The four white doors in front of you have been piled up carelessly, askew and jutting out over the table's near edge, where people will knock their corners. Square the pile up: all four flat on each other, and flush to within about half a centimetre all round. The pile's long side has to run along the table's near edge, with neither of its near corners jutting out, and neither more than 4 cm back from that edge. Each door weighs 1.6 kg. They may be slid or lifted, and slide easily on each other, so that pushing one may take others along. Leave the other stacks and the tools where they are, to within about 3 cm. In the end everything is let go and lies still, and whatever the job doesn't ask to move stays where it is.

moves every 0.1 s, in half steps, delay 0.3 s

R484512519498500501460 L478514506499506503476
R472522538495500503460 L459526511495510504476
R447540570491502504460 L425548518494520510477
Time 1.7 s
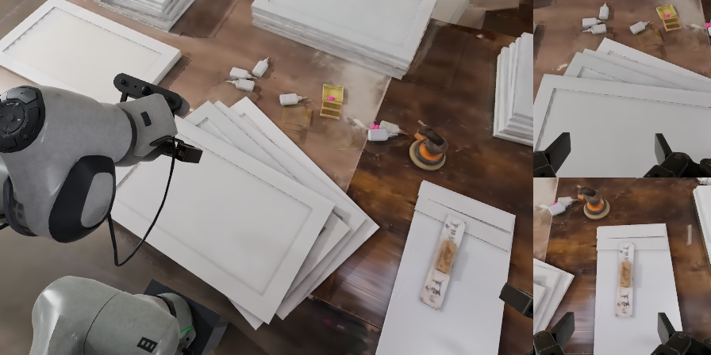C565 R612644258520589542589501455088e528595133 L453643335521588542591499458087e405595191

R430552595490504507460 L399564524491526513492
R420564611486504509460 L386576526489530514500
R420570616485504511460 L383580525490530516500
R422572615485504511467 L384582522490530516500
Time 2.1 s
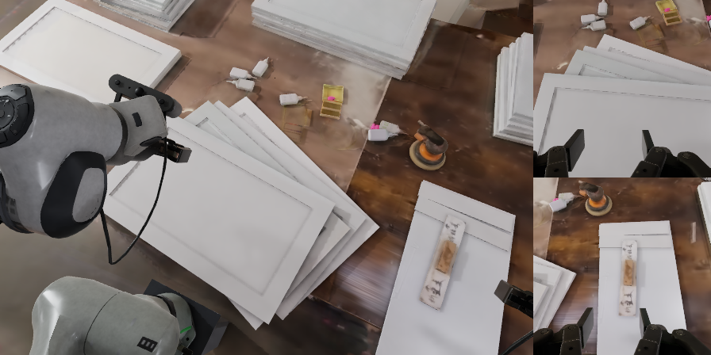C565 R608647262520590539589500455050e530592135 L447646336521589539589499454063e404594193

R425568616485504511483 L384582522491530518500
R424568619485504511493 L384580522493532517500
R424570619485504511500 L382580523491532518500
R422574619486504513500 L382580521491532518500
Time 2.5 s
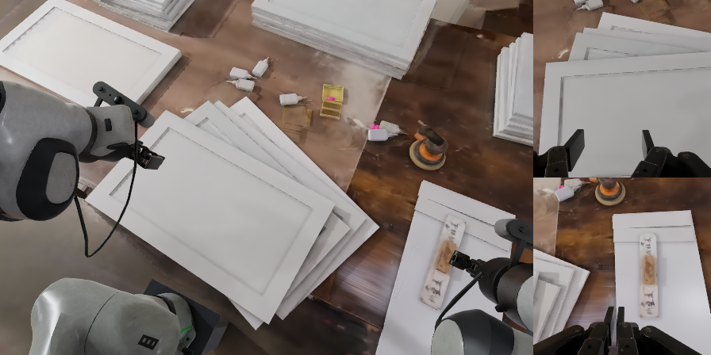C565 R596658276518593533588499453003e536582145 L431659338521593531581501441063e403590197

R422576619486506513500 L381582519492532520500
R423580617486506513500 L379584516492532520500
R423582617486506513500 L382586512490532520500
R426586615486504513500 L383588510489532519500
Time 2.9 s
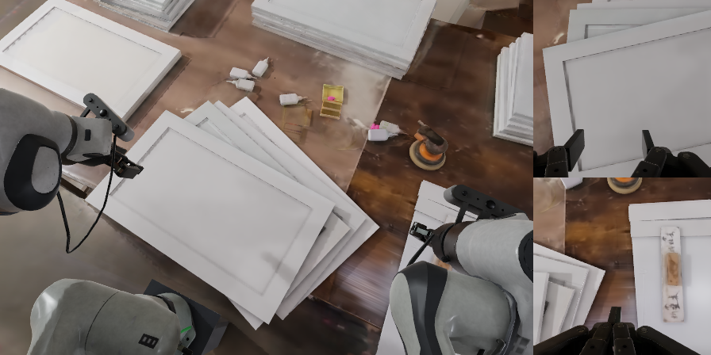C565 R585669291515596525588499452000e543572163 L414671339520595523570503429063e402585204

R434588612485504511500 L386588508489532519500
R442590610486504507500 L388590507489532519500
R444594611486506507500 L389592504490534520500
R444596611487506506500 L387592501488534521500
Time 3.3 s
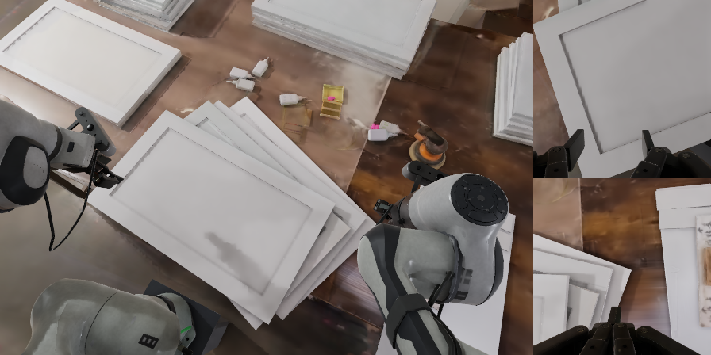C565 R572681305509598518587501451000e550567185 L398685338517597516559504419063e402579215

R443598612488504508500 L388594498488534521500
R442602610488504508500 L386594494488534521500
R438604607486504509500 L387596490487534524500
R443596598487504506500 L396586490488532521500
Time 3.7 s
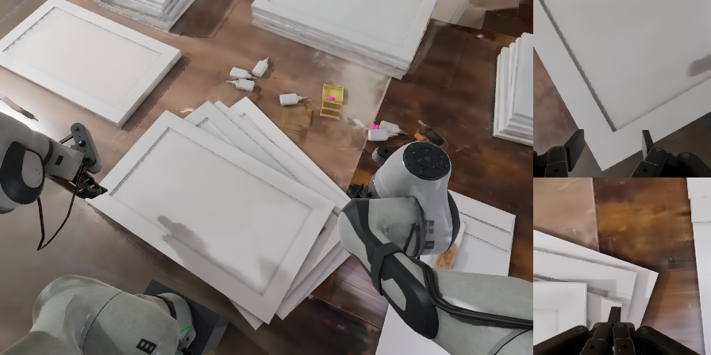C565 R562695318506599510586500449000e559570207 L383698337513599510546503411063e401574228

R450588586487504504500 L412572491489526519500e523490635
R474558561491502500500 L431544500493520517500e518496598
R488540548495502498500 L447526505493514514500
R496526537496502497500 L461518506498512510500
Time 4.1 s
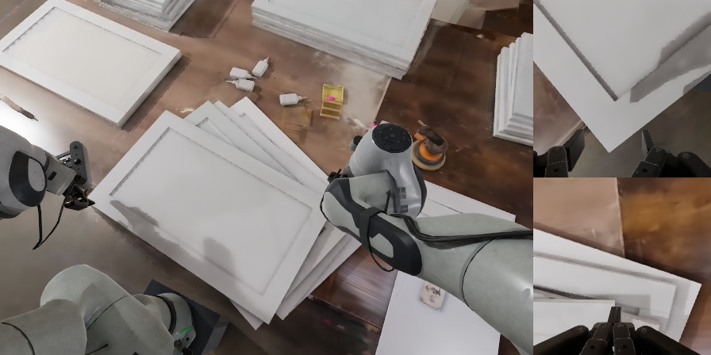C565 R553710331500600504585502448000e567578228 L369713333507600504531502405063e400572246

R501512526 L471512505499510507500
R504504518497502495500 L480506505500508504500
R506500513499502494500 L490502507501506502500
R506498508499500494500 L494498510501506502500
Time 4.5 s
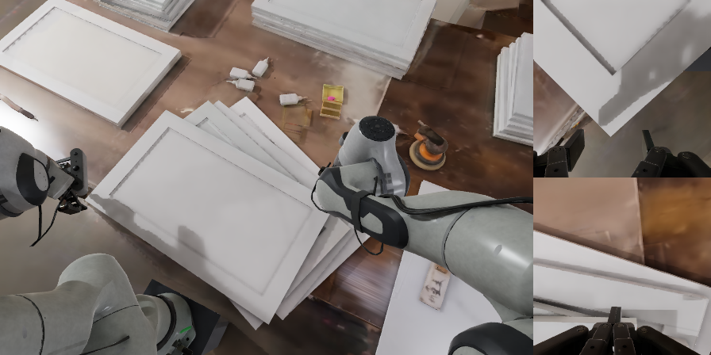C565 R548718337497600501585503447000e569585238 L361719332502600500526499403063e401572256

R508498507499500494500 L495498509503506501500
R508500507499500494500 L495498509503506501500
R505500506 L497500508
R503502505 L499500507
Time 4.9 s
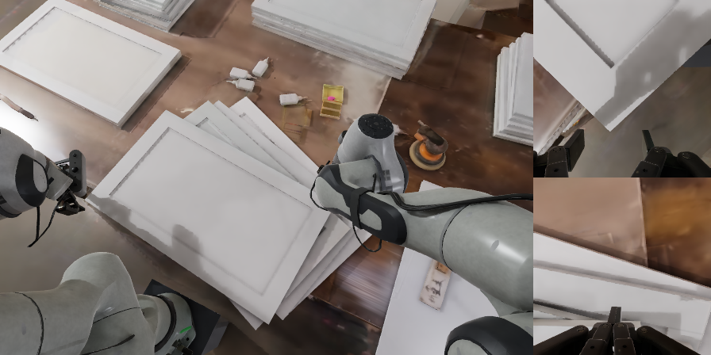C565 R548718338497600500585502447000e569586239 L360720332501600499525499403063e400572257

L503502505
L502502504
hold
hold
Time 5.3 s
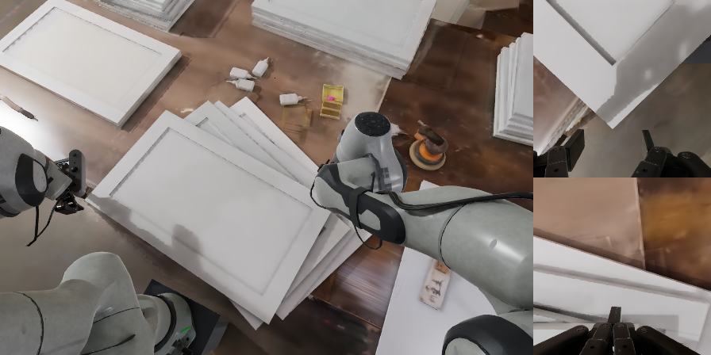C565 R549718339500600500585500447000e569587239 L359719333500600500523500403063e400572257

L504502503
L504502503
hold
hold
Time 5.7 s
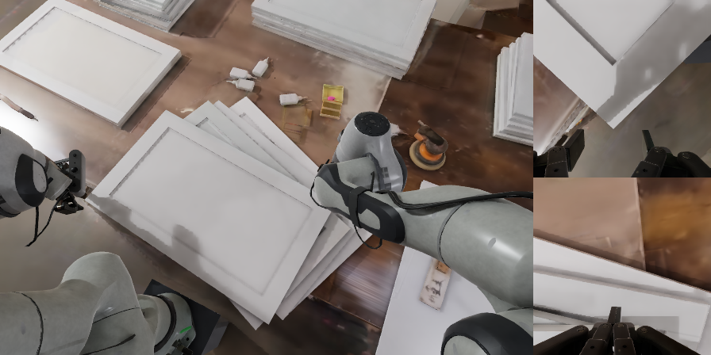C565 R549718339500600500585500447000e569587240 L359719333500600500522500403063e400572257

hold
hold
hold
hold
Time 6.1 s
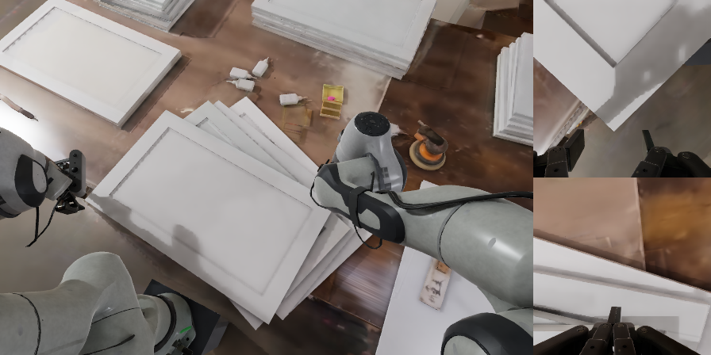C565 R549718339500600500585500447000e569587240 L359720333501600501522501403063e399572257

R499504498 L500506500
R499512498 L500516500
R498528496498500501500 L502532504
R496542495 L504546509501498497500
R494550492 L511552515502496495500
R491550491 L516552519501494493500
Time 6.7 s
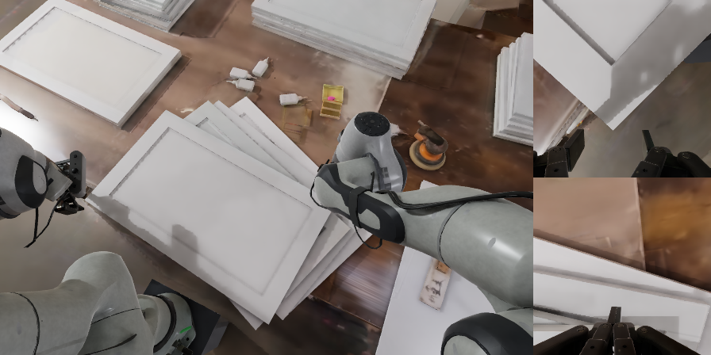C565 R549719339500600500585500447000e569587240 L359721333500600500521500402063e398573257

R487538486 L521536525502494495500
R484524481 L523520529503494496500
R485512478503502501500 L519506531
R487504477 L512498530
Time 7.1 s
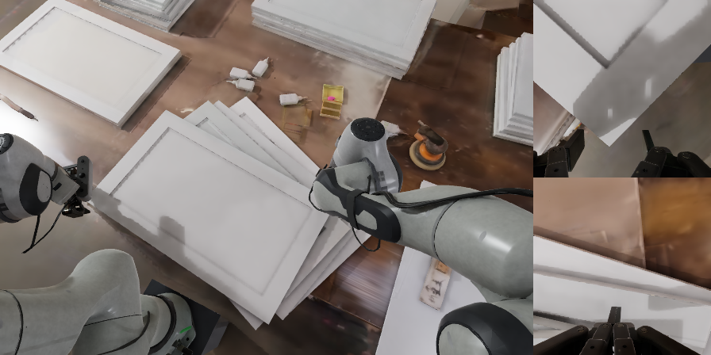C565 R548725337500600498585499447000e569589242 L360728333501600500520499402063e390577258

R496500478503504501500 L505494538504500503500
R502498477503506501500 L504494551503502501500
R510496471503510501500 L511496570504506500500
R516494464503514501500 L518496584504508498500
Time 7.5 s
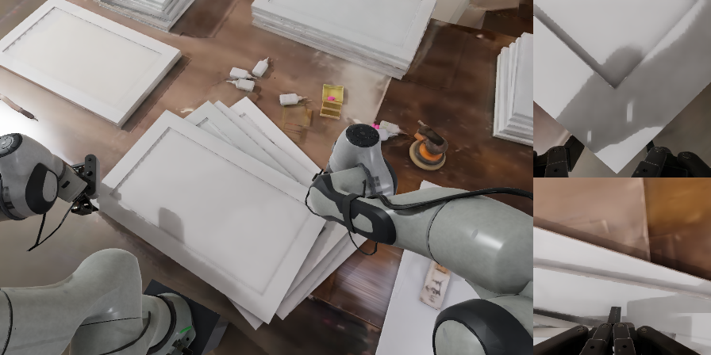C565 R546727335499600497585499447000e569590243 L364731336503600500520500402063e386579260

R521490457503518501500 L526498592502510499500
R524486453503518501500 L532498595501510497500
R524484449503520501500 L538496593500510500500e463534533
R524484444502520504500 L543494590500510500500e467534533
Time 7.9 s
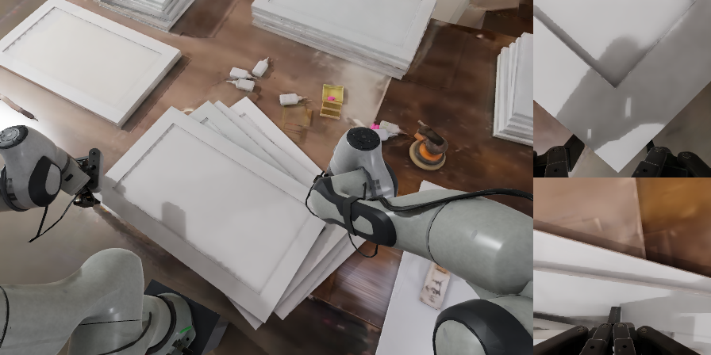C565 R548729333500600497582499442000e569589242 L365731345503600502513501401063e384582263

R527484436502520504500 L552494581500510500500
R531486430502520504500 L560490575501510497500
R530486428502520504500 L565488566501510497500
R528486429503518505500 L563486558502508499500
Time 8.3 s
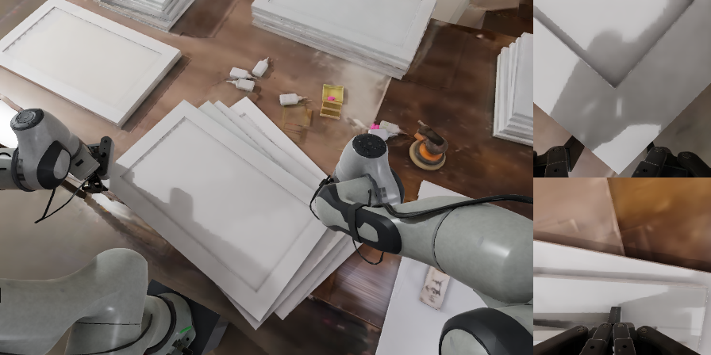C565 R551729330501600498577498437000e569587240 L370732354502600501506501400063e380585268

R518488440503514505500 L553486546
R512488450500512504500 L541484536
R502488462500508504500 L527484518500498500500
R495490471500506504500 L515484508
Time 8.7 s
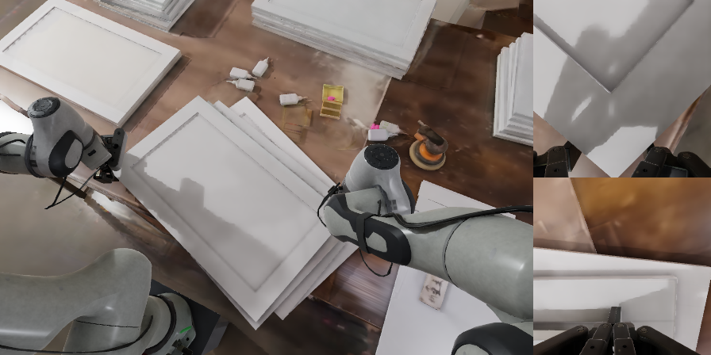C565 R557729323501600498572498431000e570584236 L378732363503600501498502400063e378588272

R492490475501506506500 L515492495498496496500
R492490473501506506500 L518500482496496495500
R492490470501506506500 L525508474495496494500
R492490469502504504500 L531516467494496492500
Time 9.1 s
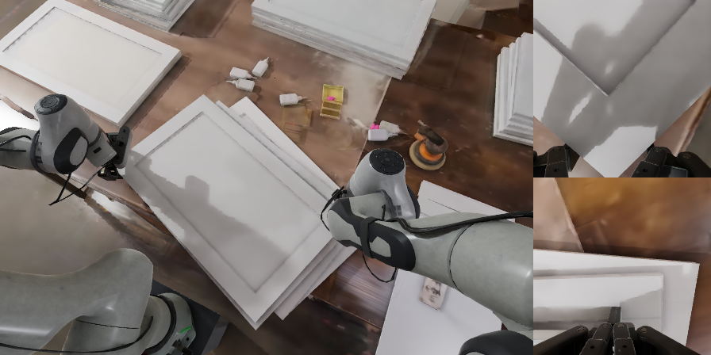C565 R558728321501600498571498430000e570583235 L379732364503600501497501400063e379588274

R489490463 L533516462494498492500
R488492461502504504500 L534512459495498494500
R489492463 L534508459493498495500
R489494463500504504500 L536508460494500496500
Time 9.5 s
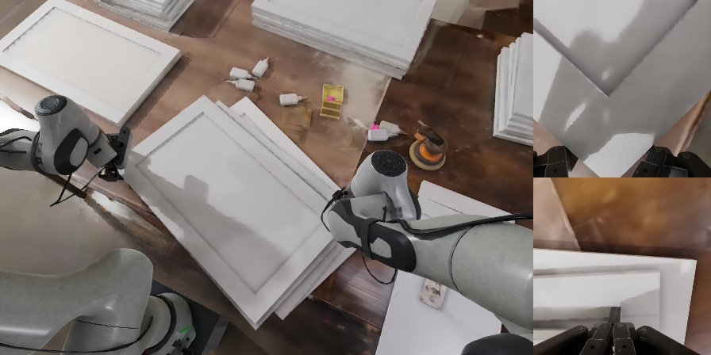C565 R559728320500600498570498429000e570582234 L380733363504600501497501400063e378589273

R494496474 L542506462494500496500
R498496486 L545506465494500496500
R506496499 L558504468496500495500e498496487
R516496510 L568504470497500495500e501496488
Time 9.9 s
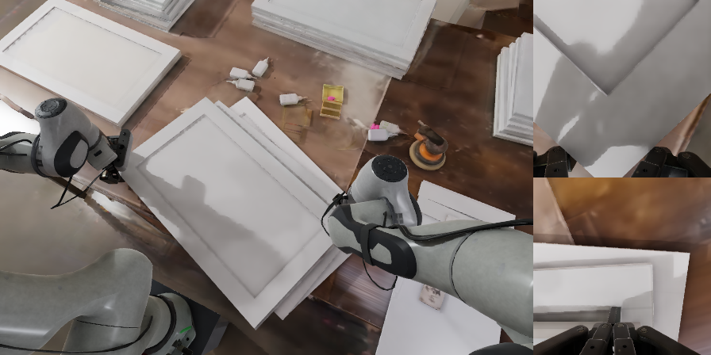C565 R558728317500600498570498428000e569581232 L381734362505600500498500400063e377589273

R514482511 L577502470497498493500
R511468510 L580502468497498493500
R502448504 L584502467498498492500
R496432495502500504500 L587502465498498492500
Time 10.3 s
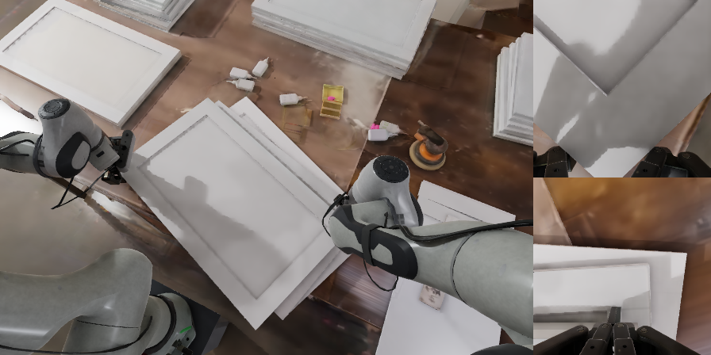C565 R559728317500600498569498428000e569581232 L382735361505600500497500400063e377589273

R476426474 L591502463497498493500
R459426451 L590500461497498493500
R445446427503498501500 L582500463497498495500
R440464411 L574498465497498495500
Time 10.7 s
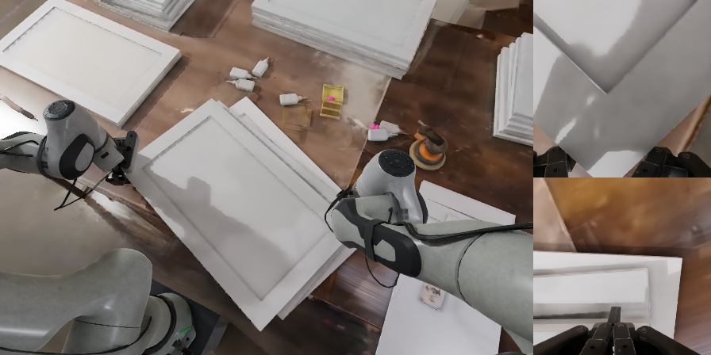C565 R560721319500600499568499427000e568579228 L386735360505600500497500400063e377589273

R441478409 L565498469
R439486414 L555496471
R437488419506502499500 L549496472
R439490423506504499500 L547496473
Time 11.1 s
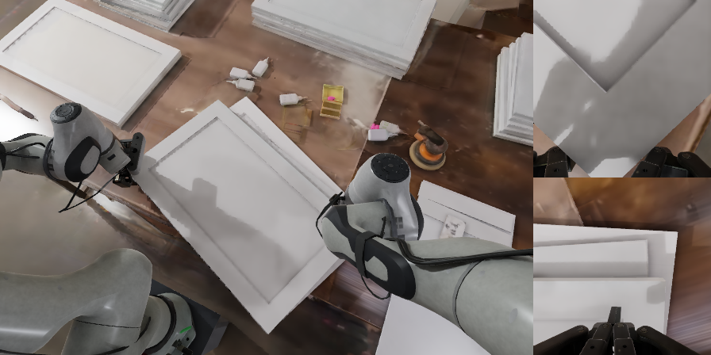C565 R552716311500600498569499428000e564574221 L391736359507600500498500400063e378589273

R439488423506504499500 L537494476
R438486421506504499500 L527494478497500499500
R442486426508504498500 L518492482
R442486426507504497500 L510490484
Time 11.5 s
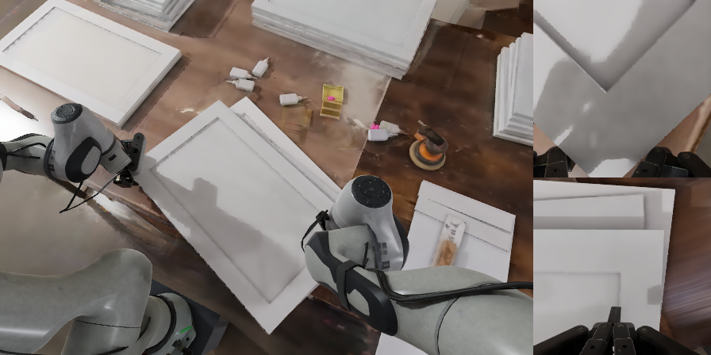C565 R542716300500600498570498429000e559571213 L391736359507600500498500400063e378589273

R441486424507504497500 L501488488498500501500
R443486427508502498500 L495486489
R441486428508502498500 L495486489
R443486427508502498500 L493486490
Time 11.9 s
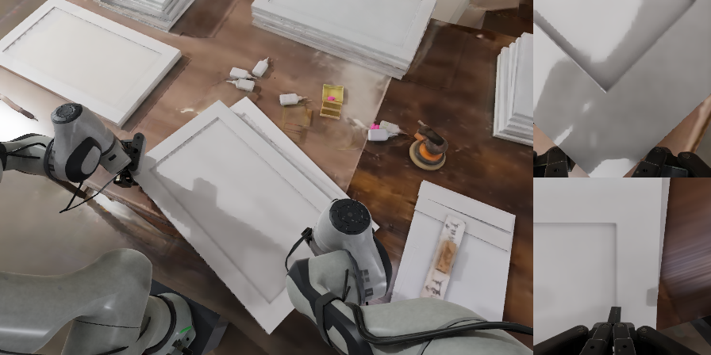C565 R532716289502600499570498428000e554569206 L391736359507600500498500400063e378589273

R444486429508504498500 L493486490
R444486429510504497500 L496486491
R445486431510504497500 L496486491
R447486432510504497500 L496486491
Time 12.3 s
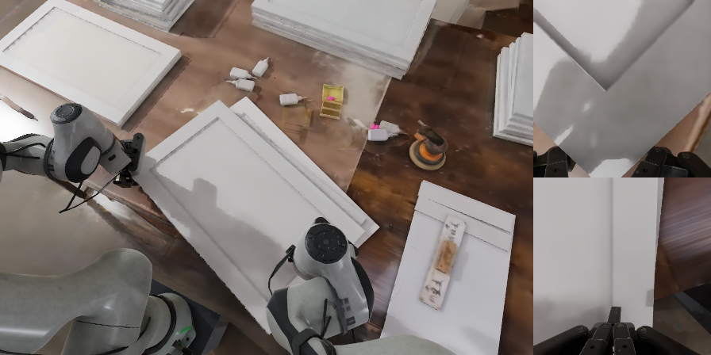C565 R521716276503600499570497429000e549568197 L391736359507600500498500400063e378589273

R446486433509502500500 L498486492
R446486433509502500500 L499488494
R447488436508502498500 L501492493
R447488435510504497500 L502494495
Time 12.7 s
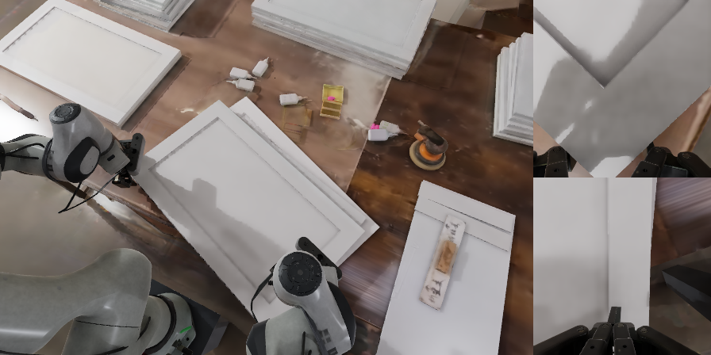C565 R513716267504600500570497428000e547568190 L390735359507600500497500400063e377589272

R444488434508504498500 L502496495
R446488433508502498500 L500496496
R446488433508502498500 L500496496
R446488433508502498500 L500498496
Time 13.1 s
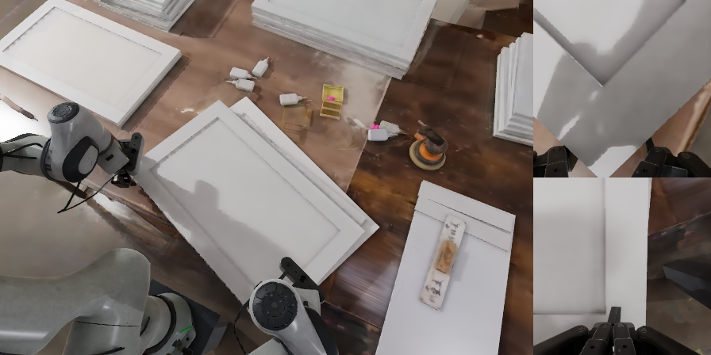C565 R502716255505600502570498428000e545568182 L390734358507600500498500400063e377589271

R457488443506504499500 L500498496
R464502453506504499500
R470514461
R479536475
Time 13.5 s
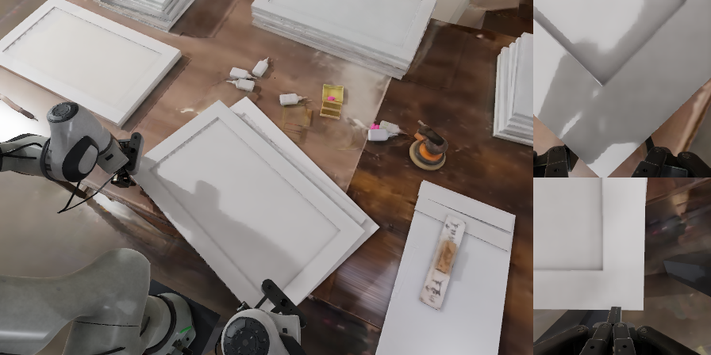C565 R493716246506600504570499428000e544568178 L390734358507600500498500400063e378588271

R485550487
R492552497 L504502498
R490554498 L504502498
R488548497494500505500 L504502498
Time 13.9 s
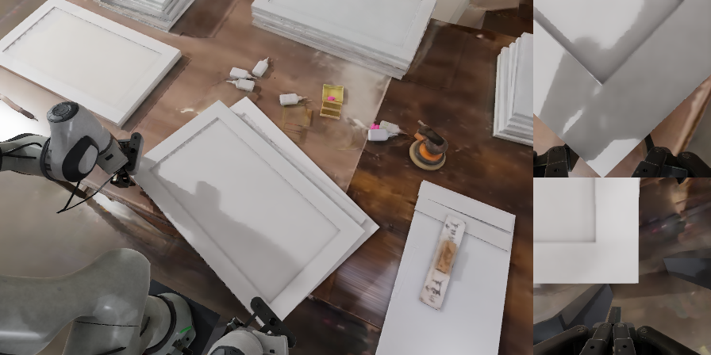C565 R489718240508599507569500428000e543569176 L390734358507600499498500400063e378588271

R483544497493500508500 L504502498
R480536494493500508500 L504502498
R477530493494502510500 L504502498
R472520491492502511500 L504502498
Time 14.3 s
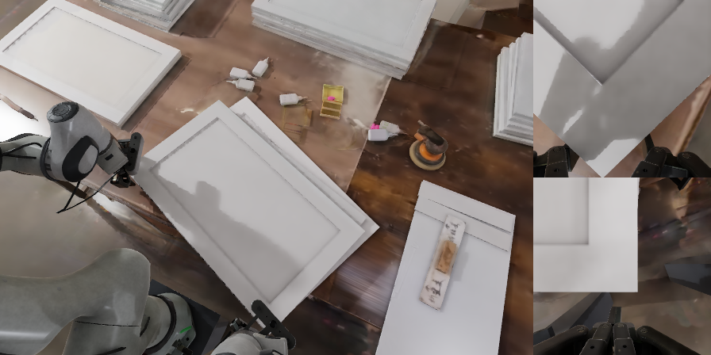C565 R491725240510599509569500428000e541569186 L390734358507600499498500400063e378588271

R470518492492502511500 L504502498
R471516496494502510500 L504502498
R477518498495502507500 L504502498
R478514495495500507500 L504502498
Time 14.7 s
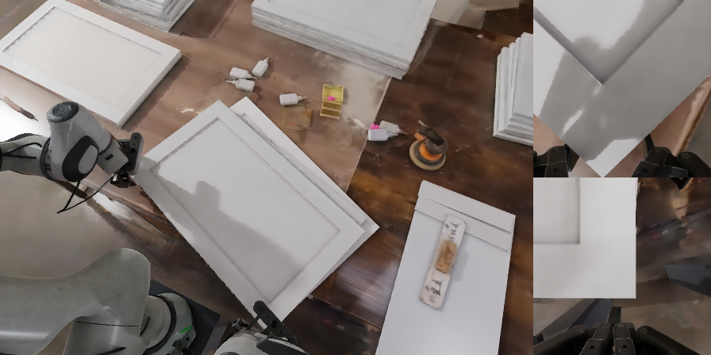C565 R491729240510599509569500428000e543569200 L390734358507600499498500400063e378588271

R477510493494500505500 L504502498
R479506497495500504500 L504502500
R481502498 L503502501
R484502499 L503502501
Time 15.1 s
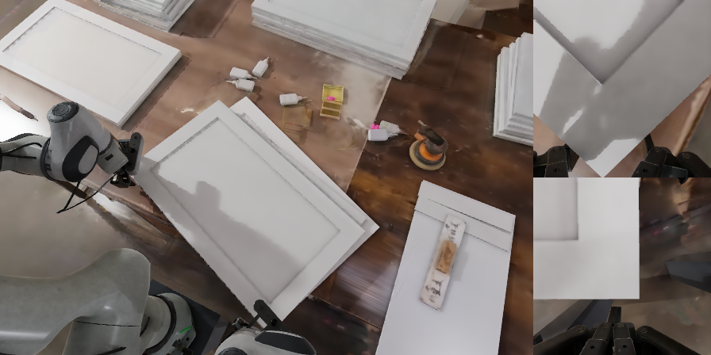C565 R491731240508599507569500427000e545571208 L390734358507600499498500400063e378588271

R485502501 L503502501
R487502500 L503502501
R490502498 L503502501
R495502498
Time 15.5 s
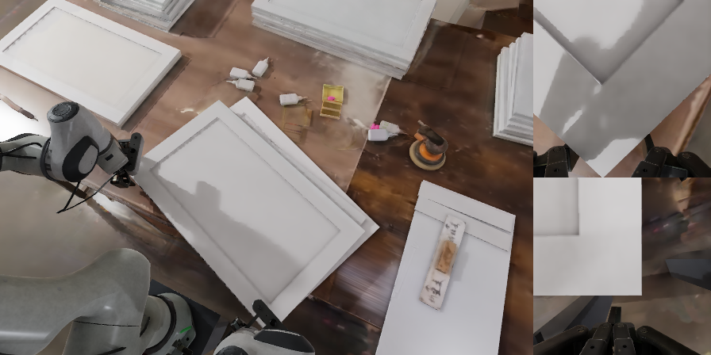C565 R490731239508599507569500427000e546571209 L390734358506600499498500400063e378588271

L503502501
L503502501
L503502501
L503502501
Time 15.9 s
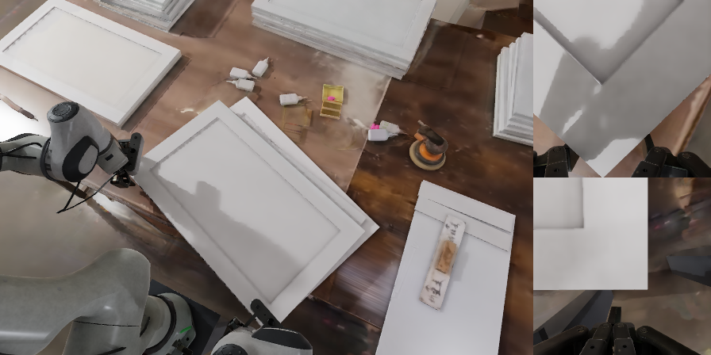C565 R488732239506600505569500427000e546572211 L390734358506600499498500400063e378588271

L503502501
hold
L503502501
L503502501
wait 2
R509498509 L503502501
R517498516 L503502501
R525496524 L503502501
R533496531
R537496536 L503502501
R541496536504498498500 L503502501
R540494532505496497500 L504504503
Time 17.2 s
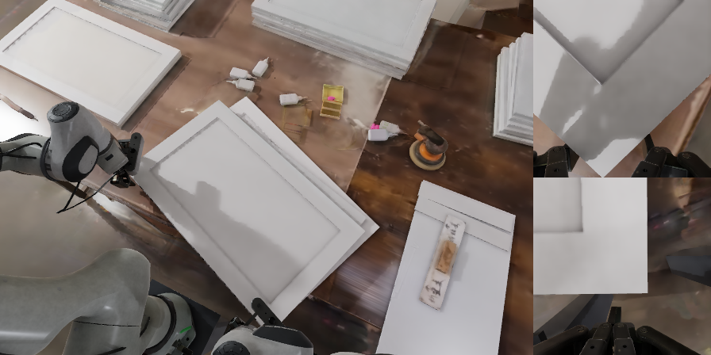C565 R489732240506600505568499427000e546572212 L390734358506600499498500400063e379588271

R541494529506496495500 L505504506
R544492532506494495500 L506504513
R550492540506494495500 L507506519
R558492548507494497500 L509504524503500496500
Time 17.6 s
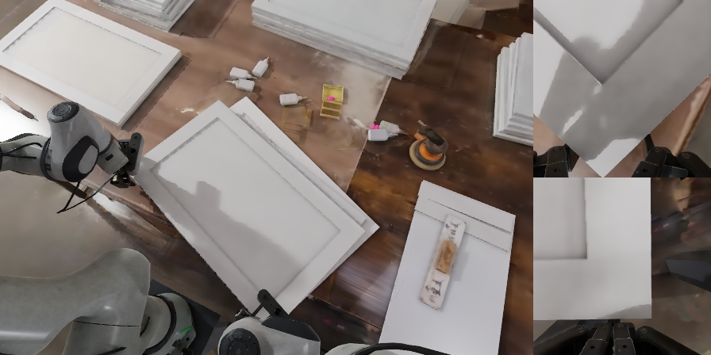C565 R492732244507600505568499427000e548572213 L390734358506600499498499400063e379587271

R563492552507494497500 L510504531
R563490554507494497500 L512502534505498496500
R563490557507494497500 L516500539506498495500
R560488556507494497500 L520500541507496492500
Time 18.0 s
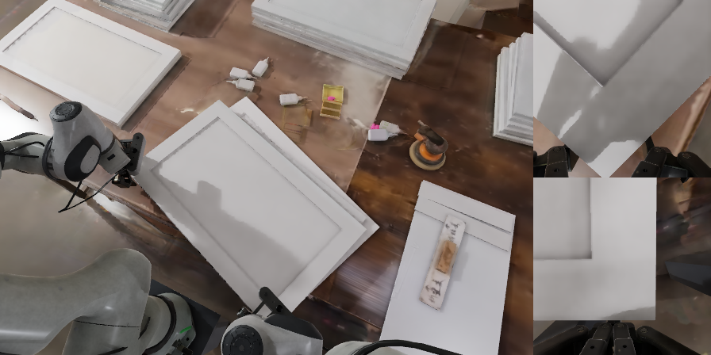C565 R494732245507600504570498428000e548572213 L391734358506600499497499400063e379587272

R560488556508494498500 L521500543507494492500
R553486550508496498500 L521502543507490492500
R548486544510498497500 L521502543507488492500
R536486534508498498500 L521502543505488493500
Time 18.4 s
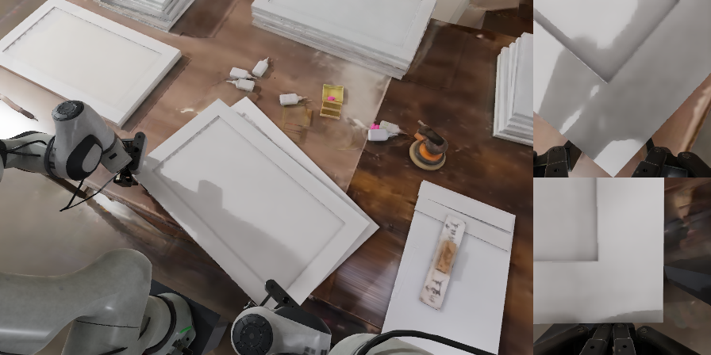C565 R499733250507600504572497431000e550572214 L392734359507600499496499400063e379587273

R526488523508498498500 L522502545505488493500
R514490511507498501500 L529502551507490492500
R503490501505498502500 L537502558509492491500
R502494499507498501500 L544502568509494487500
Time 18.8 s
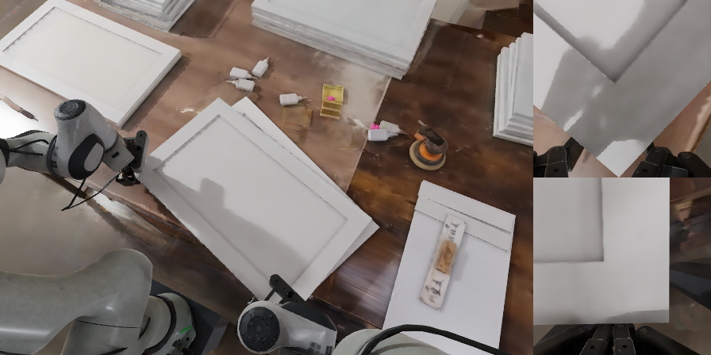C565 R500733251507600504572498431000e551572214 L393734360507600499499499400063e380587274

R501498497508498498500 L551504575508498485500
R503504496510498497500 L559504581509500482500
R504508498510500497500 L563506585508502479500
R502512499507500497500 L566508588508502476500
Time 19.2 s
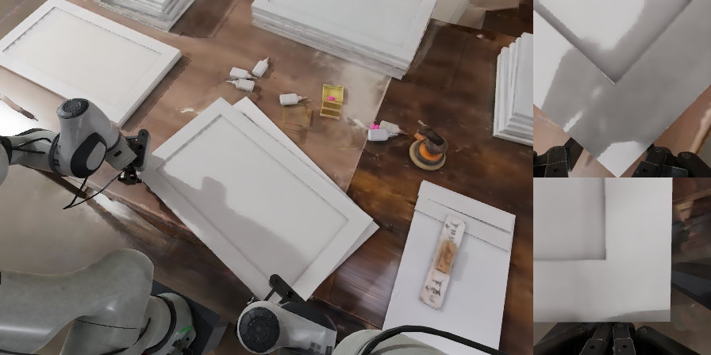C565 R500733251507600505573498431000e550572214 L395734361507600499499499400063e380588275

R498514501505500497500 L567510590507504472500
R495516498 L569510589507504472500e433582532
R494516496 L570510586507504472500
R493514495 L574508584506504475500
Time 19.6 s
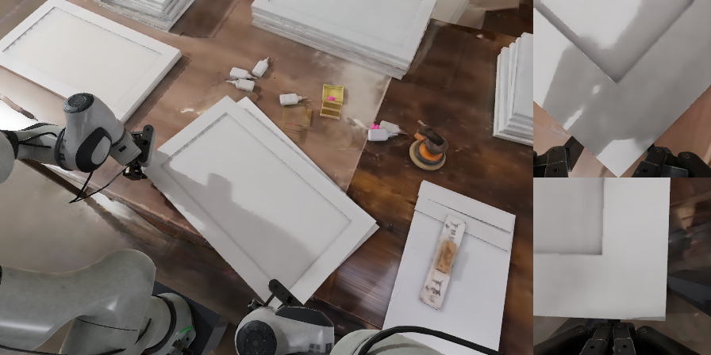C565 R501733251510599510573500432000e549572214 L399734365509600500497500400063e380589277

R495512494 L576506584507504477500
R495510494 L576506579508502480500
R495508494 L574504576507502481500
R497506495 L563508567506500484500
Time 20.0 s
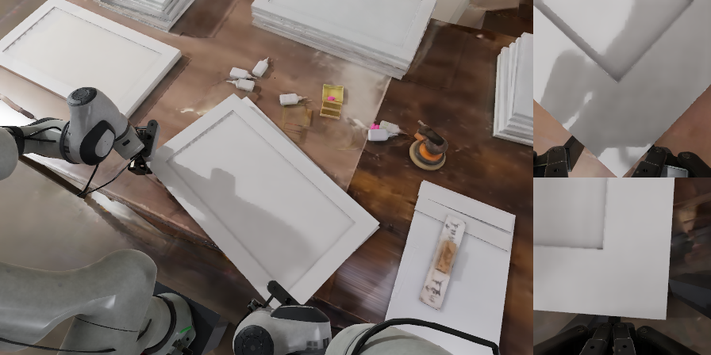C565 R501735252510599512573501432000e549573216 L403734369513599499493499400063e377593280

R497506495 L552512557506500484500
R498504496e509504514 L530516539504498489500
L509522524501496493500
L504524513499496494500
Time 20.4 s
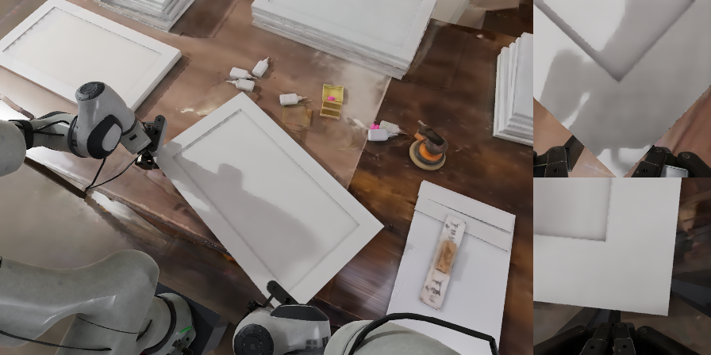C565 R500735251510599511573500432000e549573217 L408734374515599499490500401063e377595283

L502524504498496496500
L509526496497496495500
L518526487497496493500e468534498
L525528479494496492500
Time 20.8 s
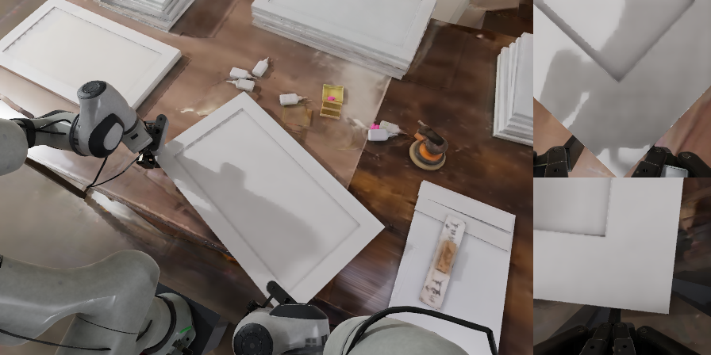C565 R500736251510599510573500432000e550574219 L409734374515599499490500401063e377596284

L534530473493496490500
L542532467492498488500
L549534459490498489500
R505500502 L553534457489498487500
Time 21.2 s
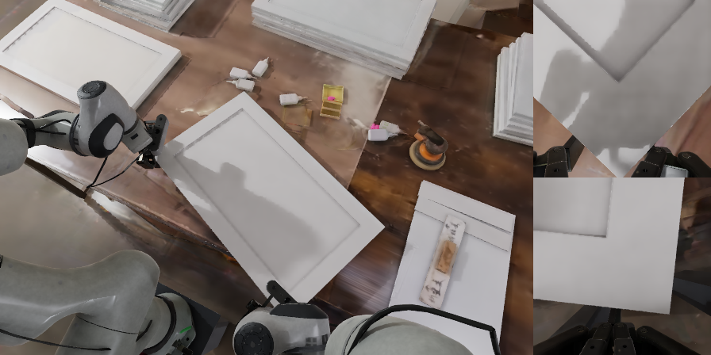C565 R500736251510599510573500432000e550574219 L409734374515599499490500401063e377596284

R507500505502500499500 L554534456489498487500
R514498511503500496500 L547532464492500488500
R519498517 L540530472492500488500
R525496524505502496500 L523528487496500491500
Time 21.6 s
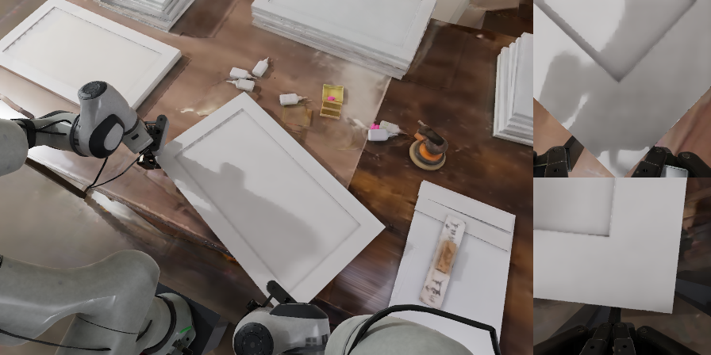C565 R500736251510599510573500432000e550574219 L409735374515599498491500400063e377596284

R526494527505500496500 L504524505499500494500
R526494527505502496500 L509522514501498493500
R525492528505502496500 L510520522503498492500
R524492526505506496500 L521520530505498491500
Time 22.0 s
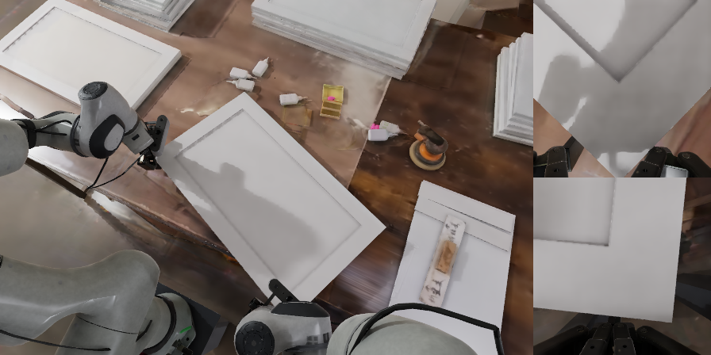C565 R503736253512599511573499431000e551574219 L410735373515599498491500400063e377596284

R526492525505508496500 L532518540507498488500
R529494528505514496500 L539518545507498488500e457560516
R533494533505516496500 L547518551509498487500
R537494536505518496500 L548520554508498485500
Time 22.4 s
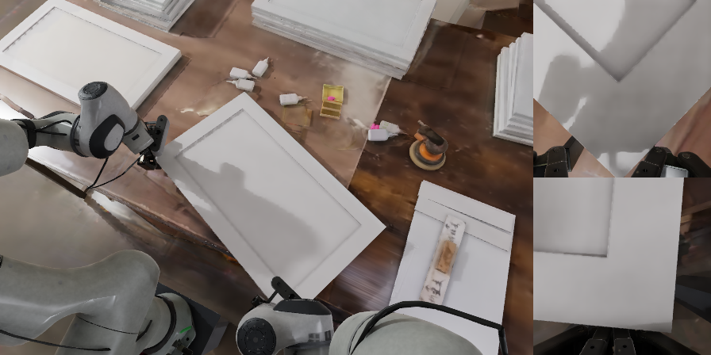C565 R504736254512599511572499430000e551574219 L410735373515599498491500400063e377596284

R538494537503516496500 L550520554507496486500
R534494535503514496500 L547518553507494486500
R533494533503510496500 L544518550507494486500
R524494526501508497500 L531518543506494488500
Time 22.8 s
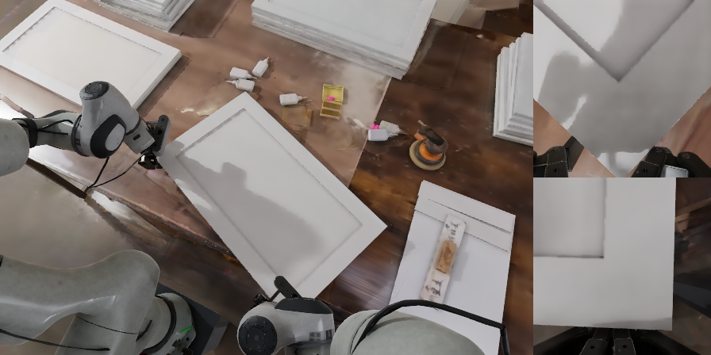C565 R505736255513599511568500426000e551574219 L411735374515599499489500401063e376596284

R516496519501506497500 L522520536504494489500
R501498506498506501500 L500520524501494493500
R485500496497506504500 L482522513498496496500
R484500494497506504500 L477522513498496496500
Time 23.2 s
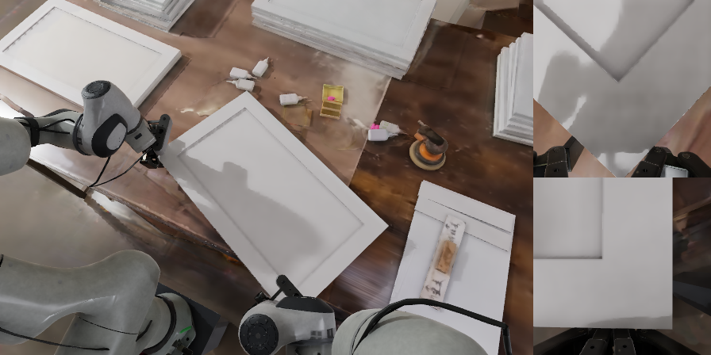C565 R505736255513599511566500425000e552574219 L412735375515599499489501401063e376596285

R483500493497504504500 L473522513
R482500491497504504500 L473522513
R485500492 L473522513
R485500492 L473522513
R486498493 L473522513
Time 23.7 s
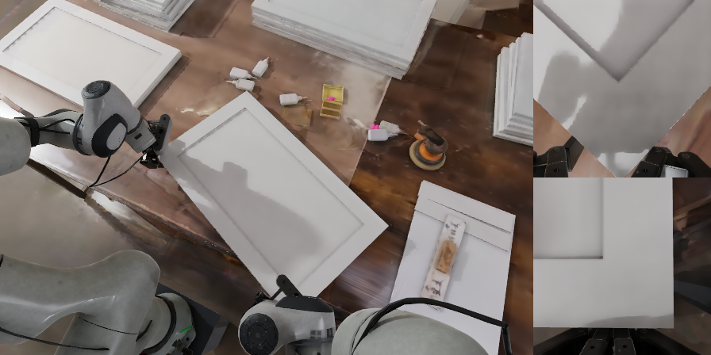C565 R505736255513599511565500424000e552574220 L412735375515599499489501401063e376596285

R486498493 L473522513
R488500494 L473522513
R492500497 L473522513
L473522513
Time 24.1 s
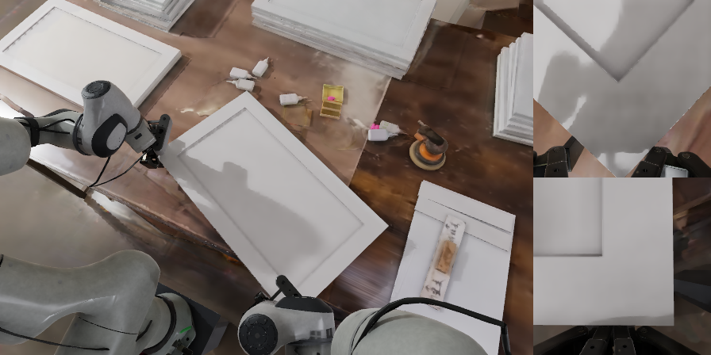C565 R504736255512599511565500424000e552574220 L412735375515599499489501401063e376596285

L473522513
R504500503 L473522513
R504500503 L473522513
L473522513
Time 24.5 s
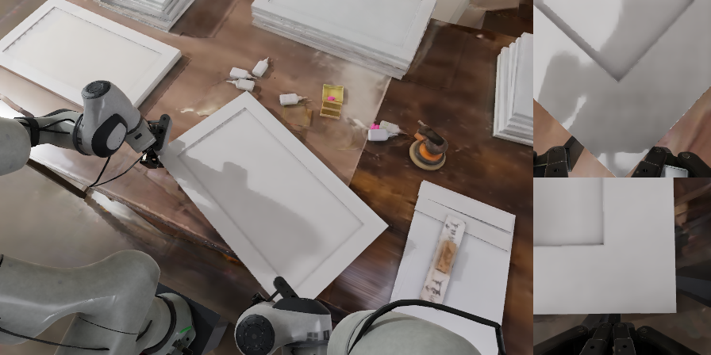C565 R503736254512599510564500423000e551574220 L412735375515599499489501401063e376596285

L473522513
L473522513
L473522513
L473522513
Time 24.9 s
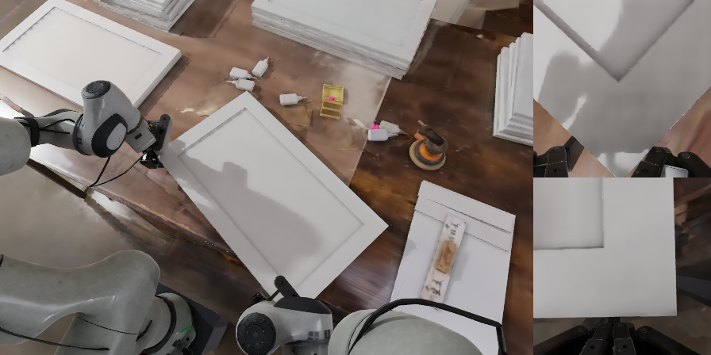C565 R503736254511599510564500423000e551574220 L412735375515599499489501401063e376596285

R502472499 L473496513
R502444499500496500500 L473470513
R508410503503480496500 L478432515498494496500
R529382510511464490500e434458219 L484396523503494496500
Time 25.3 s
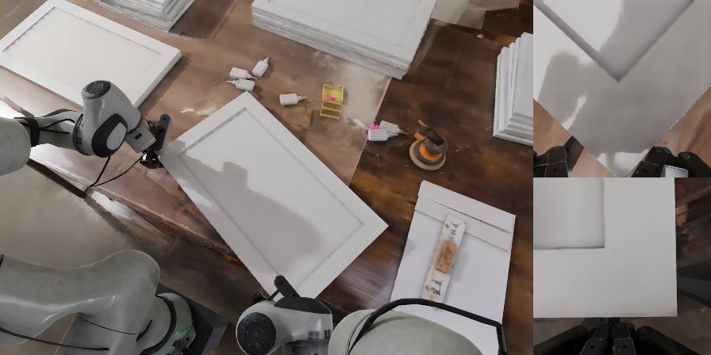C565 R503736254511599509564500423000e551574219 L411735375515599499489500401063e376596284

R563386521517440485500e448468219 L506384541507488501500
R584388526521418483500e472480234 L525384557512482507500
R611406538519402484500e500488278 L556412580519474516460
R635426546516392483500e522494332 L577440592519466522460e569466542
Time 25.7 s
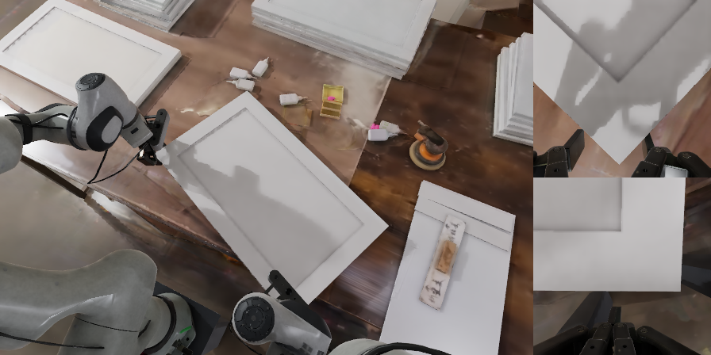C565 R499729253507600501568496427000e548570207 L412727375516599497491499400063e376594281

R663448553512390483500e536498385 L588466604523460525460e580478566
R682470552507390483500e541498432 L588478615526460527460
R686484551504394485500 L581484628528458526467
R683492548504396485500 L575482637530458526477
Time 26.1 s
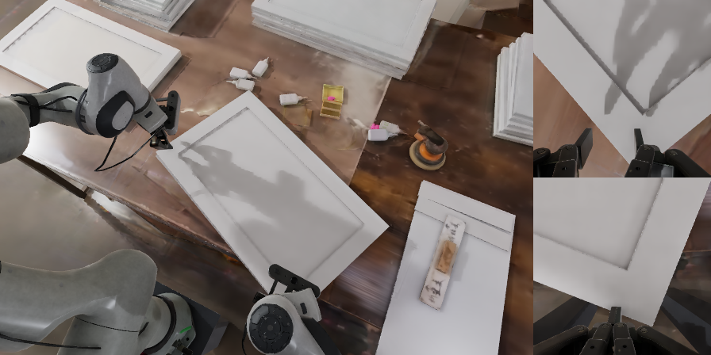C565 R509719258510599511591496459000e545568185 L424716382512599504501504400040e384589282

R664496541503398483500 L574480644532458525487
R641500535504402485500e581496526 L575482648532460525500
R596526520503410488500e556498562 L576486645530458526500
R560554509499418489500 L578490644527458525500
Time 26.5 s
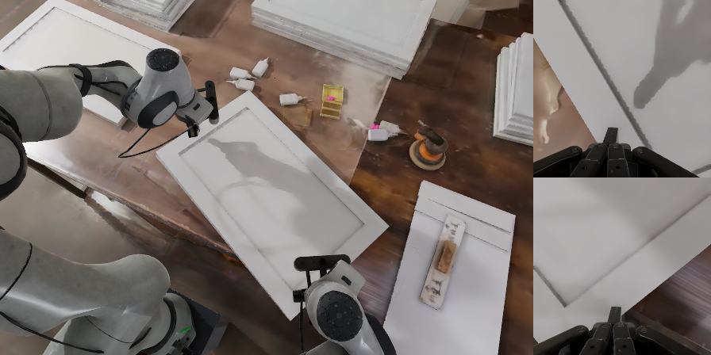C565 R535717267508598517599490510000e552567182 L444716393498599514519514403000e399587294

R526586499497438493500 L583500646526458523500e573594607
R509610496495458494500 L585514650526458521500e577616614
R504608498495478498500e531542700 L586528652525456519500
R497602504496488500500e534550688 L585540654527454518500
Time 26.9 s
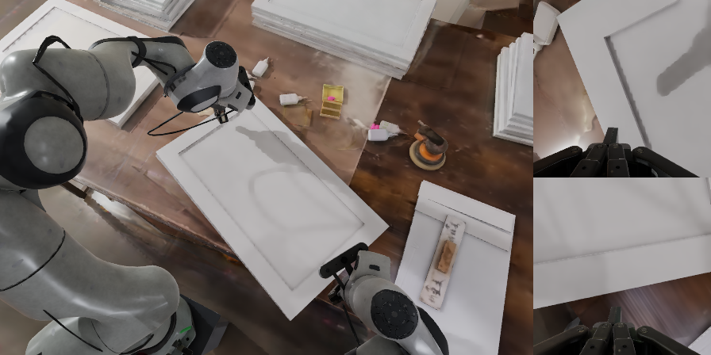C565 R551718272506597523583483552000e561567188 L461712406481595525533530410000e415590304

R492586511496494502500e529548657 L577544652525456519500
R489572519496496502500e521544627 L573544647525456519500
R485554525e513536596 L549538630521462516500e610682567
R479534530 L527534616519466513500e593676551
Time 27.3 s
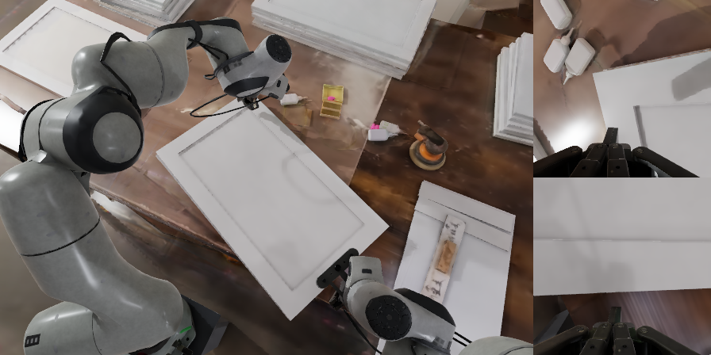C565 R552727271506597523576481563000e562569206 L479711419467589530543543421000e430602315

R480516527500498504500 L492532590515472508500
R478502524 L464530573511476504500
R477494522504500505500 L446524559508480503500
R474492524504498505500 L445514551508484503500
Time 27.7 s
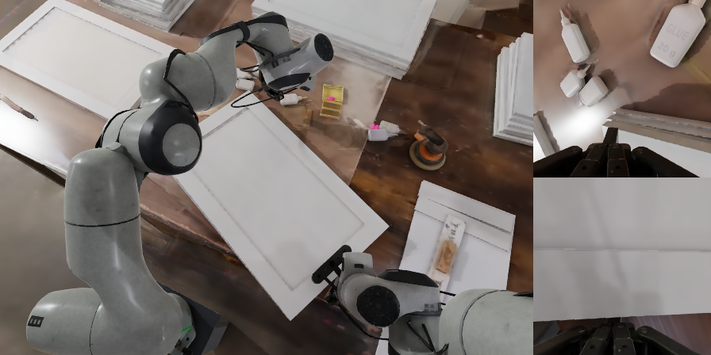C565 R550735275504598521575483564000e564574219 L496714431456583533548553430000e447620323

R467490529505498506500 L448508545506486504500e483554519
R464490535507498505500 L452508539506488504500e480552518
R460490541507498505500 L458514533504488500500
R455490546505498506500 L465520530504490498500
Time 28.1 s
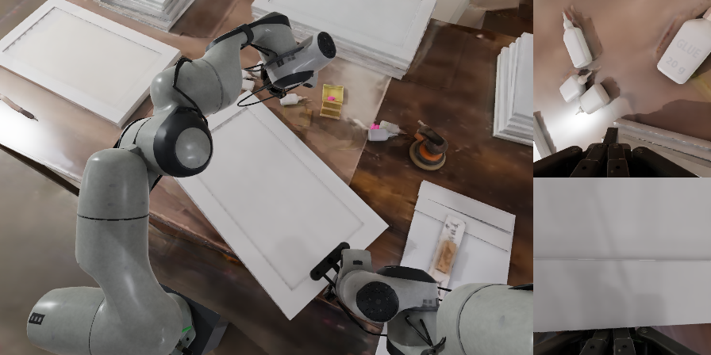C565 R549735276503598522575483564000e564574220 L495715434455583532550554432000e450626325

R451490550505498506500 L475514523504494498500
R450490553507496505500 L493500512
R453490549507496505500 L506488504
R454488548507496505500 L511482499e491506504
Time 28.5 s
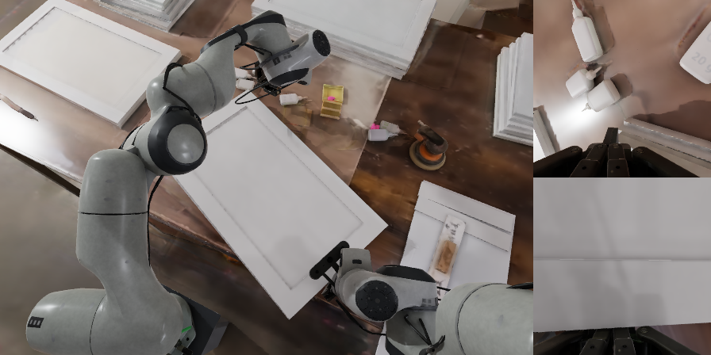C565 R548735277503598521575484564000e564574221 L488718438452582531553555436000e448632327

R457488545506496504500 L505486497e488508503
R460488541506496504500 L502496495
R473492526505498502500 L496508495
R485496511504498498500 L494510496
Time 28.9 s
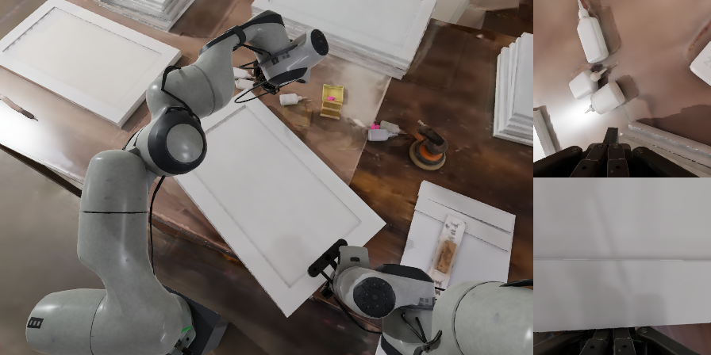C565 R547735278503598521575484564000e564574221 L489717439452582532553556437000e447633327

R496498500 L498506496
R504500489501500497500 L503500496
R506500488 L504496498e493508503
R506500490 L504496498e493508503
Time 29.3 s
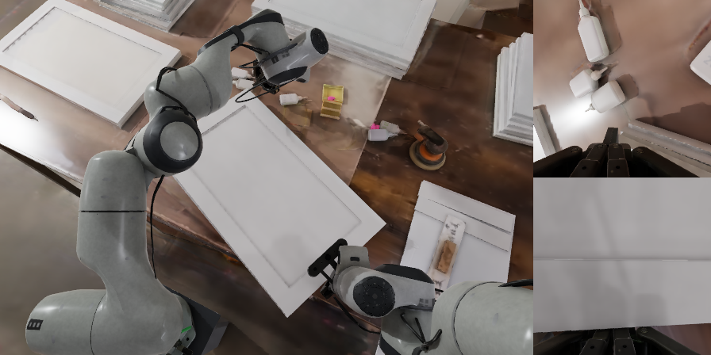C565 R547735278503598521575484564000e564574221 L489717439453582531554555437000e446634328

R506500490
R506500490 L496504497
R506500490 L495504498
R506500490
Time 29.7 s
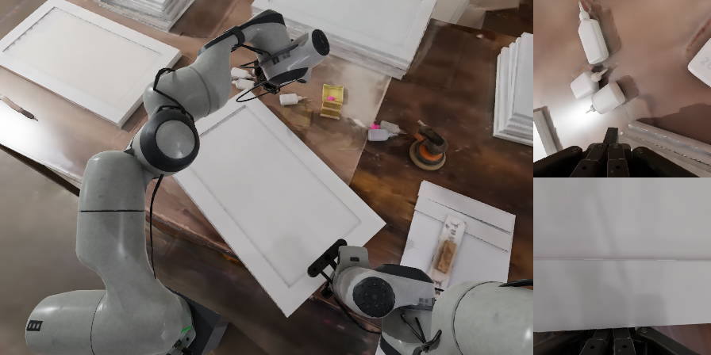C565 R547735278503598521575484564000e564574221 L490716439453582533553556436000e445635328

R506500490
R505500493
R505498496
R504498498
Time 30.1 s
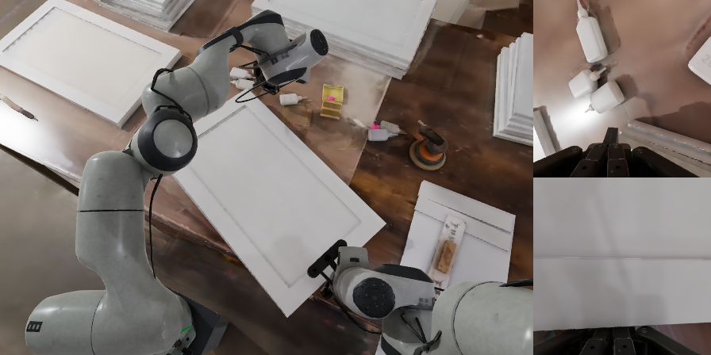C565 R547735277503598521575484564000e564574221 L489717439453582532553556436000e445635328

R502496499
hold
hold
R500496500
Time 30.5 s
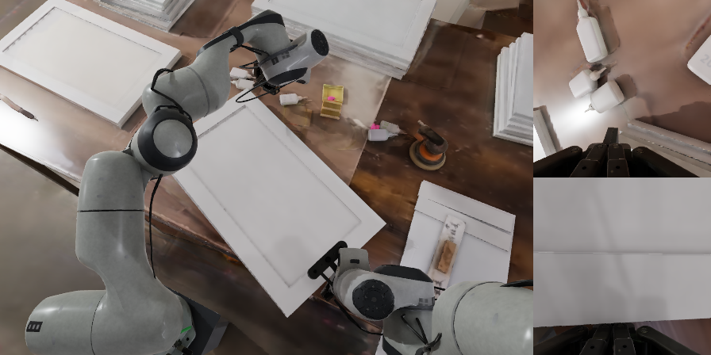C565 R548736277504598521575483564000e564574221 L489717439453582532553556436000e445635328

R500496500
R500496500
R500496500
R500496500
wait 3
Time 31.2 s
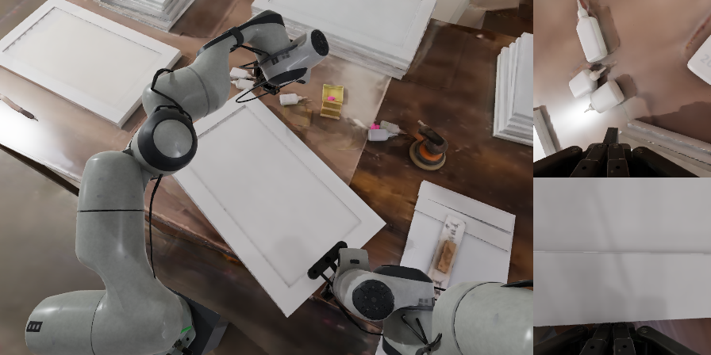C565 R548735276504598521575483564000e564574221 L489717439453582532553556436000e445635328

hold
hold
hold
R500474500
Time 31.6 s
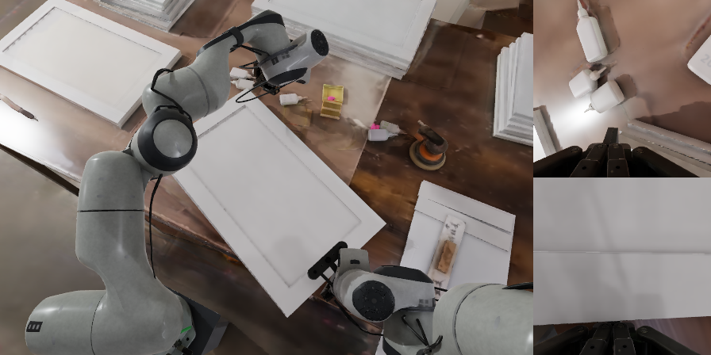C565 R548735276504598521575483564000e564574220 L489717439453582532553556436000e445635328

R500446500500502500500
R499410498501516502500
R500382491501530502500e459448298
R482382480503554505500e460456291
R461386470502576508500e465466293
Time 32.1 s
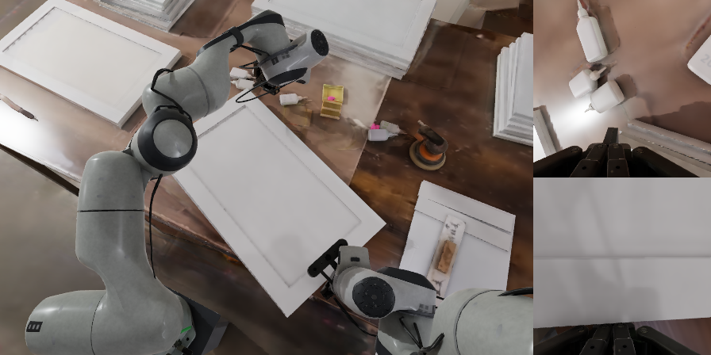C565 R548733277504598520576484563000e563573217 L489717439453582532553556436000e445635328

R419408448502592513500e467478316 Le497514504
R383434432501600517500e472490349 Le497516504
R360460421503600516500
R358482422502594514500 L502504499
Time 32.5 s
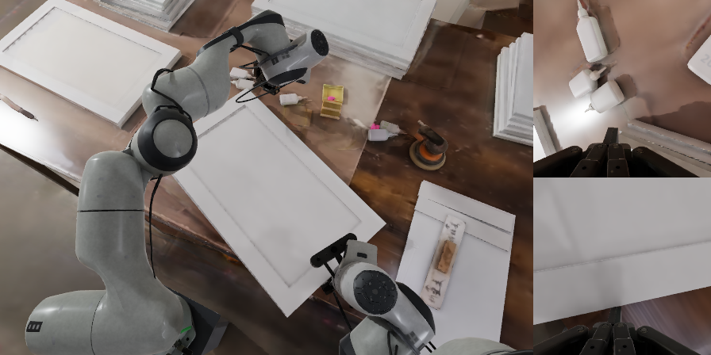C565 R546720276509598518591485538000e557568197 L489717439452582533553556437000e444636328

R361494427501592515500 L500502500
R356500431499590516500 L502500499
R361500440498590519500 L504506500502502499500
R365498449498590519500 L504514500504504498500
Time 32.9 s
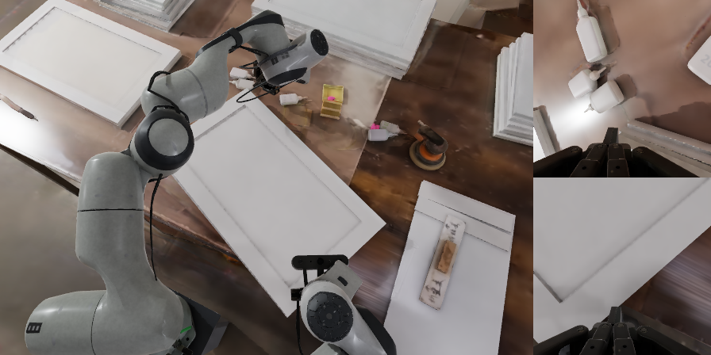C565 R528716265512598516599489494000e553567181 L489717439453582532554556436000e444637328

R386518461496584520500 L504526500505506496500
R404540471493578519500 L506534499506508495500e460514508
R429572481491558518500 L507540501507508492500e455516508
R443594492488542517500 L511544499506508490500
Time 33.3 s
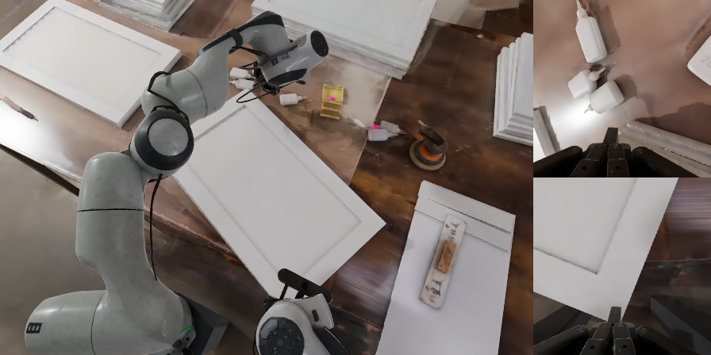C565 R512715255513598514586496449000e550567178 L489718439453582533553556437000e443637329

R451594499487522515500 L508540498504508489500
R451586499484512517500 L507532497505508491500
R459564502484506517500 L500518491504506494500
R465542510485504516500 L493506486503504496500
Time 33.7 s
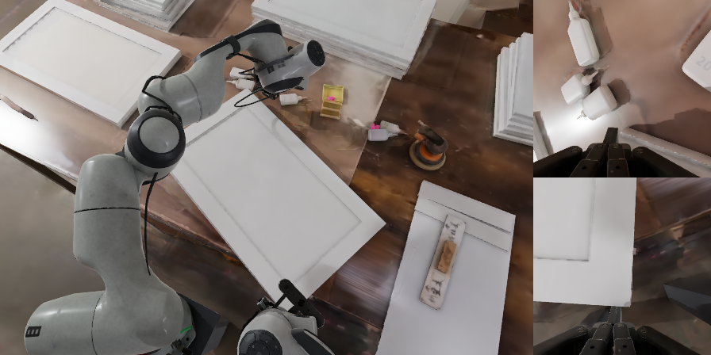C565 R508722252515598514568501426000e546568185 L489723439455582536553557437000e439640330

R479526517488502512500 L490502483
R483514524492500511500 L484498481
R486508527495498509500 L483496484
R494506529497498508500 L481494484
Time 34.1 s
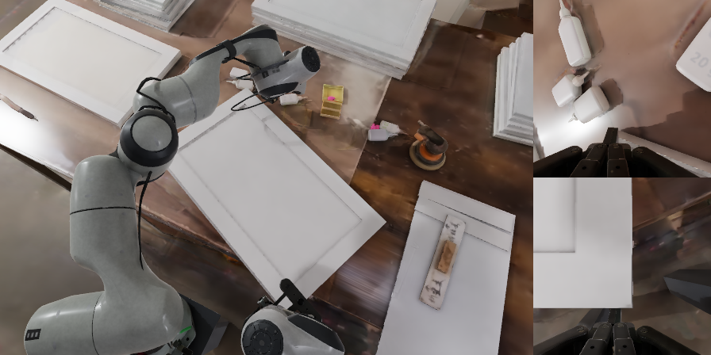C565 R507730252513599509564499423000e546569201 L489726438458583537554556437000e436640330

R498506532496498506500 L481494489501502502500
R503504534496498506500 L477494489
R507504537496498506500 L476494487500500504500
R509504538496496506500 L473496486
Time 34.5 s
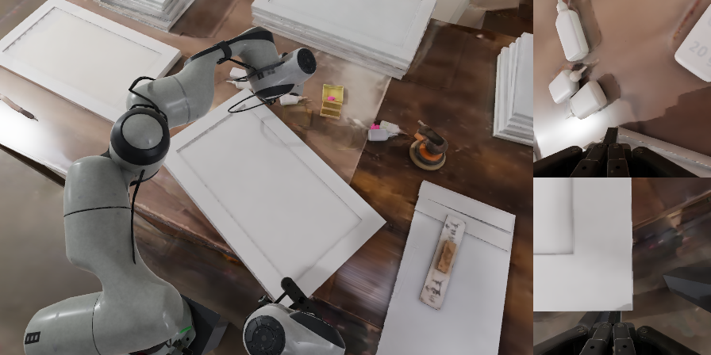C565 R507730252512599509564499423000e546569203 L487727436459583537554555436000e432639330

R511504537496496506500 L473496486500498504500
R511504537496496506500 L472496487
R505504533496498506500 L476498487
R503504530496498506500 L481500489
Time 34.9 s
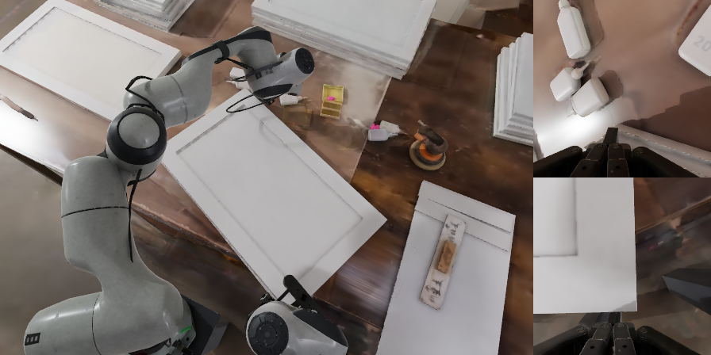C565 R509730254512599508564498423000e547569203 L486727436459583537554555437000e431639330

R492504521497498508500 L495502498
R483506515497498508500 L506504508
R471508505497498508500 L518508514
R458512496497498508500 L528512522
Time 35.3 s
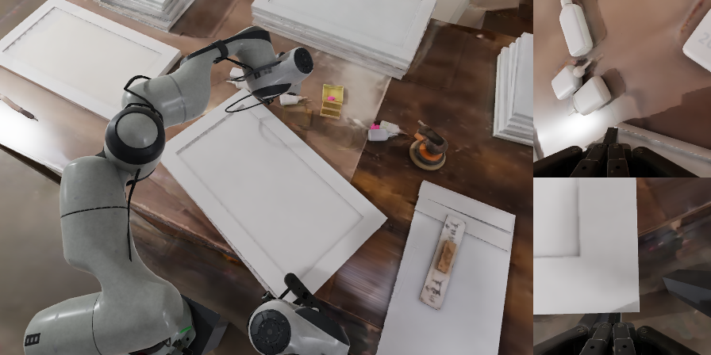C565 R509730254512599508565498424000e547569203 L485726436459583537555555437000e431639330

R457522494501498506500 L527524518495496507500
R455532495502500504500 L519536513492494511500
R455538495499500503500 L509540509488494512500
R459540498497500504500 L503538507488496512500
R462534500493500503500 L501526506491498509500
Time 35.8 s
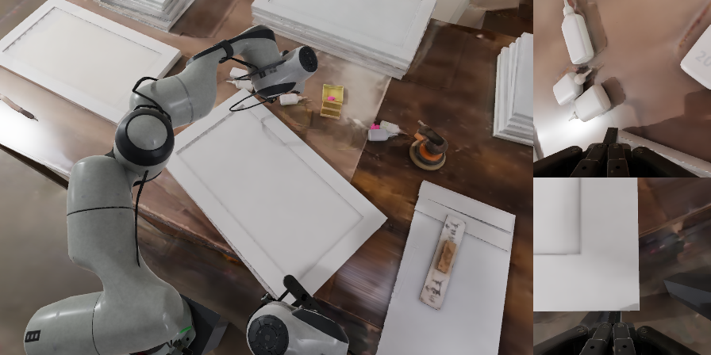C565 R509730254513598511566500425000e547569204 L488727438458583537555556438000e435641330

R466528503493502503500 L498514505494500505500
R468522502493500503500 L498504505495500504500
R470518503494500505500 L498498505495502504500
R471518500494500505500 L500496504495502504500
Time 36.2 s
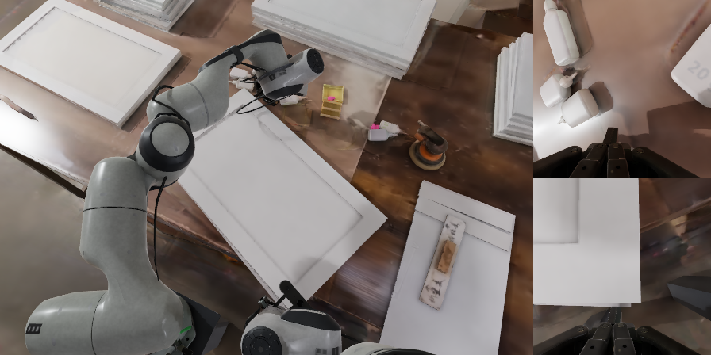C565 R508733253514598514566501425000e547571209 L489732438454582533555556438000e443646329

R474518501494500505500 L502496504495502504500
R475518499494500505500 L504500500
R480516496493500503500 L504502498
R488512494 L503502496
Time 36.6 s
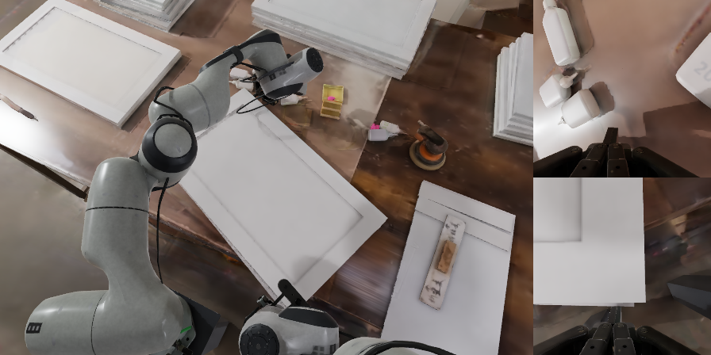C565 R507733254514598514566501425000e547571211 L489732439453582533555556438000e444647329

R494506496
hold
R502496499
R503494501
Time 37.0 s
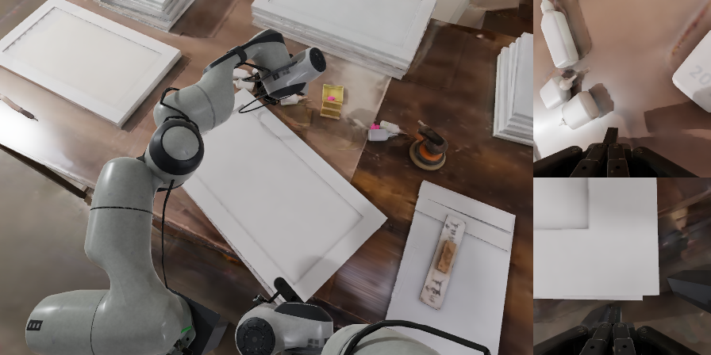C565 R504736254513599511566500424000e546573215 L489732439452582532554556437000e447647329

R503494501
R503494501
R503494501
R503494501
R504494500
R504494500
R502496499 L500508496
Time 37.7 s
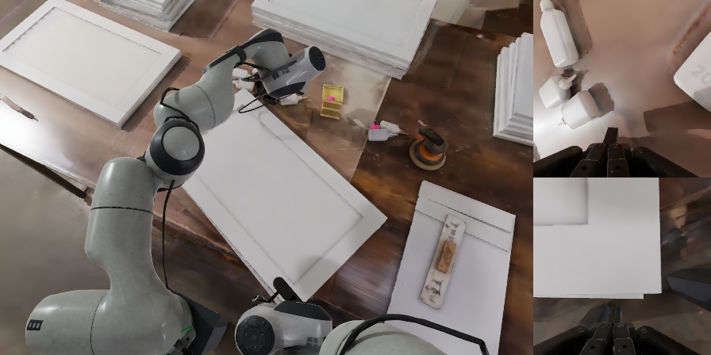C565 R503736253513599510566499425000e546573216 L489732439452582531554556437000e447647328

R500498500502502499500 L502514495502502499500
R504500505502504499500 L496520487
R507502510 L490524480502504499500
R514502515 L483518479
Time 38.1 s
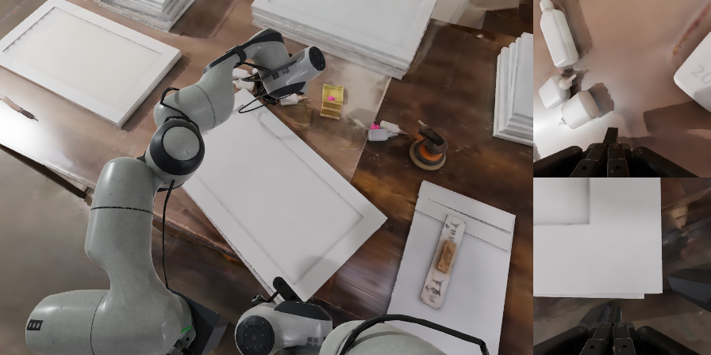C565 R503736254512599510566499425000e546573216 L489732439452582531554556437000e447647329

R519500517 L477510480
R522500518504502498500 L478500486504500500500
R523498520503502496500 L476498487504498503500
R525496519505500496500 L469498486503494505500
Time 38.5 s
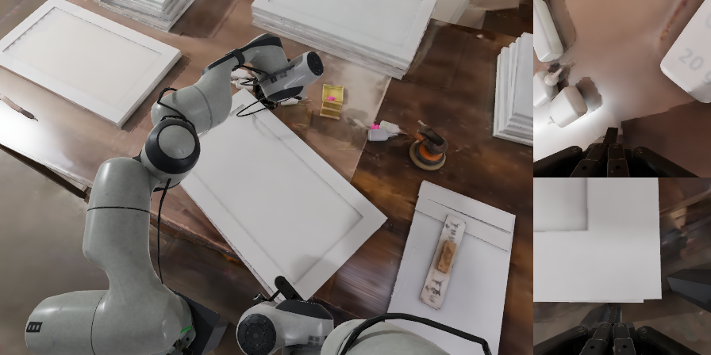C565 R504736254513599510565499424000e546573216 L487735436452582530553555435000e444647329

R533494522505500493500 L463498482502492508500
R538494524505500491500 L457498480500490509500
R545492525506498490500 L452498479501490511500
R550492525506496490500 L445498478501488511500
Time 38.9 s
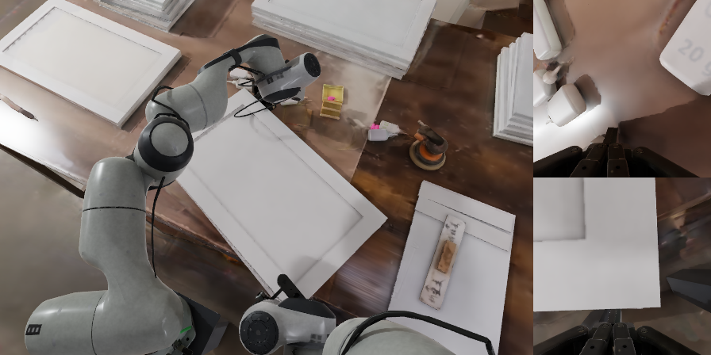C565 R505737255513599510564499423000e547573217 L487736436453583531553554435000e442646330

R553490523506496490500 L440498478501486511500
R562490523506492490500 L431498476501484511500
R568490525506490490500 L427498473498484510500
R575490526507490492500 L422498471498482510500
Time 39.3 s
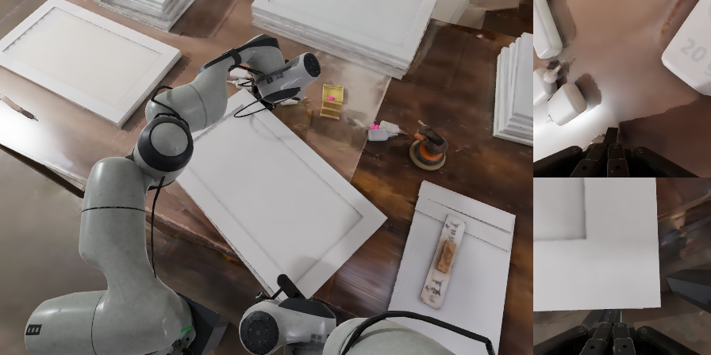C565 R506737255513599510565499424000e547573216 L487736436453583531554554435000e441646330

R578490529507490492500 L421498469498482510500
R581490530506490490500 L422498466500480509500
R584490531506490490500 L425498465500480509500
R583490534506488490500 L426498462500480509500
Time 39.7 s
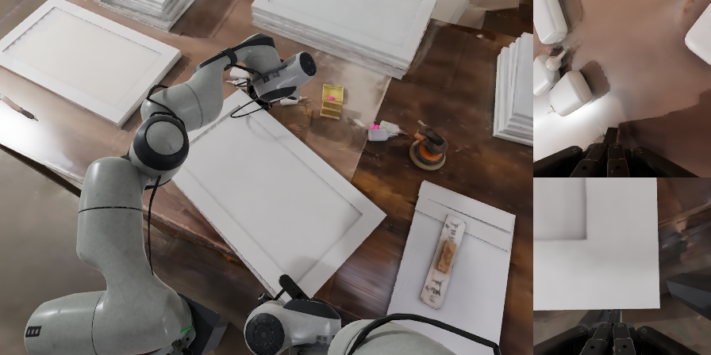C565 R508736255512599511568499427000e547573216 L482736436451582528556555438000e439646330

R583490534506488490500 L427498459497482508500
R582490536506490490500 L429498459497482508500
R580490537506490490500 L428498457497482508500
R578490538507490492500 L430498456497480508500
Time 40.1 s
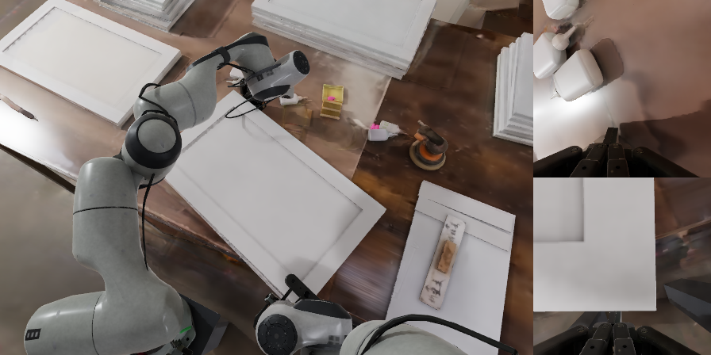C565 R513736255512599512572500431000e549572215 L476736435449582526559555442000e435645330

R577490541507490492500 L431498453497480508500
R577488541507490492500 L433498452497480508500
R576488543506490490500 L433498452499482507500
R574486544507488492500 L435498451499482507500
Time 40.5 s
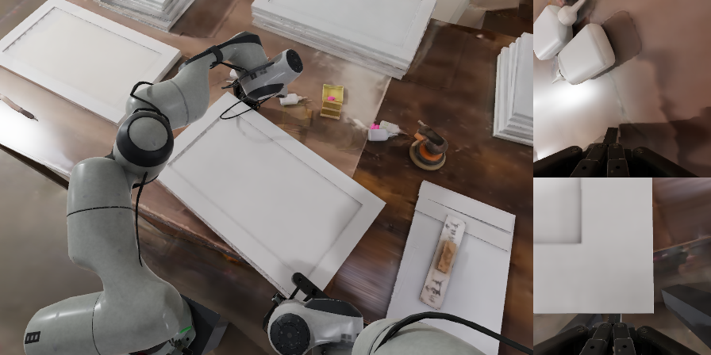C565 R518736256511599512576500435000e551572214 L470736433448582523563555445000e432643330

R574486544507488492500 L434498450497482508500
R573484547509488491500 L436498449497482508500
R573482551509490491500 L437496448497480508500
R571480555512490492500 L437496448497480508500
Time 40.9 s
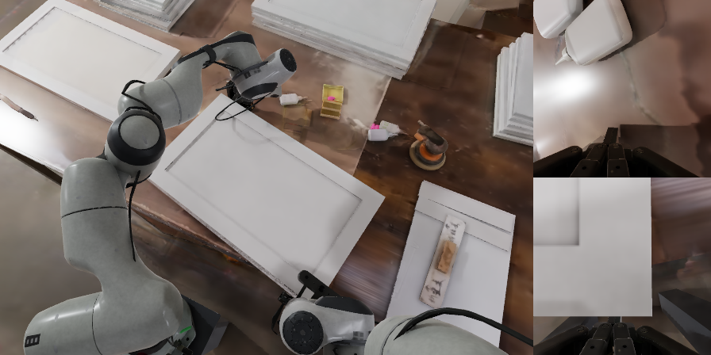C565 R522737257510599512580499440000e553572215 L464736431447582520566555449000e428642330

R568478558512488492500 L438498445497480508500
R566478559512488492500 L438498445497482508500
R566478559512488492500 L440496444497482508500
R566478559510488493500 L439496443497482508500
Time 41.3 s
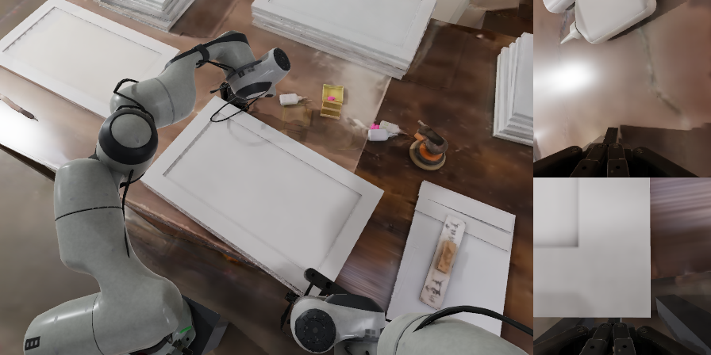C565 R528736259509599513584500445000e555572215 L458736429445582516569555453000e424641330

R565480562510488493500 L438498441496482506500
R565482562510488493500 L440496440496480506500
R565482562510490493500 L440496440496480506500
R563484563510490493500 L445496440496482506500
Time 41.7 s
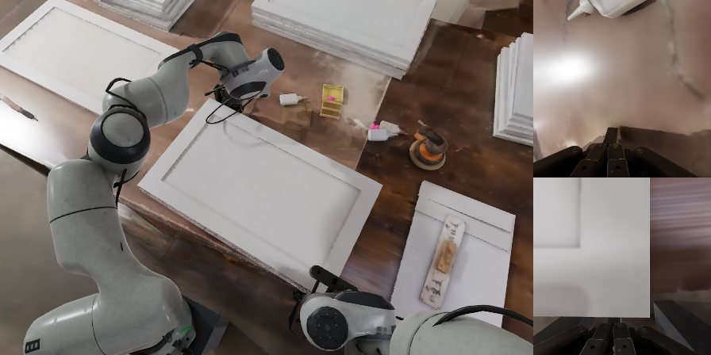C565 R531736261508599514587500450000e556572215 L454736427444582513571555456000e421640330

R561484562510490493500 L447496441497484508500
R555484560510492493500 L455498444497486508500
R551486560510494493500 L459498447496486506500
R546486555510496493500 L466498452496488506500
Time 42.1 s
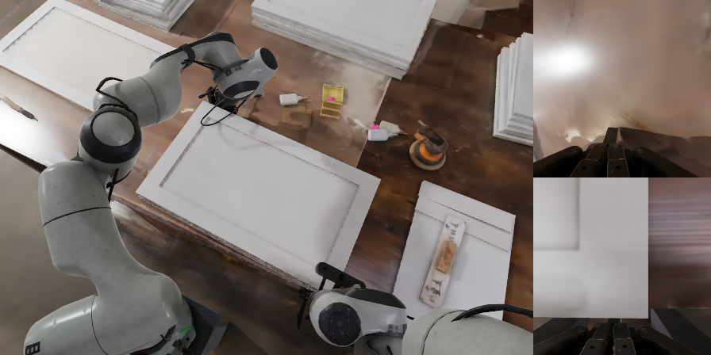C565 R535735263507599515589500454000e558572215 L449736424444582510574555460000e417639329

R542486551510498493500 L470498457496490506500
R529488528506498495500 L485498478498492505500
R516492506505498496500 L498498496501494502500
R507468492501500497500 L508468507503496501500
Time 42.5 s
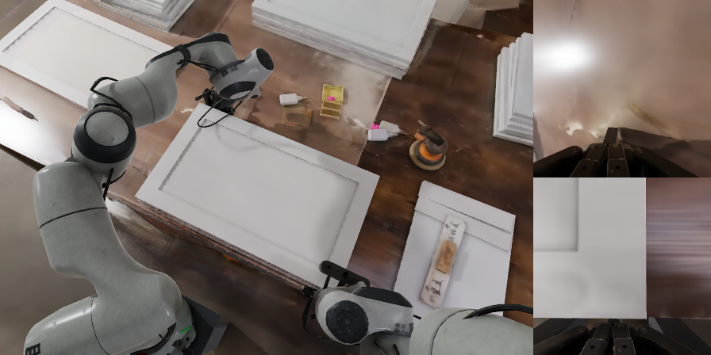C565 R538735264507599515590501457000e559572215 L446736422443582508574555462000e415638329

R500442478499500498500 L515438517504496500500
R500404478e526462314 L515402517
R502372477e634478276 L511374515
R507362492e663490280 L499378494501500497500
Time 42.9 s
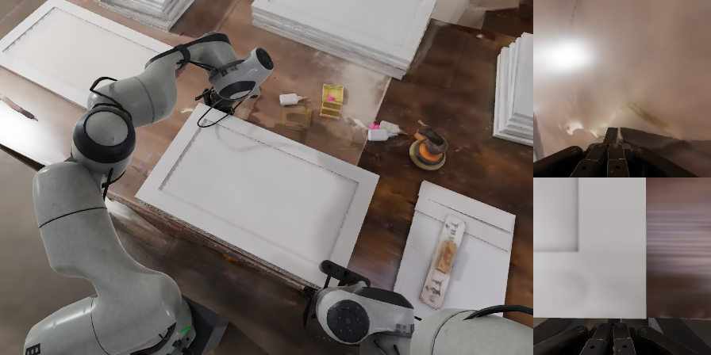C565 R538735264506599514590501457000e559571213 L446735422444582508575555463000e415637329

R506356508499500503500e689504297 L490394474501500493500
R512376548494500512500e672508364 L468434433499500483500
R518404575488498517500e637512439 L448468396496502473500
R536442607481498520500e578512518 L433490359495502462500
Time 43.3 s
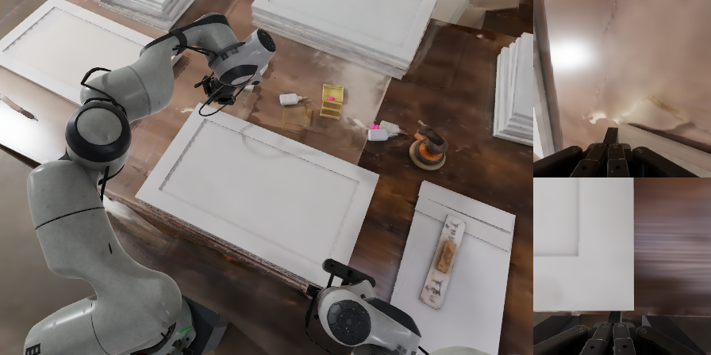C565 R541727264512598516590496457000e560568200 L448720424445583508576554465000e414631327

R561476637479498512500 L427500338498502454500
R586498661483500501500 L426500323500500449500
R595512665484500490500 L431498314500500449500
R582518634489498481500 L459496362503500465500
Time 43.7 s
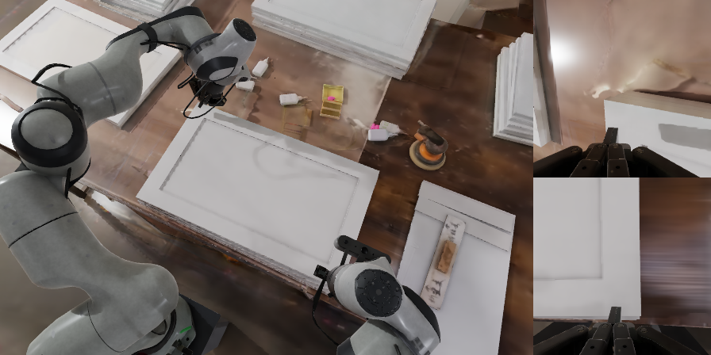C565 R544712278498599512590507457000e575568190 L440714409459591503584539462000e394623317

R584518635491498476500 L467496365503502465500
R565516604491498476500 L496498413502502477500
R578514622489498481500 L493496397501504469500
R586512643486498485500 L482496378498502459500
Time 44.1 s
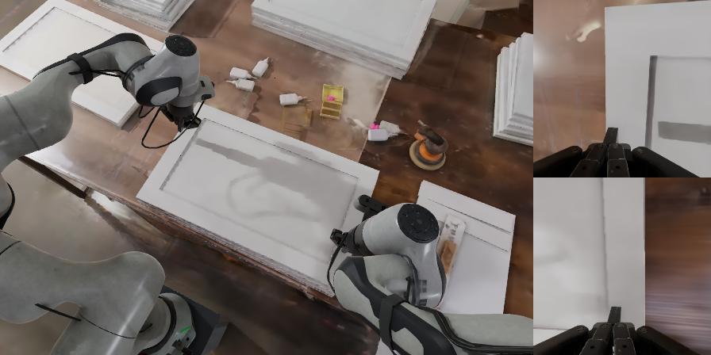C565 R551712295492599507590510457000e568569202 L428714389478598501590521463000e370620298

R596512664483498488500 L466494354497502448500
R603518674481498489500 L454494338498500441500
R600526676479498492500 L454490334500500436500
R593534675478498495500e488640679 L462488337502498435500
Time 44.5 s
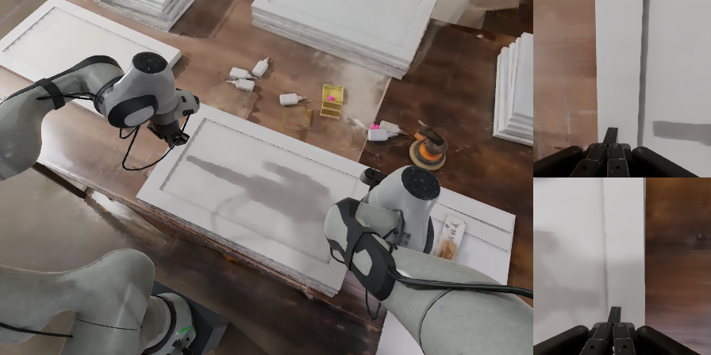C565 R559711312494600504590507457000e548573216 L423715372490599498592509461000e359620280

R586540676479498497500 L471484343505498436500e500588236
R581552670479498497500 L477488356505498440500e531572263
R578562662479498499500 L478494366505498445500
R563568636479496499500 L484500392503498456500
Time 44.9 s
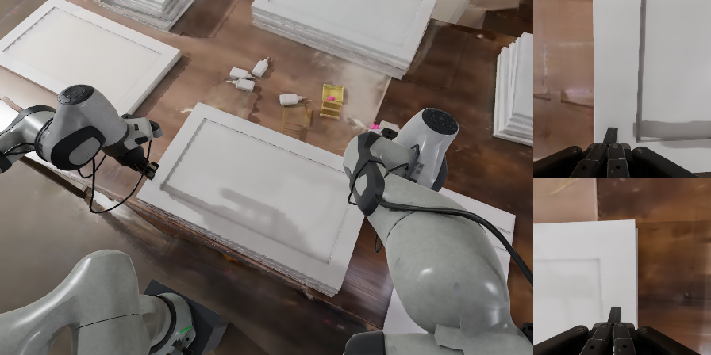C565 R575708340494600498590504456000e544589239 L409716343520598492590478462000e351629240

R552572613481496498500 L493504415503500465500e550524387
R532564571485498496500 L509498454502500477500e531516439
R516554539488500497500 L518496482503502488500
R502544514489502496500 L521494499
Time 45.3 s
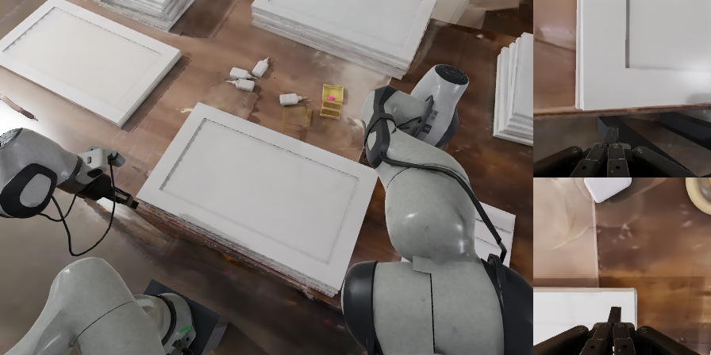C565 R584710359492599493590504457000e550604254 L402716325541591492584459463000e356634214

R496534500489504496500 L522494505
R496530495492504497500 L520494506
R500530491490504498500 L518494505
R503532492492504497500 L514494507
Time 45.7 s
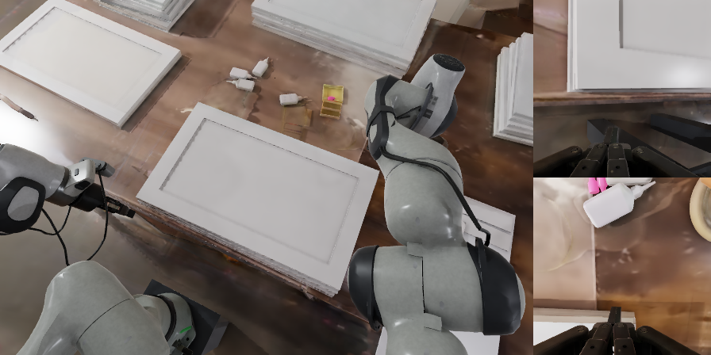C565 R587714366493599491591503459000e555617262 L402717320547588493581454463000e360636206

R506526495494502496500 L510494506
R506516499 L505494506
R504504500 L503494505
R503494501 L500496504
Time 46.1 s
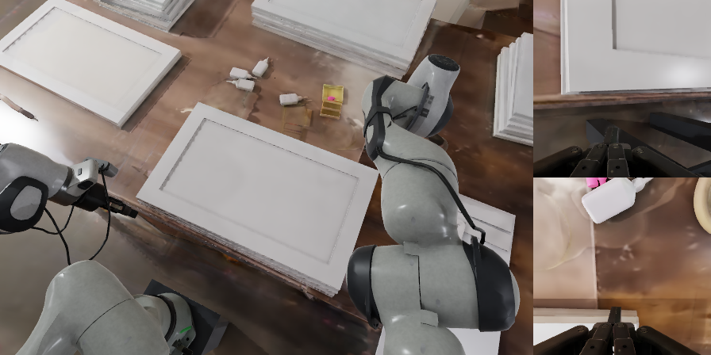C565 R586716365493599488591501458000e555618262 L403717320548588492580453462000e360636207

R502490499 L499498503
R501492497
R502496495
R501498493
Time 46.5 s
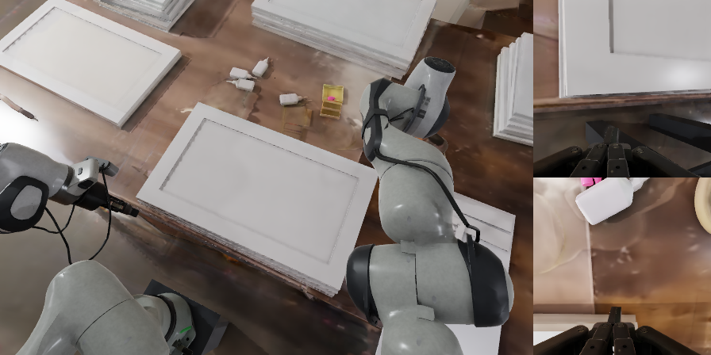C565 R587718366494599487590500457000e555621263 L404716320548587493579453461000e359636207

R501498493
R501498493
R501498493
R499498494
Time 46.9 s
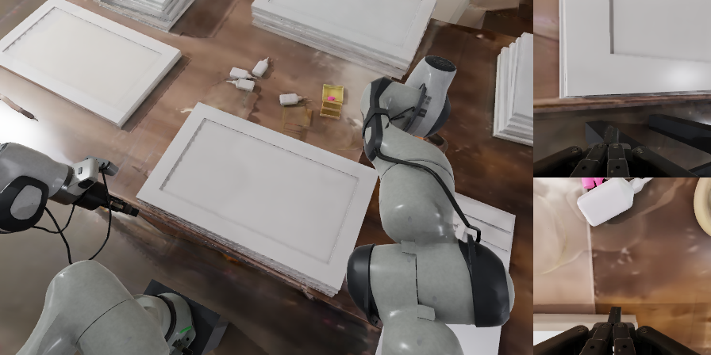C565 R587718366494599487590500457000e556621263 L404716321548587493580453462000e359637207

R499498494
R497498495
R497498495
R496496497
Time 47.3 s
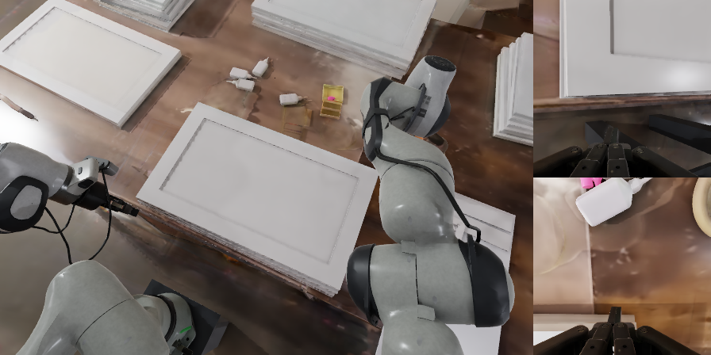C565 R587718366495599487591499458000e556621263 L404716321548587493580453462000e359637207

R497496499
hold
hold
hold
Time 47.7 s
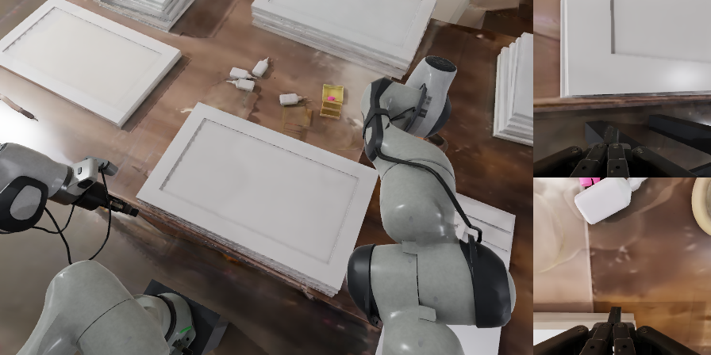C565 R587718365494599487591500457000e556620263 L404716320548587493580453463000e360637207

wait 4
L509496518499500503500
L517492536498502505500
L535488572499502512500
L548488605497504517500e444458642
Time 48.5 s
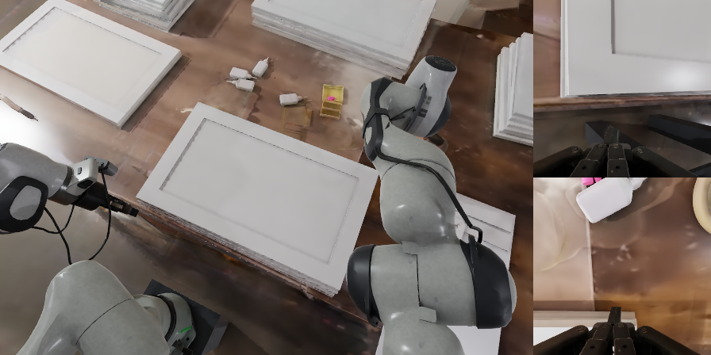C565 R587717365494599487591500458000e555620263 L404716321548587493580453463000e359637207

L556494635497504521500e440448689
L552504650495506527500
L547512657493506532500
L540514658495504536500
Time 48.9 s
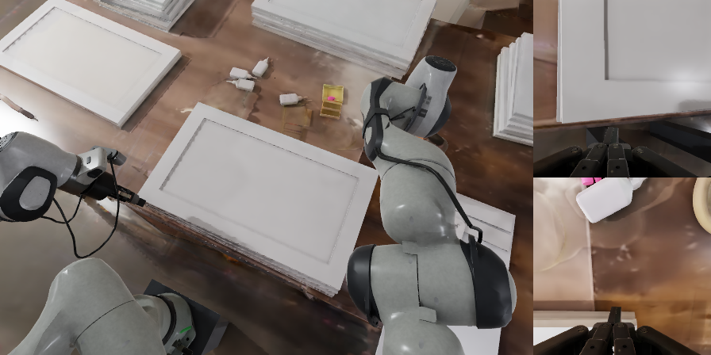C565 R587717365494599487591500458000e555620263 L411713329547588495581455462000e355636217

L535514661495504536500
L532514660497502535500
R500502500 L531516662499502534500
L532516664500502533500
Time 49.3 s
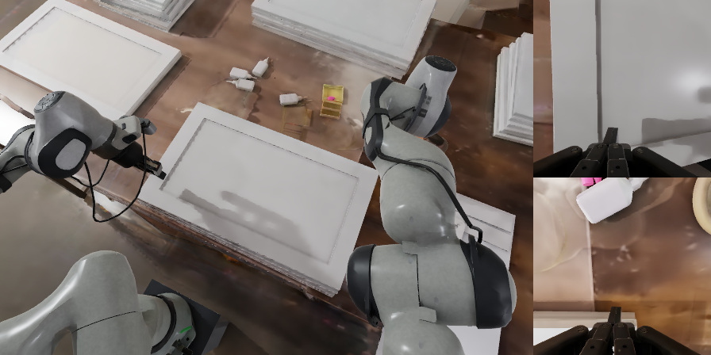C565 R587717365494599487591500458000e555620263 L423712351538592493584462461000e349631246

R495502498502500499500 L533514666500502533500
R488500497 L536512667500502533500
R481500493504500498500 L534508668500500533500
R475498490506500499500 L533506666499500534500
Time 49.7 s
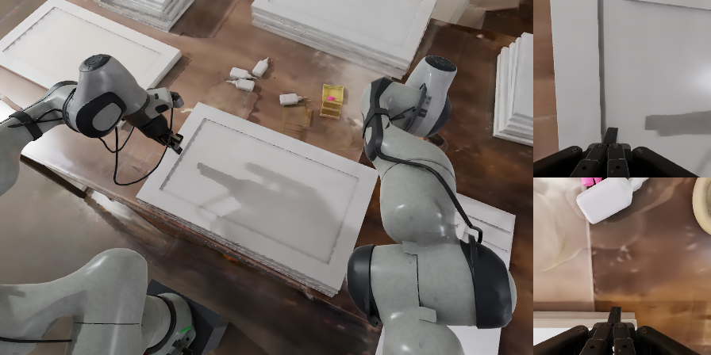C565 R587718366494599487591500458000e555620263 L434713375526596492587473460000e357626278

R477508489 L534502668499500536500e647486654
R477518489504500500500 L536500669499502536500e660496645
R484534490 L534506663501502535500
R489548492 L533510657500502533500
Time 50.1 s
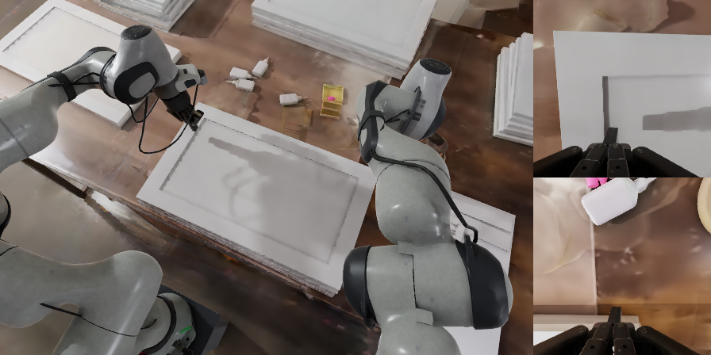C565 R585719366496599489591499458000e553619262 L442715394517598491589481459000e369625299

R493558495 L523514635500502529500
R494566501 L515518615501504521500
R495566503 L504524578500504513500
R495560503 L495530549499504507500
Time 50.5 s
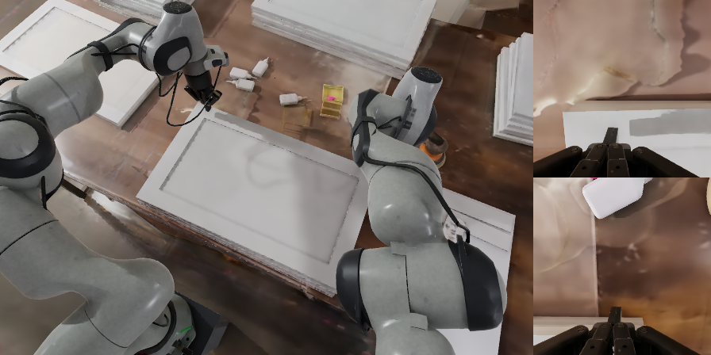C565 R583723365497599490591498458000e550618262 L451717415504600491591493460000e390627317

R490544498503500505500 L487546528
R488528493503500507500 L485558520
R484514490503500507500 L490564516502506504500
R480506485503500507500 L495564518504508503500
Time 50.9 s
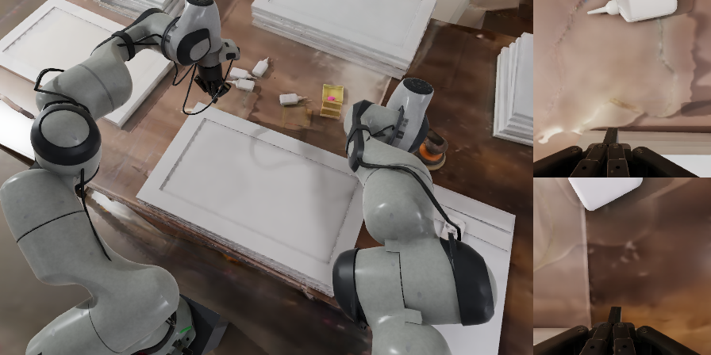C565 R583732363499599489591497458000e550621263 L454722424497600491591499459000e403631325

R477502484503500510500 L496546515505508502500
R477498484501500511500 L494528510506506504500
R480494485501502511500 L487508504506506504500
R481494483501502511500 L481494498508506503500
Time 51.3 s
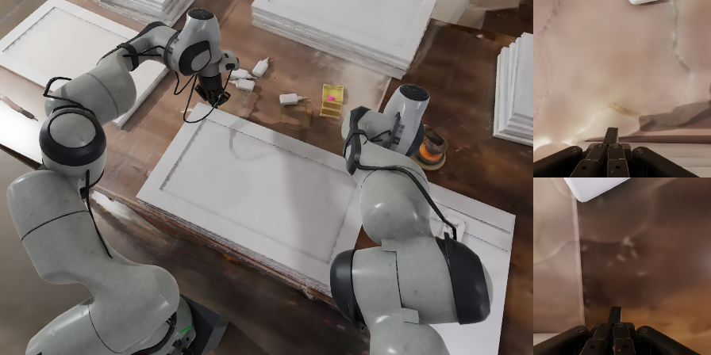C565 R583735361500599489591496458000e549621263 L453732422497599488591498460000e403636326

R479496479501502511500 L477488493506506504500
R479496475501502511500 L473486491505504506500
R477496471499502512500e500470487 L474486488503504507500
R476496469499504512500e500468487 L476486487502504508500
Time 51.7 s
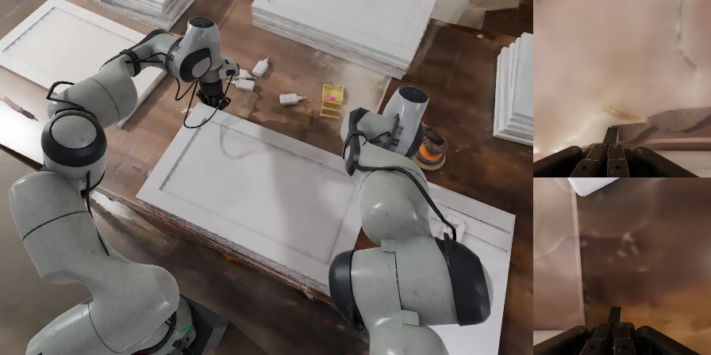C565 R583735360500599489591496458000e548620262 L453736421498599488591497459000e402638325

R474496468499504512500 L475486485503504510500
R473498466499502512500 L473486480501506511500
R471498467498502510500 L473488480501506511500
R470500465498502510500 L472488478500504509500
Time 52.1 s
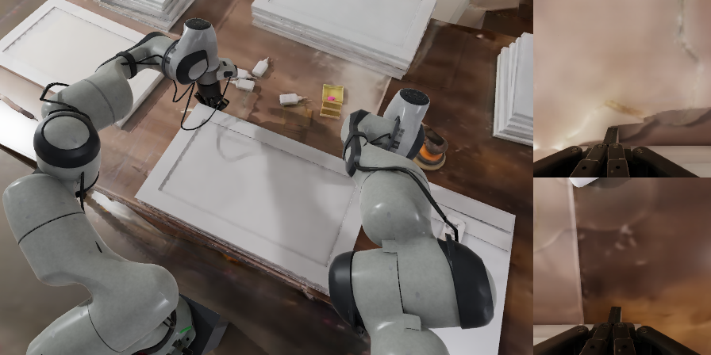C565 R582735358499599489590496457000e548618261 L452737420499599488591496458000e399638324

R468500466498502510500 L472488478500504509500
R468500466496500511500 L472488478498504510500
R471502472496500511500 L471488481499504512500
R471502476496500511500 L472490483499504512500
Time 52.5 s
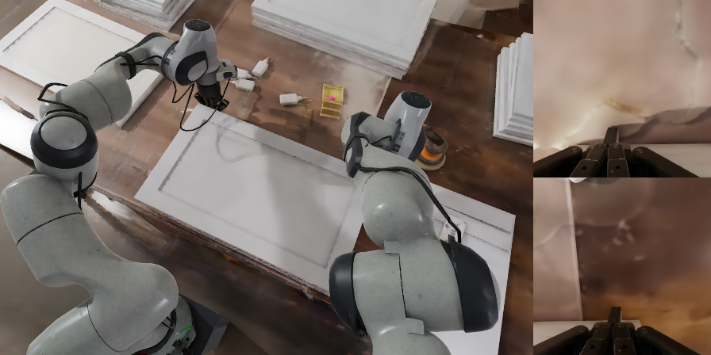C565 R582734357499600490590497456000e547616261 L452737419500599489591496458000e398637324

R481504493497500508500 L480490501501504511500
R489504510499500507500 L489492519503504510500
R496504524499500507500 L496492533503504510500
R503504539501500506500 L502492546504504509500
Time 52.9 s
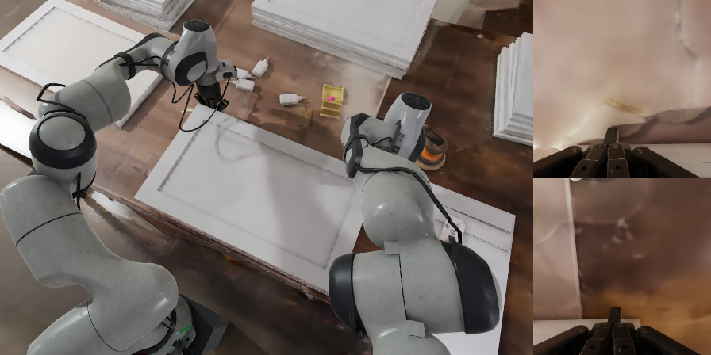C565 R582734357499600491590497456000e547615260 L452737419500599489590496458000e398637324

R506494541501500506500 L504480549504504509500
R509486538 L504468545503504507500
R506464526503500505500 L499444534505504506500
R501442517 L492422524504504505500
R497418508504500503500 L487398515506504504500
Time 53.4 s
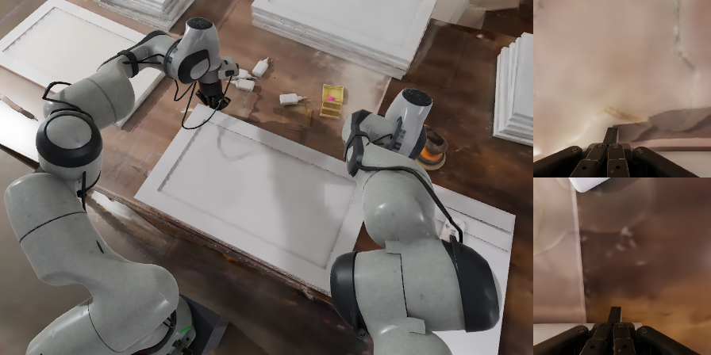C565 R583733360498600492590498456000e548616261 L453736422499600491591497458000e401637325

R494398501 L483380510506504504500
R492396493501500502540 L479382503504504505540
R490406485501502502540 L481392493503506505540
R491436482498502501540 L488422488500506504540
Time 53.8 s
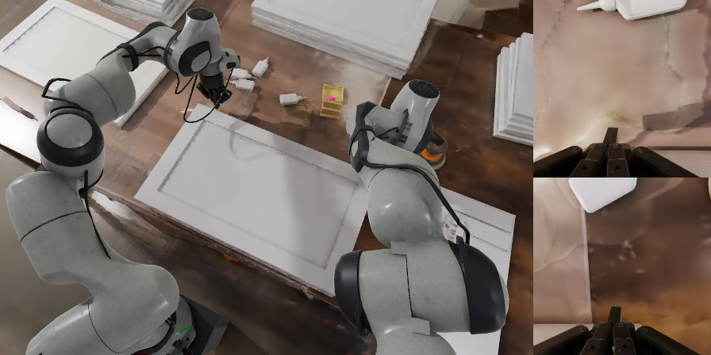C565 R584726363498600494590499456000e549615260 L455728425500600493591498458000e402635325

R493464481498502501540 L491448486499506503540
R496484482496502502540e506480488 L494468487499506503540
R497494484496502502540e507486492 L497478488498506501540
R497496488496504502533 L497480490498504501538
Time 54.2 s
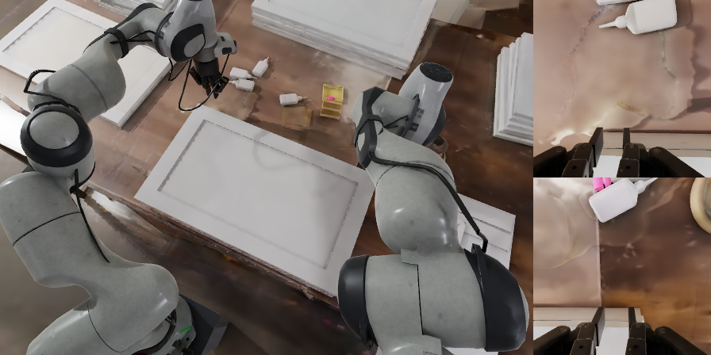C565 R583713364498600496590500457035e549608257 L453715427499600496591499458031e400630323

R494496492499504503520 L497478493498504501526
R493494495499502503506 L497478493498504501513
R494492496 L495478494
R494492496 L496482495
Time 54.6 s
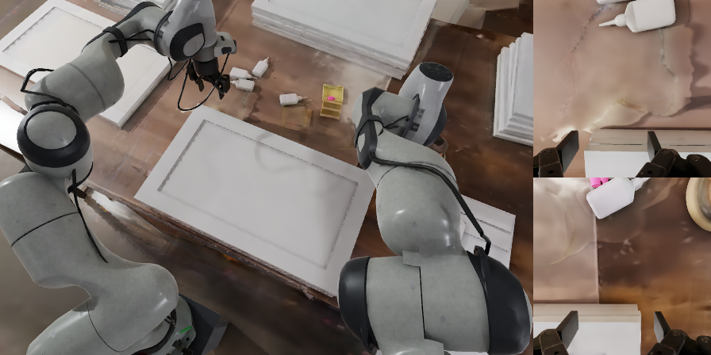C565 R584713362499600495590499457084e549607256 L453715426499600496591499458080e400628323

R496494497 L496490497
R501496497 L499496498
L499502498
L500506500
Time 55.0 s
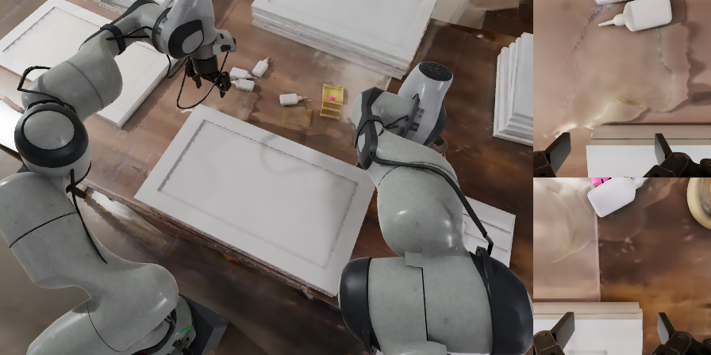C565 R583712362499600495590499456088e549606256 L452712425498600495590500456087e400627323

L500506500
L499504503
L501504502
L501504502
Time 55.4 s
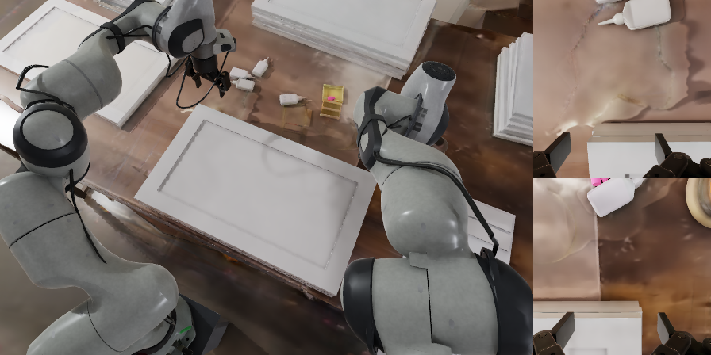C565 R583712361498600495590500456088e550606255 L452712425497600495590500456087e400626322

L501504502
L501504502
L501504502
L502504504
L504502503
L504502503
L504502503
R502506495500516500500 L496508500502484499500
R503512488500530500500 L487512495502470499500
R505522473500552500500 L473522491504446498500
R507528463501566502500 L462528485504430498500
R505530460504576503500 L455530480504420500500
R500528458506582504500 L451530477504416500500
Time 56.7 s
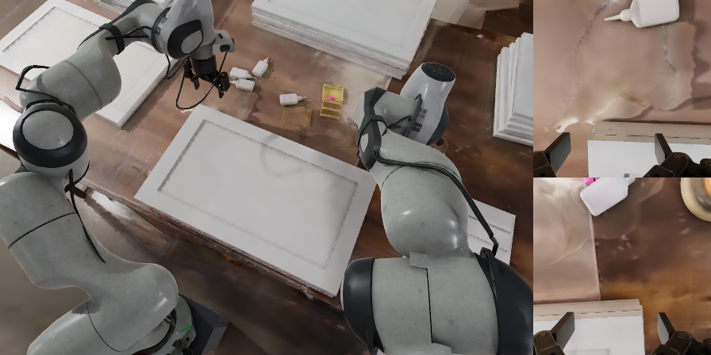C565 R583712360498600494586499448088e549606255 L451713424497600494593500463087e399627322

R497524461506576504500 L458526478504422500500
R494518465506570504500 L464520480505428502500
R494522474507556505500 L472522483505444502500
R493528481509544505500e490486489 L478524486504458503500
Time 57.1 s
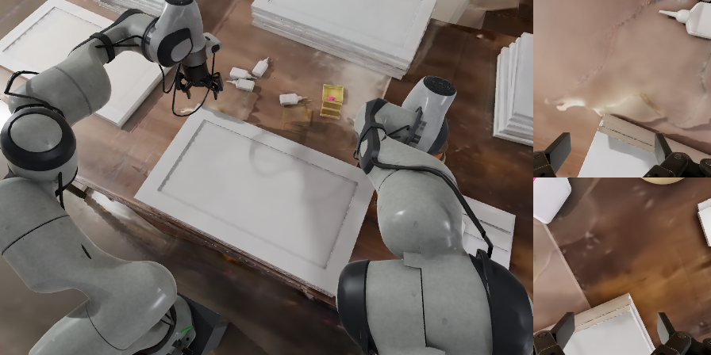C565 R586718355497600493561496421088e547605255 L444718422500600495600500501087e394627320

R496546491509528505500 L486536489504474503500
R494560496509518505500 L492546493504484503500
R487568502507510505500 L498552496504490503500
R490574507506508504500 L500554500504494503500
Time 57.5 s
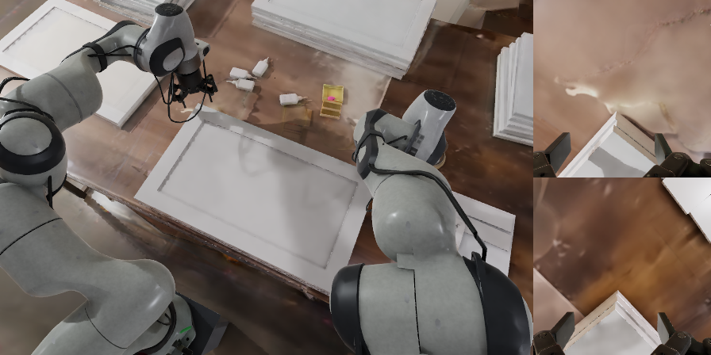C565 R586722350497600494539496408088e545604254 L440723420502600495596499528087e389628318

R487560511508506503500 L502540504504494503500
R484544512508506503500 L503528510505496502500
R477524513508506503500 L503514512506496504500
R473512513508506503500 L502504513507496505500
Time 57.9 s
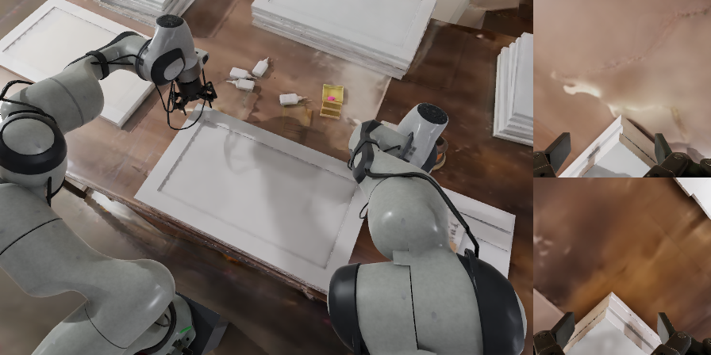C565 R584731348495600494535496407088e545605254 L439730418502600495595499531087e389629318

R469506515507506505500 L505500506507496505500
R467504514508506507500 L508500503507496505500
R464504513506506508500 L512500497505496506500
R460502513507506510500 L511498495505496506500
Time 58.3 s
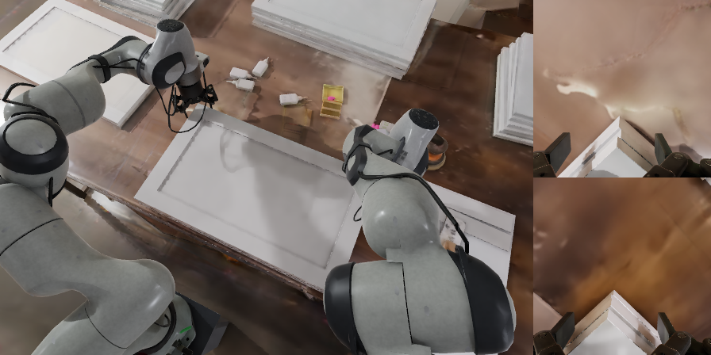C565 R581734348495600495535497406088e544607255 L440732418503600494595499532087e388630318

R457502512507504510500 L511496495507498505500
R451502513507504510500 L510494497507498505500
R449502513507504510500 L511492499507498505500
R449502513507504510500 L511492499506496504500
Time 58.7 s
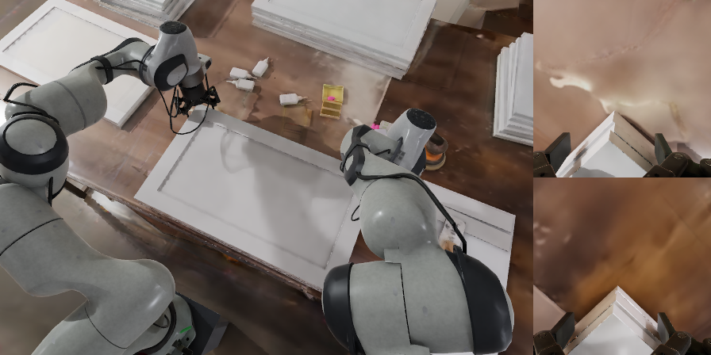C565 R580734349495600495535497406088e543607255 L442733416504600494595498532087e388630318

R449502513507504510500 L519492498505496502500
R449502513507504510500 L526492494505496502500
R449502513507504510500 L530492492504496500500
R449502513507504510500 L531492492504496500500
R451502514507504510500 L531492494504496500500
R454502515507504510500 L529492495505496502500
R479504517505504506500 L515494508506496504500
R506506517506504504500 L499494521507496505500
R522508518505504502500e518508509 L489494532507496505500
R541508520505504502500 L479496543508496507500
R545502520505504502500 L475490545506496508500
R545496520 L475488545505498506500
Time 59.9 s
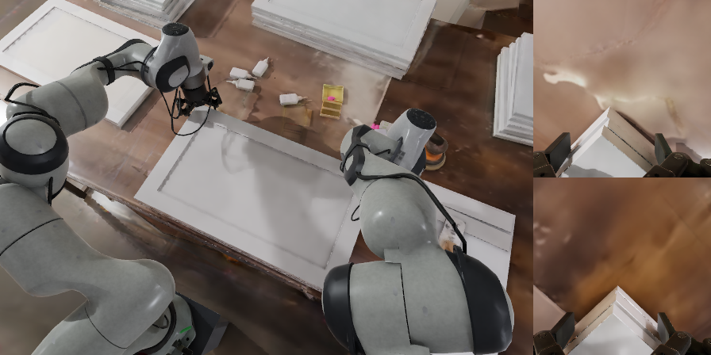C565 R580734349495600495535497406088e544607255 L443733416504600494595498532087e389630318

R531476518 L481474534505500506500
R516458515 L485460525503500507500
R503432510 L492438515501500506500
R498410505 L493416508501502506500
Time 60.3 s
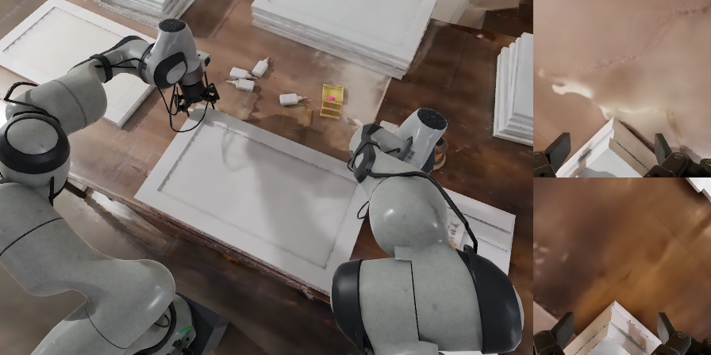C565 R585733350494600497532499405088e546607256 L441732419504600496594498534087e389630318

R497398499 L493406503501502506500
R496396495 L490404498501502506500
R496418495 L487422495501500506500
R497440493 L487440495
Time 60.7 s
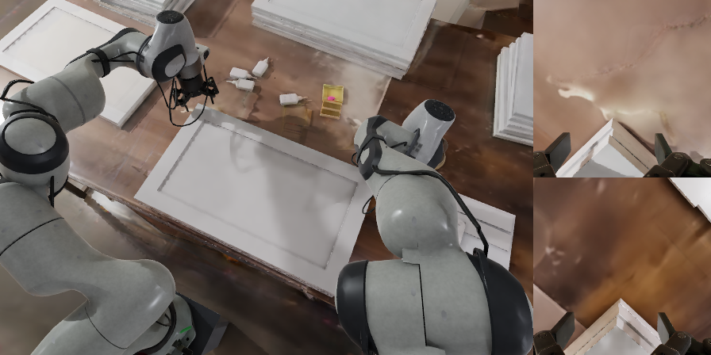C565 R586726352494600497534499406088e547605254 L441725421504600497594498534087e390628318

R500468491 L489464492
R502486490 L491480491
R503496492 L493488490
R503498492 L493490490
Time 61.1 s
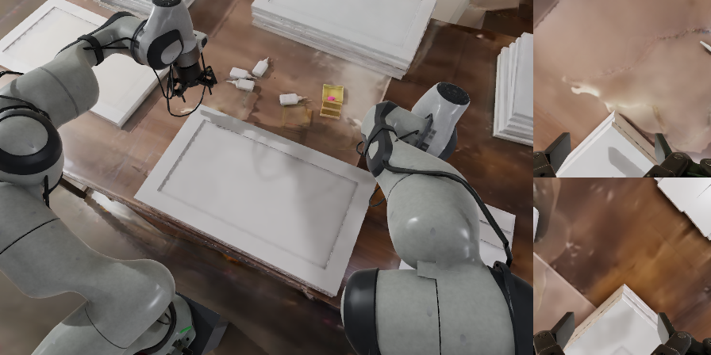C565 R585713352493600498534500406088e548599251 L441715422502600498594499534087e390624317

R501496493 L493490490
R500496496 L493490490
R499496498 L494488492
L495490494
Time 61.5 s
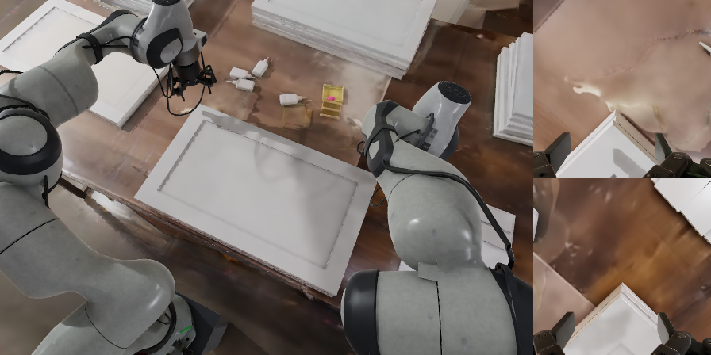C565 R586713352494600497533500406088e547598250 L441714422502600498594499534087e390623317

L496492495
L498496496
hold
hold
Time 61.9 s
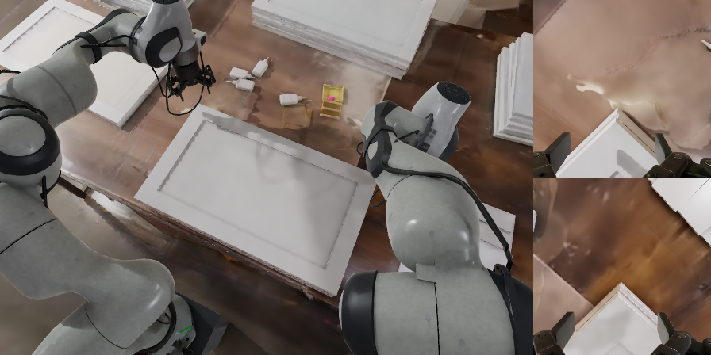C565 R585712351494600497533499406088e547598250 L440713421501600498594500534087e390622316

hold
hold
hold
hold
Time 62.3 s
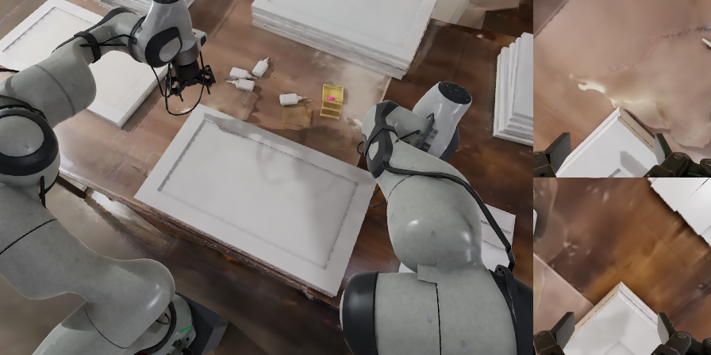C565 R585712351494600497533499406088e547598249 L440713421501600498594500533087e390622316

hold
hold
hold
hold
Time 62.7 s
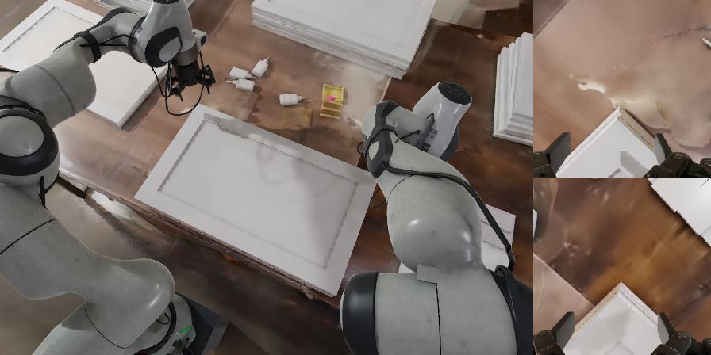C565 R586712351494600497533500406088e547598249 L440713421501600498594500533087e390622316

hold
hold
hold
hold
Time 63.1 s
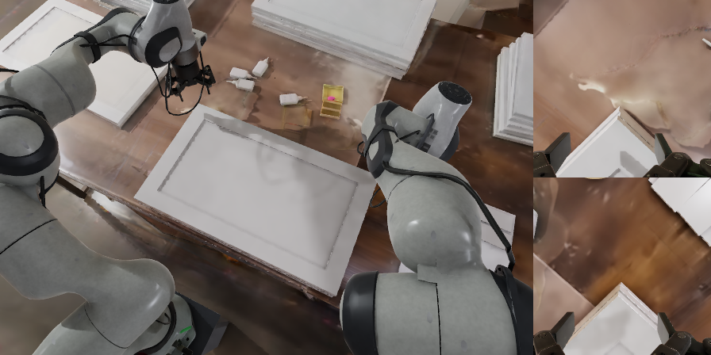C565 R586712351494600498533500406088e547598249 L440713421501600498594500533087e390622316

hold
hold
hold
hold
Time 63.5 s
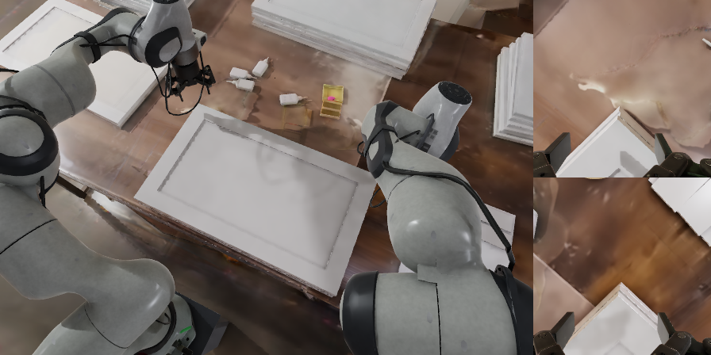C565 R586712351494600498533500406088e547598249 L440713421501600498594500533087e390622316

done
